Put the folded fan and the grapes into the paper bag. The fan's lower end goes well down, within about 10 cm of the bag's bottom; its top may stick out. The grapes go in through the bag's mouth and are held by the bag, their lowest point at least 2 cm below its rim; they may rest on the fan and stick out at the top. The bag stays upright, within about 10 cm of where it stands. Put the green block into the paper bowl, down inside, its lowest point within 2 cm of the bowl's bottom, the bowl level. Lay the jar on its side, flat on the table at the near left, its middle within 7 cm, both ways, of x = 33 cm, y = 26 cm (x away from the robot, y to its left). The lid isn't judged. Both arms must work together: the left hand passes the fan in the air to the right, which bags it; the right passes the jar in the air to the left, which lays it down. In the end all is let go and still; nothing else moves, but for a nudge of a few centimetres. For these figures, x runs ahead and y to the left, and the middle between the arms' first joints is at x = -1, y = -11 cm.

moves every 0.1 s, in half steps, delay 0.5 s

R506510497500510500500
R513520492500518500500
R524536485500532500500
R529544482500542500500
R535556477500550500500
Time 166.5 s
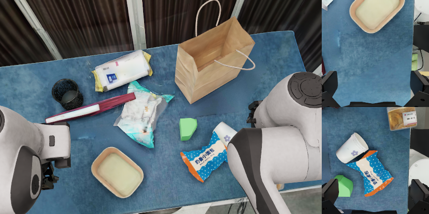C570 R559705302500600500510500401085e570620184 L434703288503600502511502401085e446620169

R540562475502556500500
R542564473502560498500
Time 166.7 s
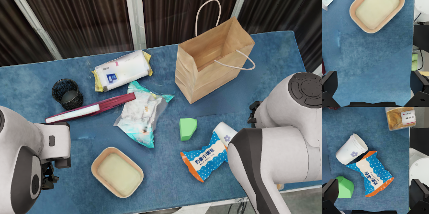C570 R560706302500600500505500400085e570620184 L434703288503600502511502401085e446620169

R542564473500560498500
R540564475500560500500
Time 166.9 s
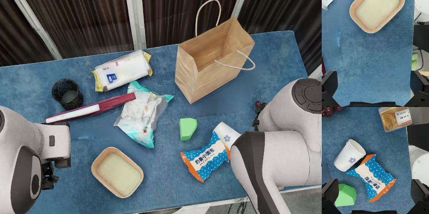C570 R562710300500600500492500400085e568620183 L434703288503600502511502401085e446620169

R542564475500560500500
R544564476500558498500
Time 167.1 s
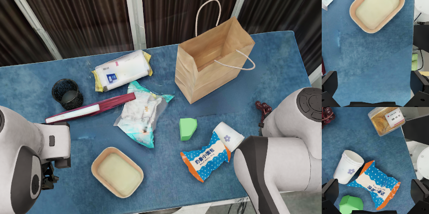C570 R566716297499600500472499404085e566620182 L434703288503600502511502401085e446620169

R542564475500558498500
R537558481500552500500
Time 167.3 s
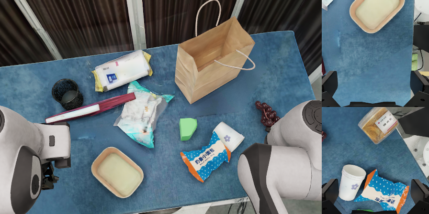C570 R571722294500600500451500413085e563621181 L434703288503600502511502401085e446620169

R533552482500546500500
R524536489500534500500
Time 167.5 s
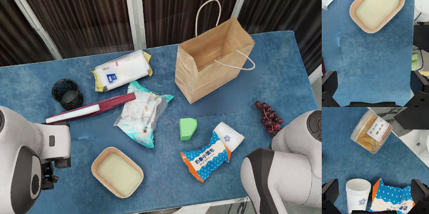C570 R575729292499600500433499426085e560621182 L434703288503600502511502401085e446620169

R517526490502524498500
R507512495502512498500e408510540
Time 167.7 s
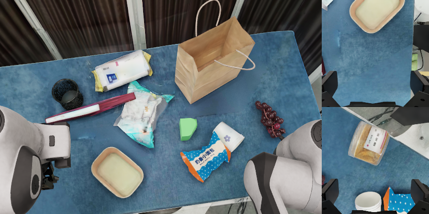C570 R580735289500600500418500443085e557620184 L434703288503600502511502401085e446620169

R502504498e434512523
R498500498e486504502
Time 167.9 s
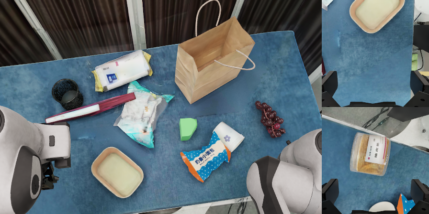C570 R583741286500600499409499459085e555619188 L434703288503600502511502401085e446620169

R496500501e527492496
Re529490498
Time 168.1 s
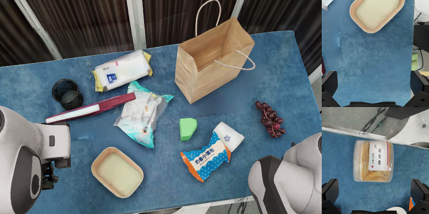C570 R586745285499600499405499470085e551618193 L434703288503600502511502401085e446620169

Re529490498
Re529490496
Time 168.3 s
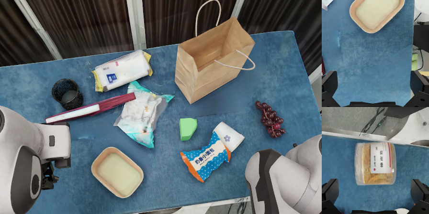C570 R587746285500600499404500473085e543619197 L434703288503600502511502401085e446620169

R500514500e450514530
R500530500e441514549
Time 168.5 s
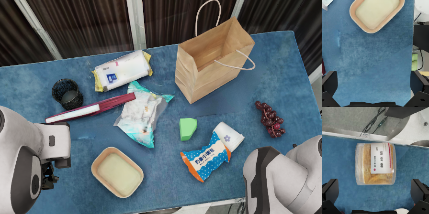C570 R586746285500600499404500473085e538620197 L434703288503600502511502401085e446620169

R502552498
R500560502500498500500
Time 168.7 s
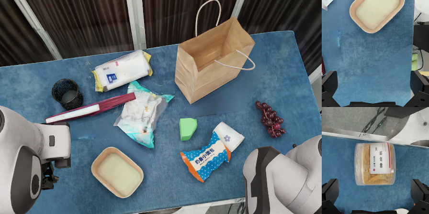C570 R586746285500600499404500473085e538620198 L434703288503600502511502401085e446620169

R498568502
R502566500
R502554502502498498500
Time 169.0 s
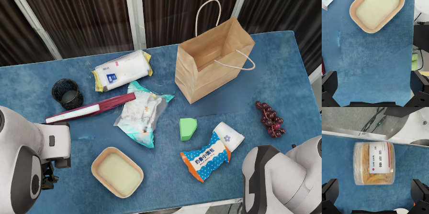C570 R586749285500600500404500473085e534621202 L434703288503600502511502401085e446620169

R502544502
R502528502500500500460
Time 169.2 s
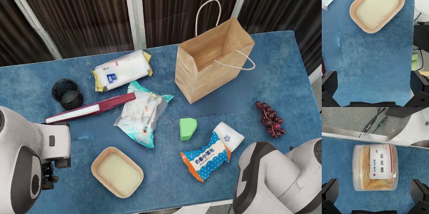C570 R586753285500600499404500473085e532621208 L434703288503600502511502401085e446620169

R500520500500500500460
R502508502500500500460
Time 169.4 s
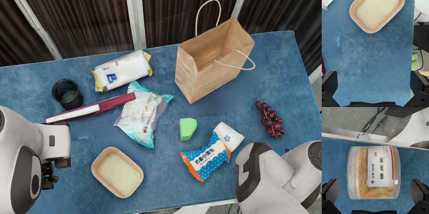C570 R586760285500600499404500472085e538617217 L434703288503600502511502401085e446620169

R500502500500500500460
R498496498498500500460
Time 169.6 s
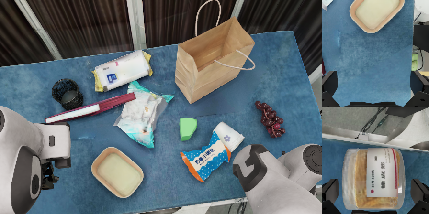C570 R586765285500600500404500472085e545615225 L434703288503600502511502401085e446620169

R500496498500500500460
R500498500500500500460
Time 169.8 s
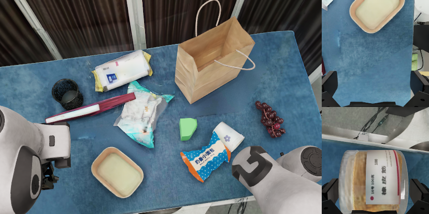C570 R586768285500600500404500472078e550614229 L434703288503600502511502401085e446620169

R500498500e497502506
hold
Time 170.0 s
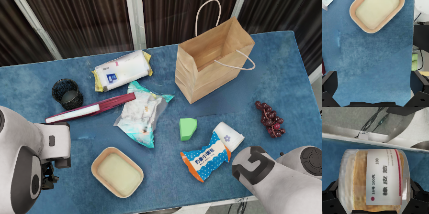C570 R586768285500600500404500471068e552614230 L434703288503600502511502401085e446620169

hold
R500480500500498500490
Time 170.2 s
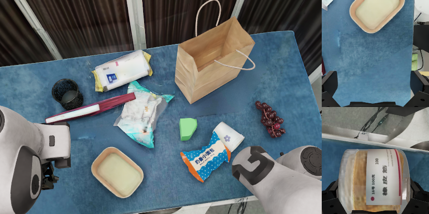C570 R586768285500600500404500472068e552614230 L434703288503600502511502401085e446620169

R498462500502496502490
R492430499505488507490
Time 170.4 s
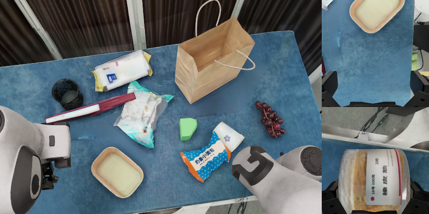C570 R586768285500600500404500472068e551614230 L434703288503600502511502401085e446620169

R486414498508482513490
R476400497511472520490
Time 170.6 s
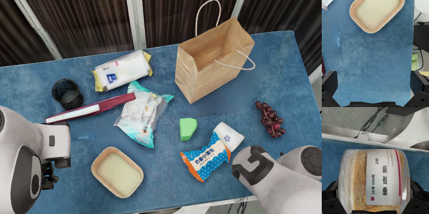C570 R586768285500600500404500472068e551614229 L434703288503600502511502401085e446620169

R464398497515466526490
R441414502518462531490 L510504499501500494500
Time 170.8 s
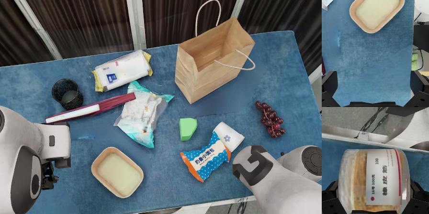C570 R587765285499600501405499470068e544616224 L434703288503600502511502401085e446620169

R427430502518460529490 L520506501502500488500
R400458505516460528490 L536512501503500476500
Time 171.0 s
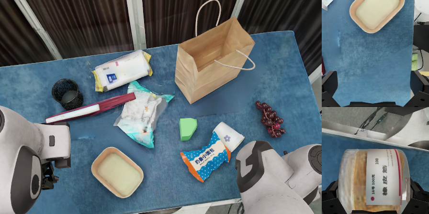C570 R586759285497600502406498466068e534619216 L434703288503600502511502401085e446620169

R388468505516460528490 L544516502504500470500
R378480508518460529490 L556520502505500462500
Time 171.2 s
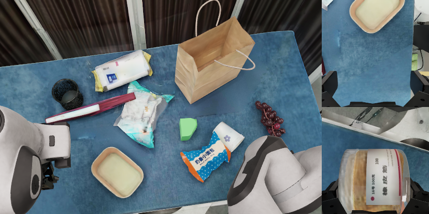C570 R583749285489599506411493455068e521628205 L434703288503600502511502401085e446620169

R380482510518462529490 L562522502505500460500
R378482510518462529490 L566522503506500458500
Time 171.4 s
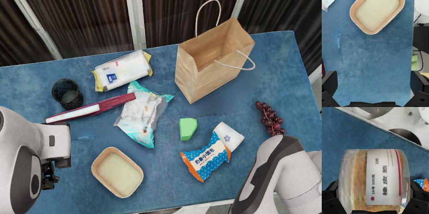C570 R574739286474596511422486439068e519632194 L436703288507600502512501401085e445620168

R378482510518460529490 L566522503506500458500
R377482512518460529490 L566520503506500458500
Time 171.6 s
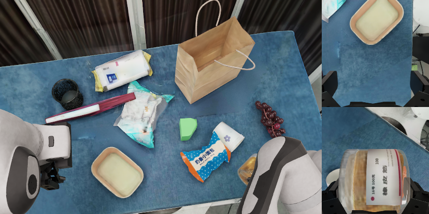C570 R565736286466593511431483430068e521633189 L439704288514599503512501401085e444620168

R379482512516460528490 L566520505506498458500
R379482512516460528490 L564520505506498458500
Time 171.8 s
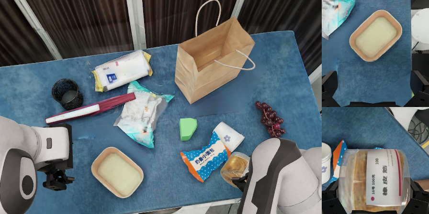C570 R553734287454588512444482419068e525633185 L445706288527596504512501401085e441620168

R377482512516460528490 L564522505506500458500
R392484510515466526490 L558520504505500462500
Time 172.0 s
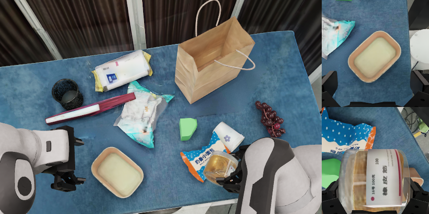C570 R540732288444582510459483411068e529631183 L452708288541591506513501401085e438621168

R404486509513470522490 L550516505505500466500
R432490509510478515490 L536512505503500476500
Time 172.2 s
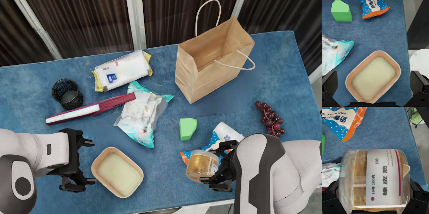C570 R527730289435575506475486404068e535627184 L459710288555583508513501401085e434620169

R449492505507484511490 L526510503502500482500
R477496503503492506490 L514504504501498492500
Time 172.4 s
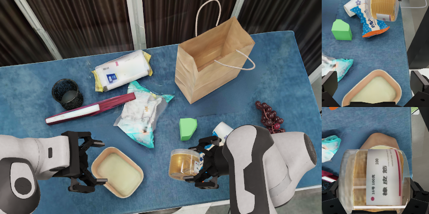C570 R514728290427568500491490401068e540622190 L466712288567574510514500401085e430620172

R492498499e511496510 L506500503e507496505
R500500498 Le510498501
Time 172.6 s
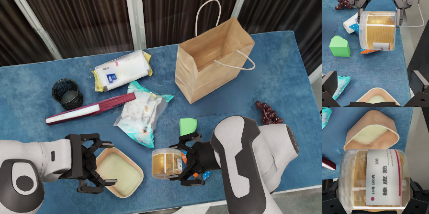C570 R503726290421561494504495400068e543618197 L471714288576564510514500401085e427619175

hold
hold
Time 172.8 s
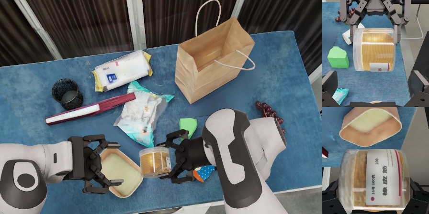C570 R496725291419557489512499401068e545616202 L475715289581558511513500401085e425618178

hold
L514510502
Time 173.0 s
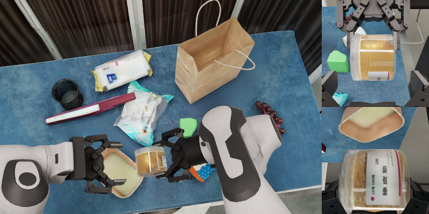C570 R495725291418556488514500401068e546616205 L476715289582556512514500401085e425618180

L528518504
L546534506
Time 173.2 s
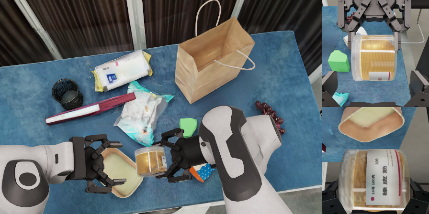C570 R494725291418556488514500401068e547615205 L476715289582556512514500401085e426618179

L555538509
L551536509
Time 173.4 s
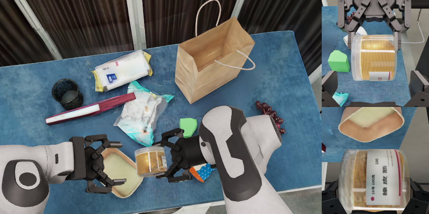C570 R495725291418556488514500401068e547615205 L476715289582556512514500401085e426618180

L543530508
L525518507502500500460
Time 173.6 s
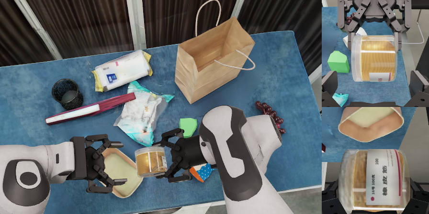C570 R495725291418556488514500401068e547615205 L478717289582556511514500401085e426617182

L518512504500500500460
L508504503500500500460
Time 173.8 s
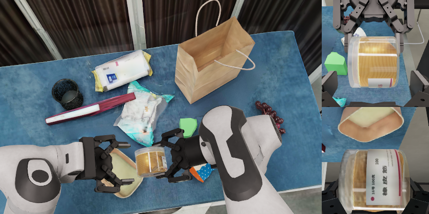C570 R495725291418556488514500401068e547615205 L484720290582556511514500401085e426616187

L504502503500500500460
L500500500500500500460
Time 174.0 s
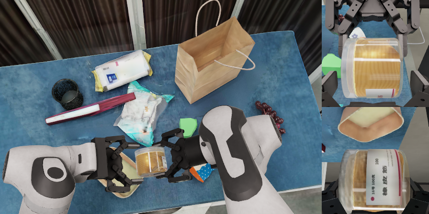C570 R495725291418556488514500401068e547615205 L488723290582556511514500401085e427615191

L500500500500500500460
R500500500500500500518 L500500500500500500460
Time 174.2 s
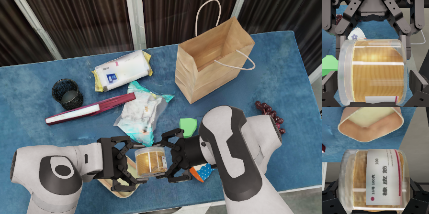C570 R495725291418556488514500401068e547615205 L490725291582556511514500401078e428614194

R500498500500500500518
R514492502500500500518 L494502499500500502490
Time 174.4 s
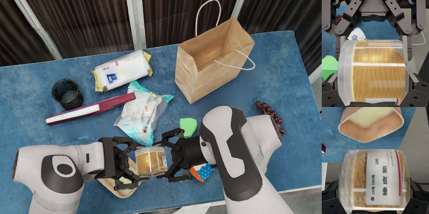C570 R495725291418556488514500401068e547615205 L491725291582556511514500401068e428614194

R528488504500500498512 L488504500499500506490
R555484509500506498500 L464510497498500512490
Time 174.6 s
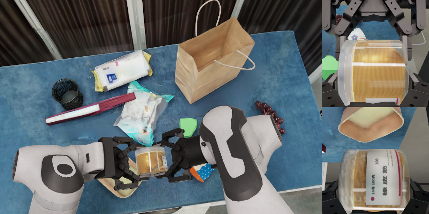C570 R495725291418556488514500401068e547615205 L491725291582556511514500401068e428614194

R571484514500510500500 L446512495498500518490
R598494519502520502500 L420516491497500526490
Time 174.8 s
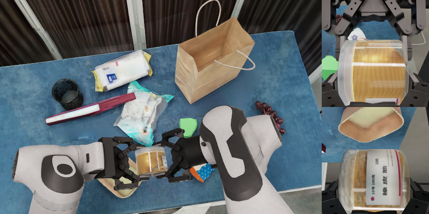C570 R495725291418556488514500401073e547615205 L491725291582556511514500401068e428614195

R612504525502526502500 L407520489496500532490
R621522528502536502500 L395524488495500536490
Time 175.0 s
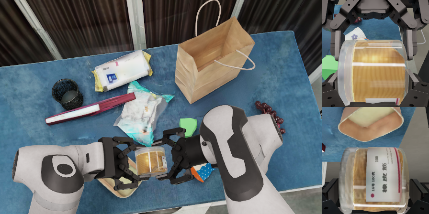C570 R497724292418556488514500401085e547616204 L490726291581557511514500401067e428614194

R617532530502542502500 L391526487495500538490
R619540534502546500500 L391526487493500537490
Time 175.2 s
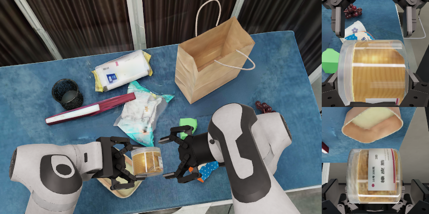C570 R501722293418556490512500401085e547616203 L486727291579561511514500401067e428614193

R617542534502546500500 L390526489493500537490
R618538538502544502500 L390526491495500538490
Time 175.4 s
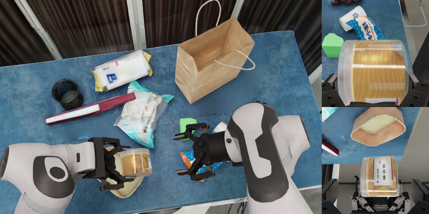C570 R515722296417555500500500400085e546616202 L475730290570571510514500401067e429614190

R618540536504544503500e551484553 L390526491495500538490
R618542536504546503500 L390526489495500538490
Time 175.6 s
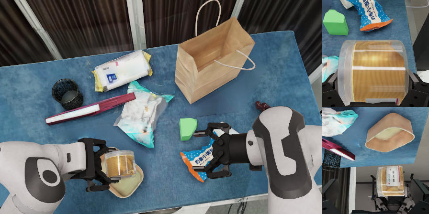C570 R524724299417555509489500401085e546616204 L466732289563577509514500401067e431614188

R618542536502546500500 L388526491495500538490
R617542534502546500500 L390528493495498538490
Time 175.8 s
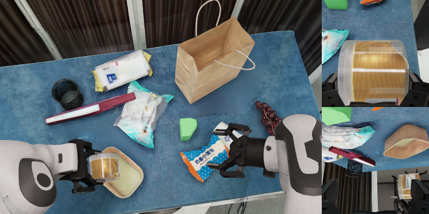C570 R537728302419554523473500404085e548615207 L455735288552585507514500401067e433614186

R617546534502546500500 L394530492495498536490
R613556527502546502500 L410536494496500530490
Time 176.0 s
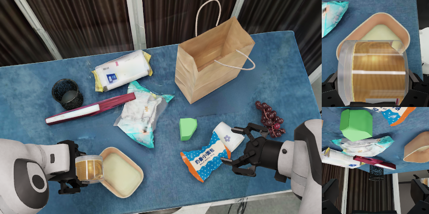C570 R552733307425553540454500411085e553613213 L441738287537593505514500401067e436614187

R612562525502546500500 L422542496497500524490
R600558522502540500500 L444554497498500516490
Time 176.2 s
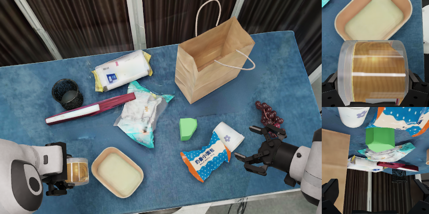C570 R561736310431552549442500418085e558612218 L432740286528596504513500401067e438613189

R584554517502536500500 L456558498499500510490
R563538514502526500500 L470556498
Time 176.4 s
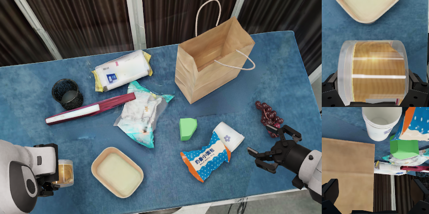C570 R574740313440552561429500429085e564612223 L421743285516599502514500401067e440613192

R549530509500520498500 L476550501
R522512503500510500500 L484538502
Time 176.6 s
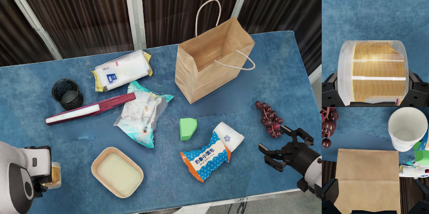C570 R585746316450551570418500442085e572613230 L412747284506600501514500401067e440612197

R508504501 L490528503
L496510503
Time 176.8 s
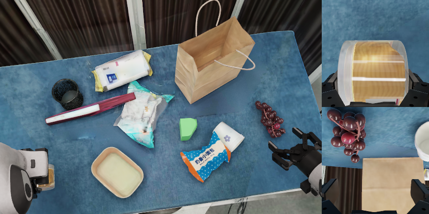C570 R595752318460551577411499455085e580615235 L406753284501600500514499401067e439612205

L497500504
L499496504
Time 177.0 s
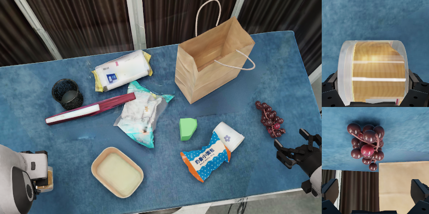C570 R601756319467550580407499463085e586616239 L404759283500600499514499401067e436612212

hold
hold
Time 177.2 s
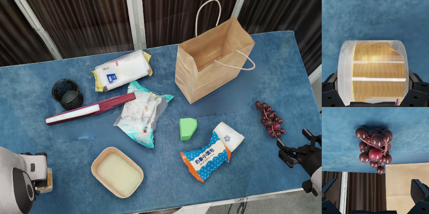C570 R603757320470550581406499465085e587617240 L402763283500600499514499401067e435613217

hold
R497514506 L502502500
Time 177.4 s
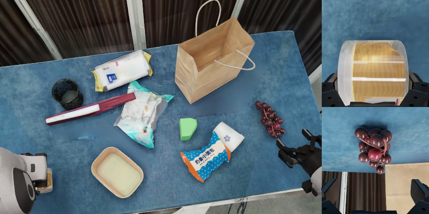C570 R603757319470550581406499465085e587617240 L402764283500600499514499401067e434613219

R494526513 L502508500
R493546523 L500514500
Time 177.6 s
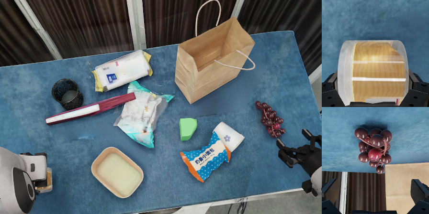C570 R603757319470550581406499465085e587617240 L402764283500600500514500401067e434613219

R494556531500498498500 L498518502
R493560533 L500512502
R492558531 L500508502
R495548526
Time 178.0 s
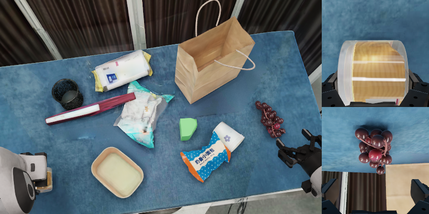C570 R603759320470550581406499466085e590618242 L402764283500600499514499401067e434613219

R495540522 L500502500
R496526514500500500460 L500498502500500500518
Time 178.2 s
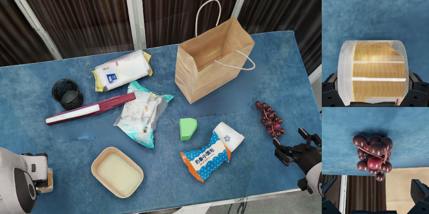C570 R602763322470550581406500465085e593621245 L402766283500600499514499401067e434614221

R497518510500498500460 L500498502500500500518
R499508504500500500460 L500498500500500500518
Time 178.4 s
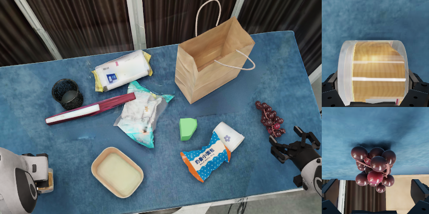C570 R601769326469550581406500465085e598625251 L402767283500600499514499401067e433614222

R502502502500500500460 L500498500500500500517
R500502500500500500460 L500498498500500500510
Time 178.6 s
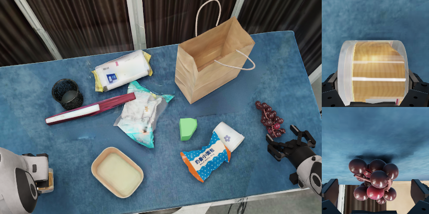C570 R600773328469550581406500465085e602629254 L402767283500600500514499401067e433614222

R500500500500500500460
R500500500500500500460
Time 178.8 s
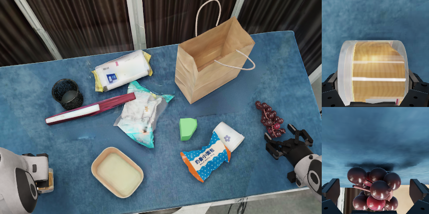C570 R600776329469550581407500465078e603631256 L402767283500600500514500401068e433614223

R498500500500500500460
R501484496498500500490 L500488498
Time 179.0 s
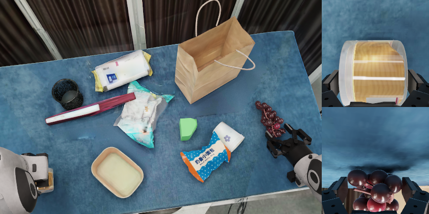C570 R600776330469550581407500465060e604631257 L402767284500600500514500401079e433614222

R501466492 L500476500
R504432488492498497490 L500456500
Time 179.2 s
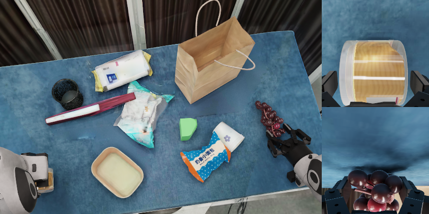C570 R600777330469550581406500465056e604631257 L402767284500600500514500401085e433614222

R502414488489496494490 L500446498
R501394494481496491490 L505440507
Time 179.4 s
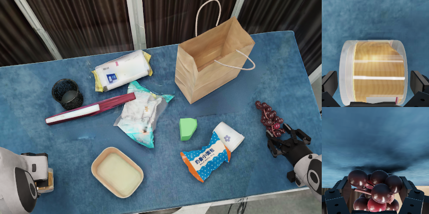C570 R600777330469550581406500465056e604631257 L402767283500600500514500401085e433614222

R494386501479496491490 L510440515
R492388517475496491490 L522450533500496500500
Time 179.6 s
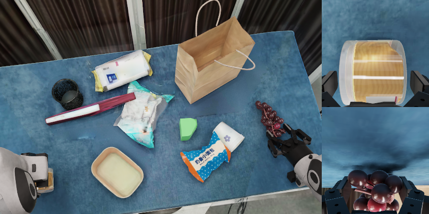C570 R600775329470550581406500465056e602630256 L402765284500600500514500401085e434614220

R490394531473498490490 L528460544
R487406551471498488490 L537474555500496500500
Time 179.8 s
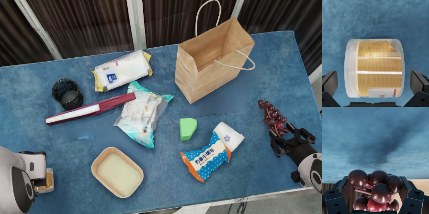C570 R601768328470553579407501464056e596624251 L402761284500600500514500401085e435613215

R485408565473496488490 L540482562498494500500
R484412575473496488490 L541492568
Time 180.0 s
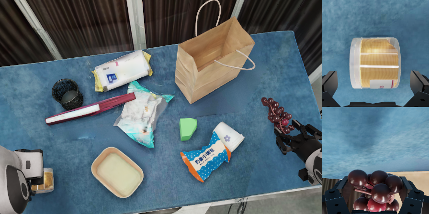C570 R601757328471559576407502463056e584617242 L402754285500600500514500401085e437612208

R490414575473498488490 L541496570498496500500
R490414577473498488490 L541504568500494500473
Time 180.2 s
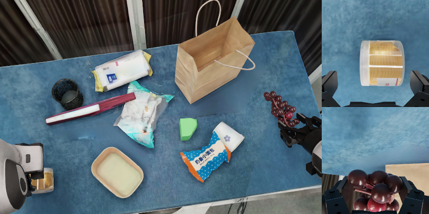C570 R600745330473566570408502462056e572613233 L404749288500600500515500401085e438612205

R486412577473496488490 L542508566500494500473
R490414575471496488490 L541516568500494500476
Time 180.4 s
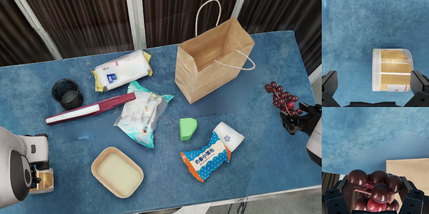C570 R599735336475573563408503461056e566612228 L408746294500600501517501401085e439612206

R489414579472498486490 L541518570500494500485
R489412579473498488490 L541520570500496500494
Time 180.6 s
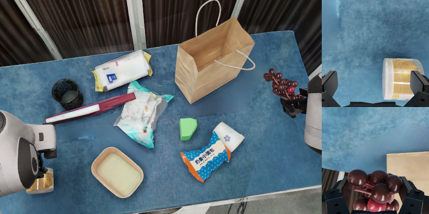C570 R597726344478580556409503459056e563612227 L413745301500600500518500402085e439612211

R487410581473498488490 L543518570500496500500
R486414577473498488490 L541518570500494500500
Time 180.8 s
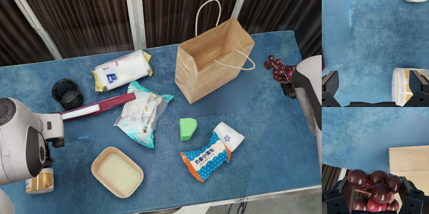C570 R595716352481585549410504457056e563612228 L417746307500600500520500402078e439613216

R484416577472498486490 L541518568
R464432558474498486490 L541518568500496500500
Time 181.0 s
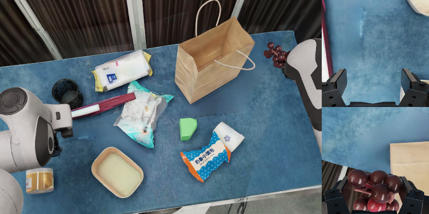C570 R593707360484590540411504456056e564613231 L421747314500600500522500402061e439614222

R450442542474500486490 L543516568500494500500
R423466516474498486490 L538516562
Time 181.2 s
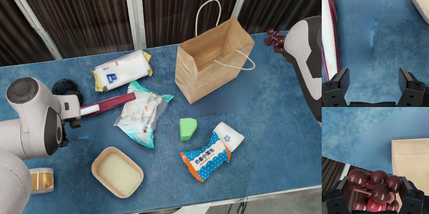C570 R592698368488594532411504454056e568614236 L425749321500600500523500403058e439615229

R407478502474498486490 L533516553498496500500
R395492488474498486490e464532560 L521512539
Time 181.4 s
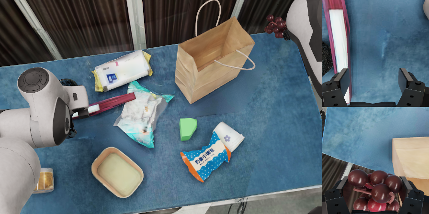C570 R590689375492597523412503453056e575616243 L430751328500600500525500403058e440617235

R391494483476498485490e456534559 L516508530
R401496483478498487490 L508504515
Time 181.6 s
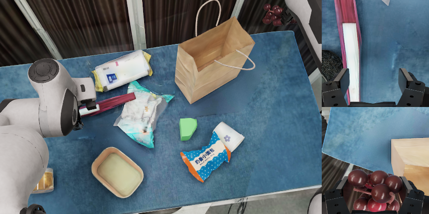C570 R586683381496599514413503451056e579620252 L434752335500600501526501403058e441620240

R415498487481500489490 L505502505
R445500491485500492490
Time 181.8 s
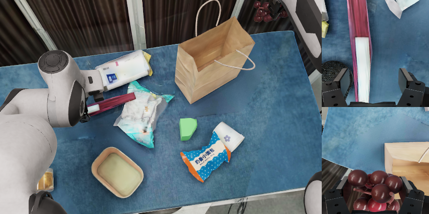C570 R576680381500600504413502450056e579623259 L438754341500600500527500404058e442622245

R456498494489500492490
R480496497497502496490
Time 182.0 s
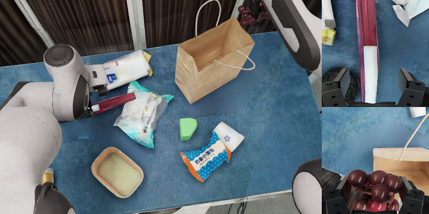C570 R565679380505600495414501449056e575627265 L440755345500600500528500404058e442624248

hold
R510500501
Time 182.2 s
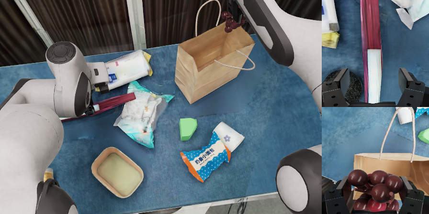C570 R554679377509599487415501447056e571630270 L441755346500600500528500404058e442625249

R504502501
hold
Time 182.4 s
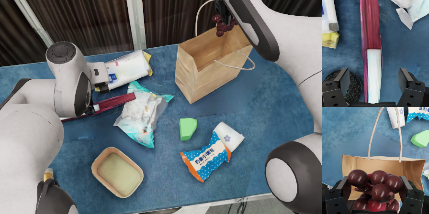C570 R548679376512598482415500447056e568634275 L441755346500600500528500404058e442625249

hold
hold
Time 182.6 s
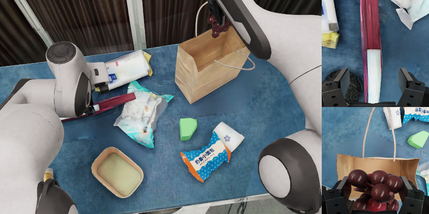C570 R546679376512597481415501447056e566635276 L441755346500600500528500404058e442625249

hold
hold
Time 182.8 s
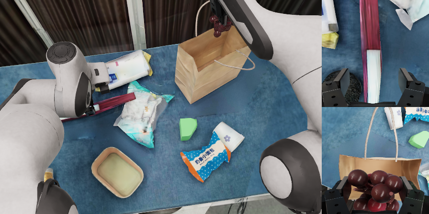C570 R546679376512597481415501448056e567635276 L441755346500600500528500404058e442625249

hold
hold
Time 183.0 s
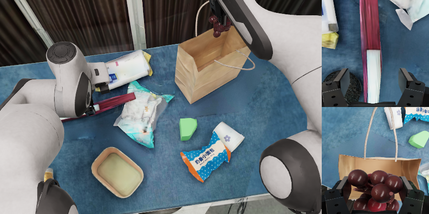C570 R546679376512597481415501448056e567635276 L441755346500600500528500404058e442625249

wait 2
R502518500498498498490 L500514502
R502538500496498497490 L500530502
R502570500495498495490 L499552504
R502584500493500495490 L501562506
R502590498493500493490 L501562508
R502588500495498493490 L501560508
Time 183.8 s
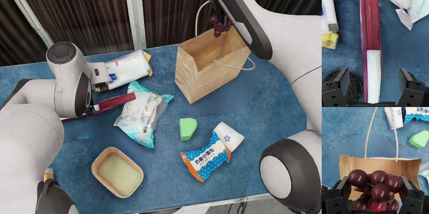C570 R546679376513597481415501448056e567635276 L441755346500600500528500404058e442625250

R502590498 L501550506
R503594496 L499542504
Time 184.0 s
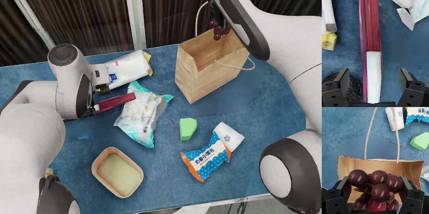C570 R546684376514597480415501447056e567635276 L441759346500600500528500404058e442626252

R505598495502500502490 L500526502500502500460
R505598495506500503490 L500516502500502500460
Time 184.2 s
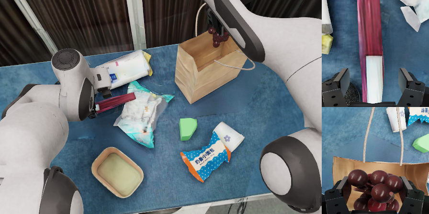C570 R547693376516596477415502447056e567636277 L441766346500600500528500404058e442629256

R503598494508500503490 L500504502500500500460
R503598492508500503490 L500500502500500500460
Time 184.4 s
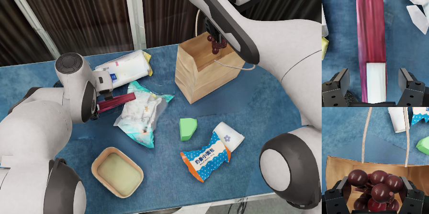C570 R547703376519595475416503446056e568637278 L441772347500600500528500404058e443632259

R505594493505500505490e500498498 L500498502500500500463
R505592495505500505490e497504504 L500500500500500500472
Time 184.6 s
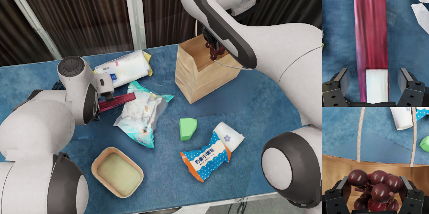C570 R547713376519595475416503446056e569638278 L441776347500600500528500404057e443635262

R501574496 L500500500500500500473
R497558496504500503490 L498500500500500500473
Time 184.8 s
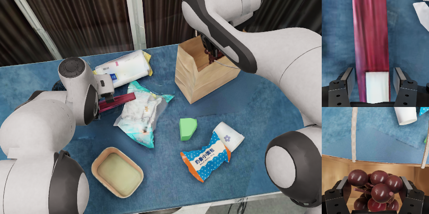C570 R547723376518596477416503446056e571638278 L441778347500600500528500404042e443635263

R502534500 L498500500500500500473
R502522498
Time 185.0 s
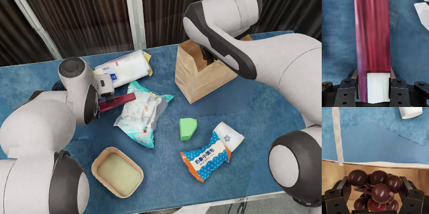C570 R548733375516596479416503446056e572638278 L441778347500600500528500404028e443636263

R500508498
hold
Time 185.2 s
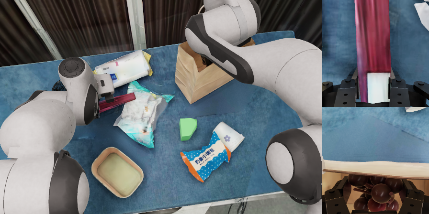C570 R548742375515597481416502446056e571638279 L441778347500600500528500404027e443636263

hold
hold
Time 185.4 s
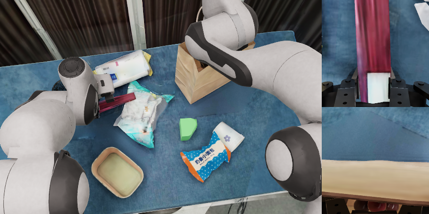C570 R548748374514597482416502446056e572639280 L441778347500600500528500404027e443636263

hold
hold
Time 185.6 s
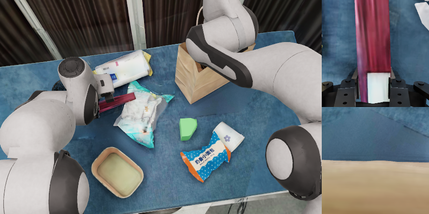C570 R548749374514597482416502446056e572640280 L441778347500600500528500404027e443636263

R500498498500500500514 L503486496
R500498500500500500513 L503472494
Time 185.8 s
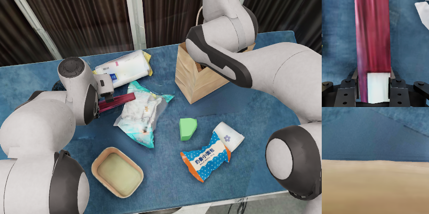C570 R548749374514597482416502446056e572640280 L441778347500600500528500404027e443636263

R500482500500500500513 L506446489
R500468500500500500508 L504432484
R500438498 L515420482501502492490
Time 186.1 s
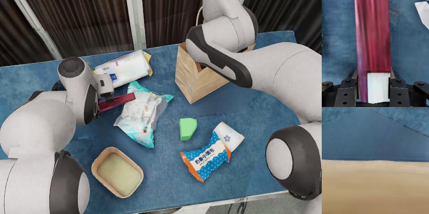C570 R548750374514597482416503446056e572640280 L441778347500600500528500404027e443636263

R501420496 L523414481502504486490
R501394496 L537412483505506474490
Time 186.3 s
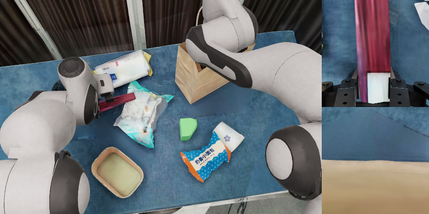C570 R548750374514597482416503446059e572640280 L441776347500600500528500404027e443635262

R500378498 L542412486506508471490
R497372496 L552414489507510463490
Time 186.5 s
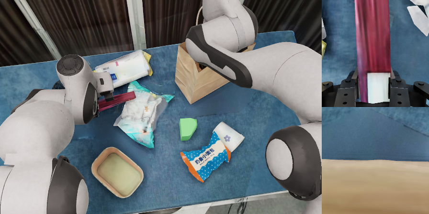C570 R548748375514597483416503446069e572639280 L442771346500600500528500404027e443632258

R497374496 L556414489507510461490
R484384486499504508500 L560412492508510459490
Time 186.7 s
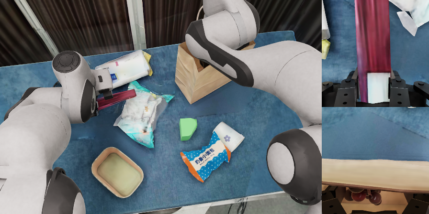C570 R548741375515597483416503446069e572637278 L443762345503600501527500404027e443627253

R471390478500506512500 L558414490507512461490
R451402459503510521477 L558414492510512459490
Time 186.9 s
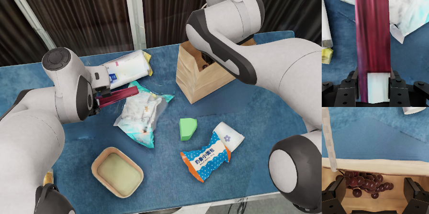C570 R548730375515597483416503446069e571634275 L447753344512599503525500403027e442623246

R438412447505512525477 L557412494510510459490
R428422436506516531480 L556412491509510461490
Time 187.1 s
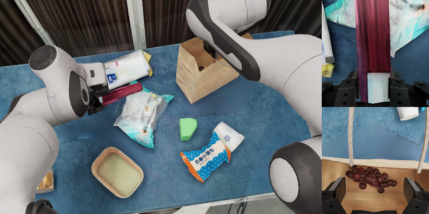C570 R548716374515597483416504446069e570631272 L453744343525597505521499402027e441620241

R420426433506518533489 L558412490507512461490
R417428430507518535500 L551422493507510465490
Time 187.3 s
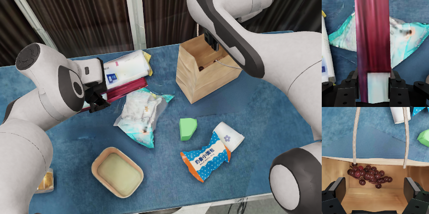C570 R546704373512598483415501448069e569629269 L459735342539592506517499402027e441618236

R417428430508518533500 L541432493506508469490
R419428431508518533500 L531450496505506476490
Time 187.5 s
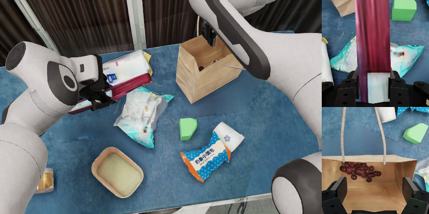C570 R540694369504599484413495451062e569625264 L465726341553585508513501401027e441616232

R417430430507518535500 L525460493502504482490
R425436440508516531500 L508482497501502492490
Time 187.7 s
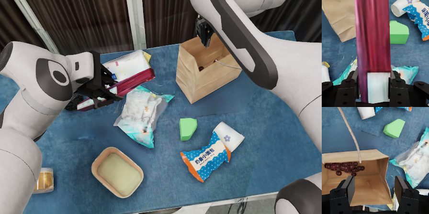C570 R530683361488598487411484458046e567619253 L473715340567574508509503400027e441615229

R438444447506514527500 L500492498
R453458461503510521500e493498445 L498498498
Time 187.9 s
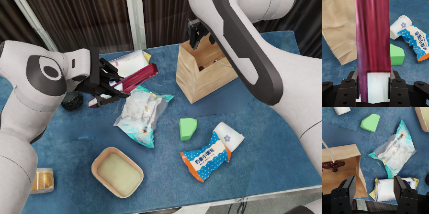C570 R522675354476597491410474464046e564616243 L477708340575565508506504400027e441615228

R465470473504508517500e501498460
R483488488503504508500
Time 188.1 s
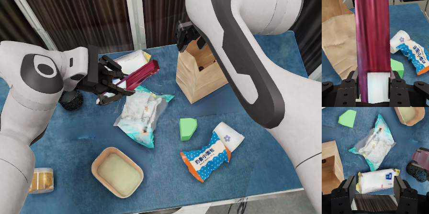C570 R515670349467594494411467467046e561614235 L480705340579561507505505400027e441615227

R495496495
hold
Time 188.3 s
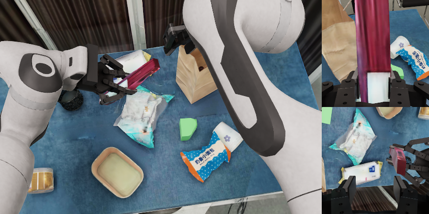C570 R507663343457590499413459472046e557613226 L481703339580559507505505400027e441615227

hold
hold
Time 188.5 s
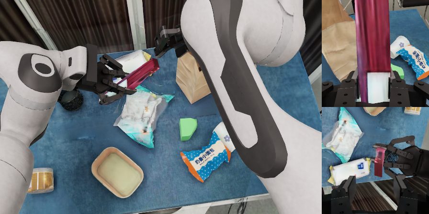C570 R503659339451587502415453474046e556612220 L480703340580559507505505400027e441615227

hold
R494518501499500504500
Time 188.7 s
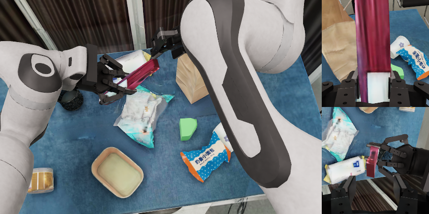C570 R502658338450586503416452475046e557612218 L480703339581559507505505400027e441615227

R488536500499500506500
R477560503501500506500
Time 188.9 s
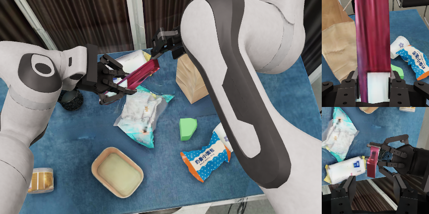C570 R502658338450586503416452475046e557612218 L481703339581559507505505400027e441615227

R469566504503500504500
R467558502
R471546502
R482526502500500502460
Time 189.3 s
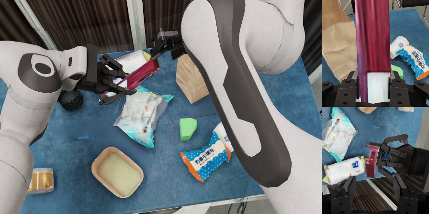C570 R501660338448585503417450475046e557612218 L480703339580559507505505400027e441615227

R488518502500500502460
R496508501500500500460
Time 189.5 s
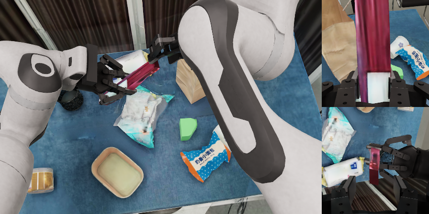C570 R499666338447584503418449475046e557612219 L480703339580559507505505400027e441615227

R496502501500500500466
R498500500500500500475
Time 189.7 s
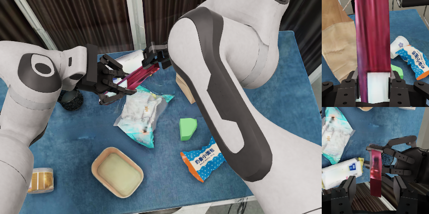C570 R495673338446584503418449474046e556612219 L480703339580559507505505400027e441615227

R498500500500500500484
R500500500500500500484
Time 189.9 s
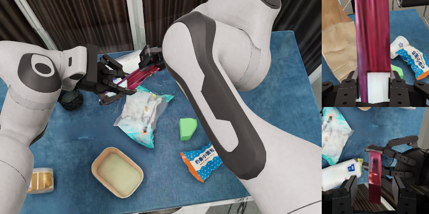C570 R494675339446584503418448474039e556612220 L480703339580559507505505400027e441615227

R500500500500500500484 L500500500500500500540
L498500500500500500540
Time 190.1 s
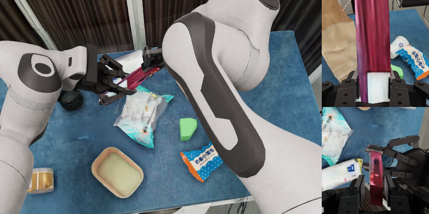C570 R493675339445584503419448474021e556612220 L480703339580559507505505400028e441615227

L490494499500500500540
L482488500500500500540
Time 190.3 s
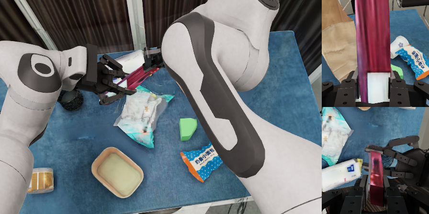C570 R493675339445584503419448474016e556612220 L480703339580559507505505400028e441615227

R506490501503498496490 L473488488499500504534
R512480504505494495490 L472492480499500506525
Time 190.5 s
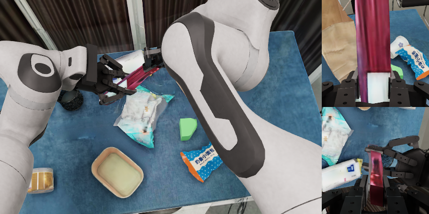C570 R493675339445584503419448474016e556612220 L480703339580559507505505400028e441615227

R527460506508488489490 L481510459498500514516
R538448505508484487490 L489524446498498518508
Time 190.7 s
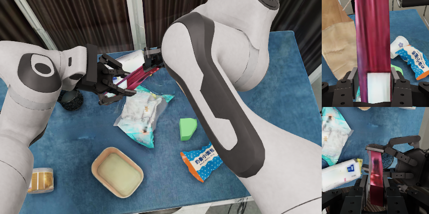C570 R493675339445584503419448474016e556612220 L480703339580559507505505400039e441615227

R549432509510480483490 L510552429497498524500
R553424509515476480490 L525568421498498528500
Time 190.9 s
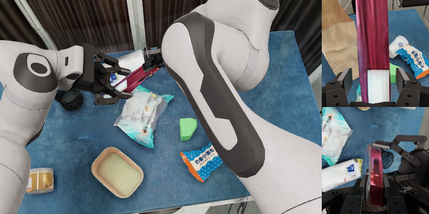C570 R493675339446584503419448474016e556612220 L478701339580559507505505400056e441614226

R557418512515476478490 L538580428498498532500
R557418512513476478490 L542576443498496530500
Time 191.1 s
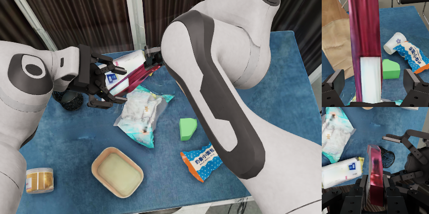C570 R495673339448585504418451470016e556612220 L475701336578562506504505400073e441614223

R557420514513476480490 L554574471496498530500
R558420516515476480490 L562578492496498530500
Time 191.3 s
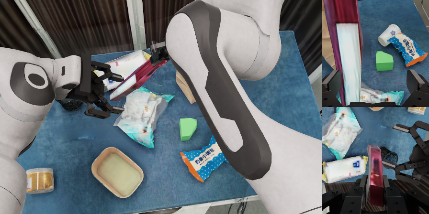C570 R499667340452588504418457463016e557612221 L475704330574567506504504400077e443613218

R558430516515478480490 L576576520498498530500
R556438518513480478490 L580576535498498530500
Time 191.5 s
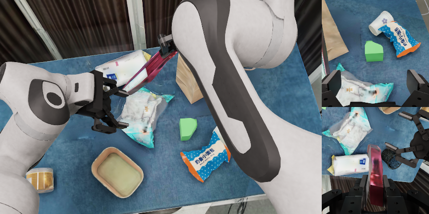C570 R505659341458591505419465453016e557612221 L478712322566575505504503400077e445612211

R557462530513484480490 L581572543496498530500
R559478538513490482490 L583572543496498530500
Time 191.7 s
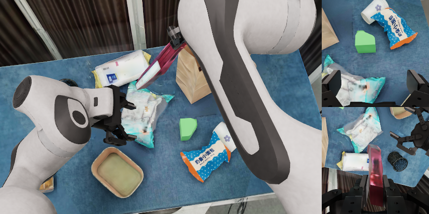C570 R511650342465594507421474445016e558612223 L483719316558582505504503400077e447612209

R555502542512496483490 L571564540496498528500
R549512541512500485490 L566558535499498524500
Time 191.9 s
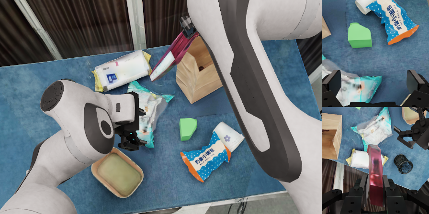C570 R517642344471595509424483437016e559612225 L490727315548587504505502400077e449612212

R534516533510500489490 L545540528500498518500
R527514526505500493490 L533530523500498514500
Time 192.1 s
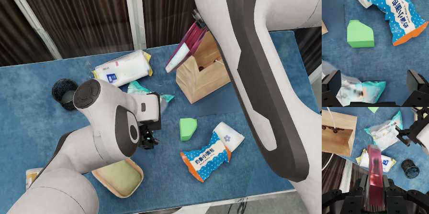C570 R523636346478597513428493431016e560612227 L498735318539592503505501400077e450614221

R513504512 L513516512499498508500
R503500504 L503506506
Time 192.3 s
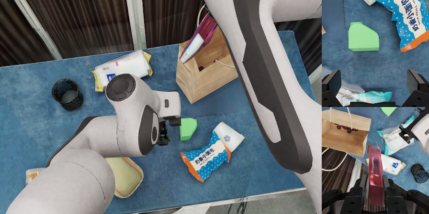C570 R529635350484597516430500429016e560613229 L507742322529596502505500400077e452617232

L496500501
hold
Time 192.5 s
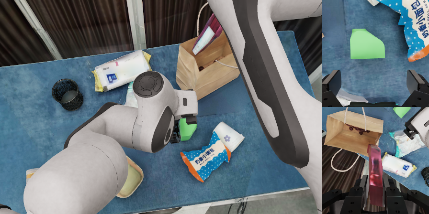C570 R533636354488597520430506429016e561613230 L513748325522598501506500400077e454620239

hold
hold
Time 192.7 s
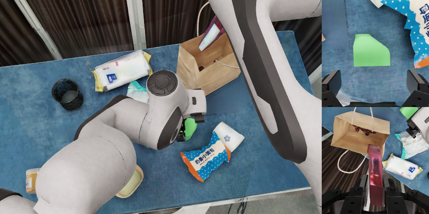C570 R536638356490597521430508429016e561613230 L516750327518598501506500400077e455622243

hold
R498526502 L502516500
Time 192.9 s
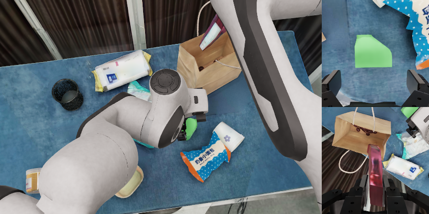C570 R536638357490597521430509429016e561613231 L516750327517599501507500400077e456623244

R497552506 L504528503
R492590513500500498490 L507550505
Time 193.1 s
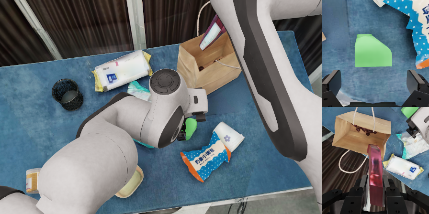C570 R536638357491597521430509429016e561613231 L516750327517599501507500400077e456623244

R490606515498502498490 L509560507500498498500
R490616515 L509564509
R492616515500502498490 L509560509
R494614513 L509548507
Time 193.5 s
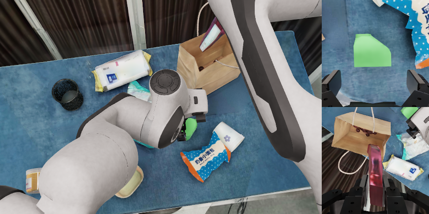C570 R536642357491597521430509429016e561613230 L516753327517599501507499400077e456624245

R491614507500500498490 L509538505502498502500
R492610503 L505526505502498502460
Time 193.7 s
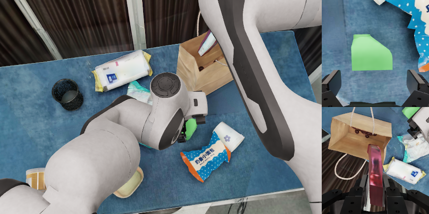C570 R535650358492598520430509429016e560613229 L517757327517599501507499400077e457625248

R492608499500500502490 L503518504502498500460
R494596501 L501508504500500500460
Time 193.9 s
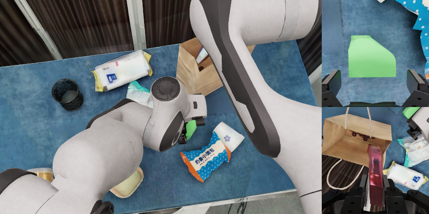C570 R534662359492598519430509429016e560613229 L517764327518598500507499400077e458628252

R496586503 L499504504500500500460
R493562505 L500502502500500500460
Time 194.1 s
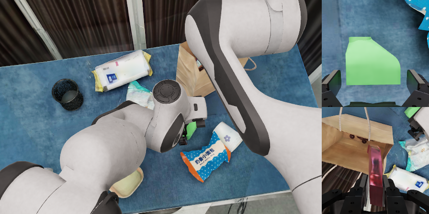C570 R533675360493598519430509429016e560613230 L518768328518598500507499400077e460631255

R495546505 L500502502500500500460
R497528506 L500502502500500500460
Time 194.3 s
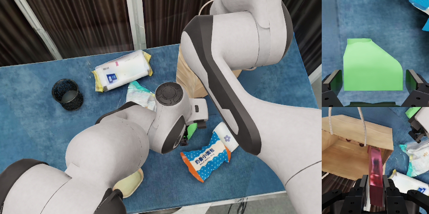C570 R533686360493598519430509429016e560613231 L519771328517599501508500400070e461632256

R499520506
R499510504
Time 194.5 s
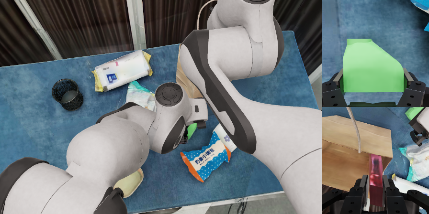C570 R532696360492598518430508429016e560613233 L519771328517599501508500400059e461632256

R497502504
hold
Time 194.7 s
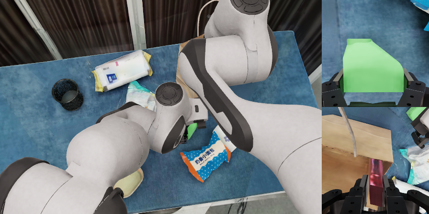C570 R532702360492598519430508429016e561613234 L519771328517599501508500400059e461633256

hold
hold
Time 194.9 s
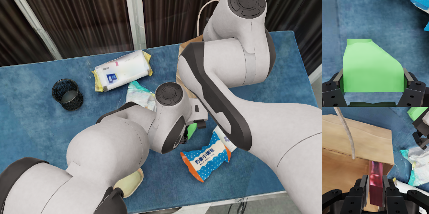C570 R531705360492598519430508429016e561614236 L519771328517599501508500400059e461633256

R500500502500502502537 L498484500
R500500502500500502537 L498468498
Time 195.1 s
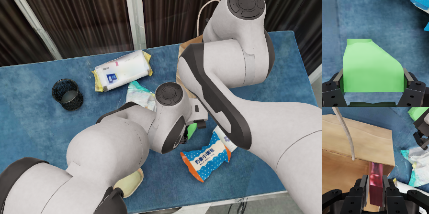C570 R531706361492598519430508429016e561614236 L519771328517599501508500400059e461633256

R502492500500500502536 L489436492500496500490
R503484496500500500528 L482420483500492500490
R505464493500500500519 L462418469500490500490
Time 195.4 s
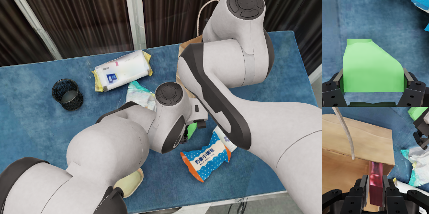C570 R531706361492598519430508429016e561614236 L519771328517599501508500400059e461633257

R504452488498500500511 L449428459500488500490
R514436486 L431450446500486498490
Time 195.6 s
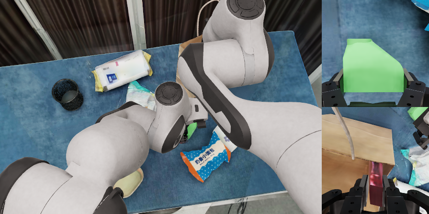C570 R531706361492598519430508429020e561614236 L519770328517599501508500400059e460632256

R522430485 L419466439500484498490
R536428485500500502533 L410490431500484500490
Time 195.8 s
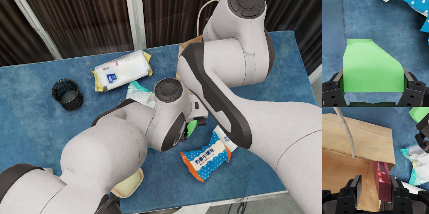C570 R531705361492598519430508429037e561614236 L518764328517599501510500400059e459628252

R542430486500498502533 L408498431502486500490
R544442488500498502530 L406502431502486500490
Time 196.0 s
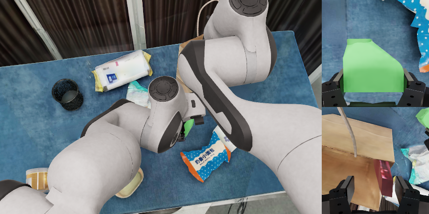C570 R532699360492598519429508430052e561613233 L512754324517599502515500401059e456622242

R544450490500500502522 L402500430502484498490
R531466492500500500514 L404500431502484498490
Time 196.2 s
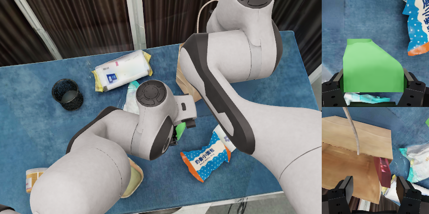C570 R533694359493598519429508430052e560613231 L506751320517599503519499402059e454619236

R523474495500500500505 L404500433502484498490
R508488497 L415500440502486500490
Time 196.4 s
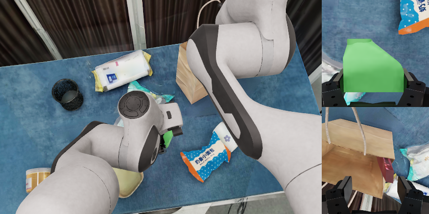C570 R537687358492598519429508430059e560612228 L496750313516599503525499403059e452616228

R503496496 L424500447500488500490
L447500461500492500490
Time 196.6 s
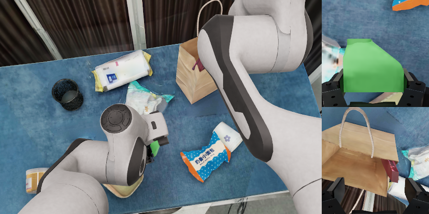C570 R542681357492598519430508429076e559612225 L487751306516599505530499405059e450614220

L460500470500494500490
L482496485
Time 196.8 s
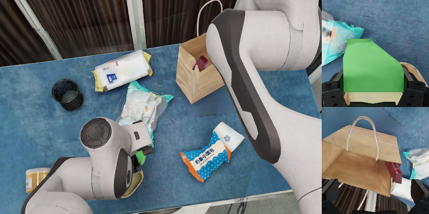C570 R545677356492598519429508430085e559612224 L474751298516598506538500407059e448612211

L495498493
hold
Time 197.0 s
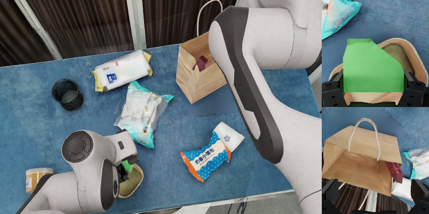C570 R546676356492598519429508430085e559612224 L468751294516599507541500409059e447612206

hold
hold
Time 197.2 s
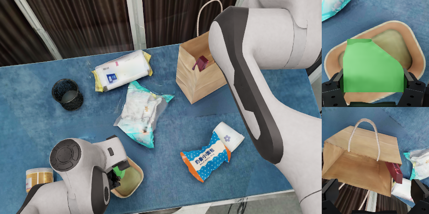C570 R546676356492598519429508430085e559612224 L462751290516599507543500410059e446612201

L502516500
L500532500
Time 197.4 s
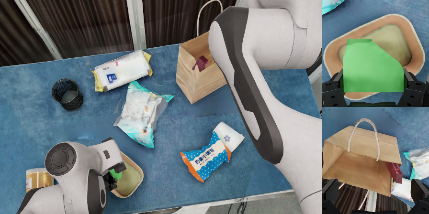C570 R546676356492598519429508430085e559612224 L461751289515599507544500410059e446612200

L499556504
L497566506
L499562506
L499552506
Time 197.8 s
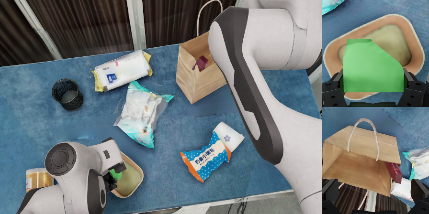C570 R546676356492598519429508430085e559612223 L461751289515599507544500410059e446612200

L501530504
L500520502
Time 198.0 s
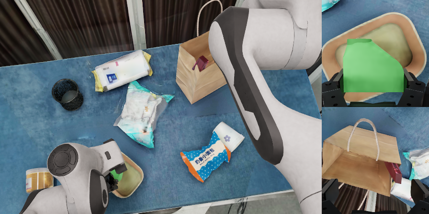C570 R546676356492598519429508430085e559612223 L461756289515599507544499410059e446612206

L500506502
hold
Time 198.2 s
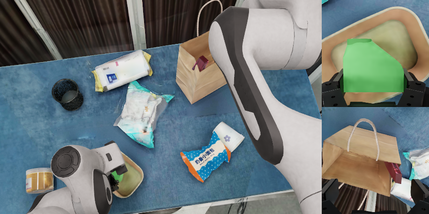C570 R546676356492598519429508430085e559612223 L461763289515599507544499410059e447612215

hold
hold
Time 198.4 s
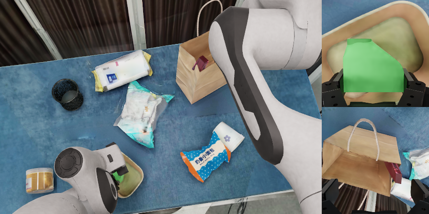C570 R546676356492598519429508430085e559612223 L461767289515599507544499410059e448614223

L500498498500500500518
L500498498500500500518
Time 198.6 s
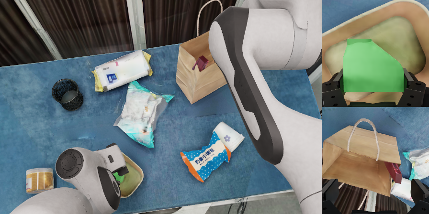C570 R546676356492598519429508430085e559612223 L461769289516599507544499410059e449615225

L500486498500500500518
L500474500500500500513
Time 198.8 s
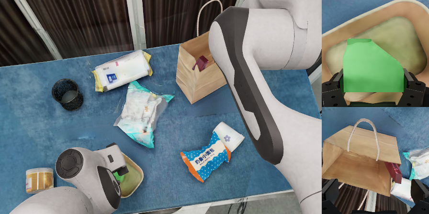C570 R546676356492598519429508430085e559612223 L461769290516599507544500410059e449615226

L496448497
L490430497
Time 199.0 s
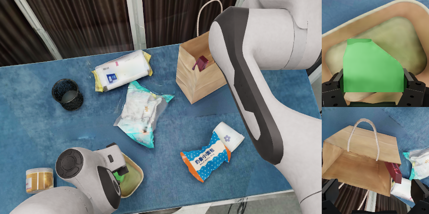C570 R546676356492598519429508430085e559612223 L461769290516599507544500410059e449615226

L481406493
L475394493
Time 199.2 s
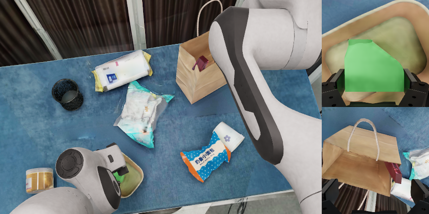C570 R546676356492598519429508430085e559612223 L461769290515599507544500410073e449614224

L469400490500500500508
L467412492500500500508
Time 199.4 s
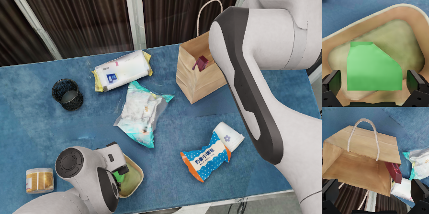C570 R546676356492598519429508430085e559612223 L461765290515599508544500410077e447613220

L471440494498500500506
L476454497
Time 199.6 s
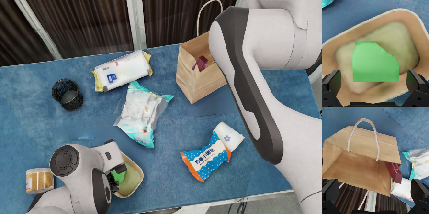C570 R546676356492598519429508430085e559612223 L460755290516598508544500410077e445612205

L488480496
L496494497
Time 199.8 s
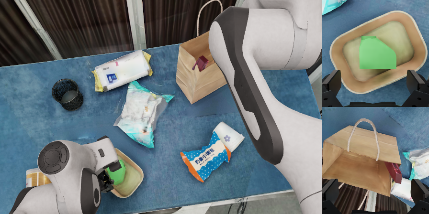C570 R546676356492598519429508430085e559612223 L457746289516598508544500410078e444613194

hold
hold
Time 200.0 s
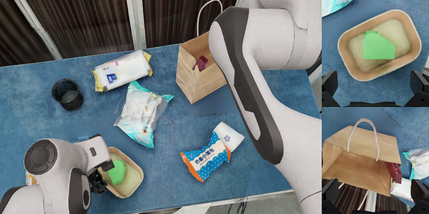C570 R546676356492598519429508430085e559612223 L454738289516598508544501410085e444614184

hold
hold
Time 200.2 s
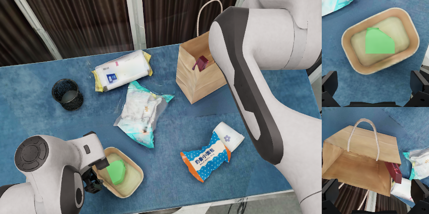C570 R546676356492598519429508430085e559612223 L452734288516598508544500410085e445616180

hold
hold
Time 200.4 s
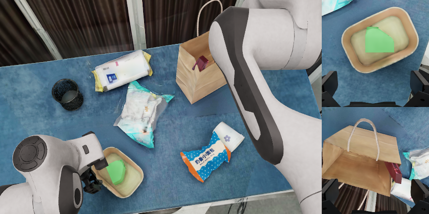C570 R546676356492598519429508430085e559612223 L452734288516598507544500410085e445616179

hold
hold
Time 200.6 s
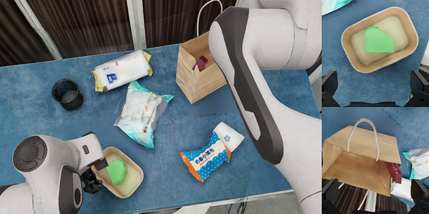C570 R546676356492598519429508430085e559612223 L452734288516598507544500410085e445616179

hold
hold
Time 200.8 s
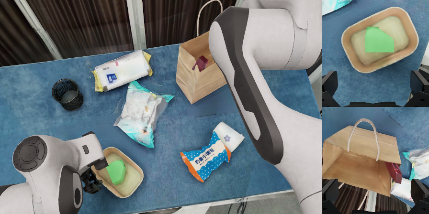C570 R546676356492598519429508430085e559612223 L452734288516598507544500410085e445616180

hold
hold
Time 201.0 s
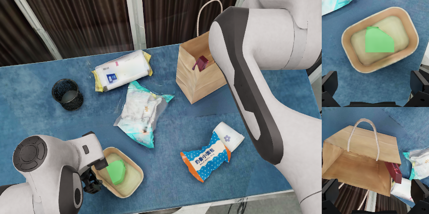C570 R546676356492598519429508430085e559612223 L452734288516598507544500410085e445616180

hold
hold
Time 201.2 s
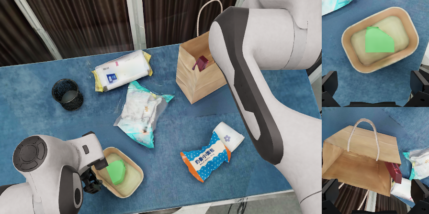C570 R546676356492598519429508430085e559612223 L452734288516598507544500410085e445616180

done
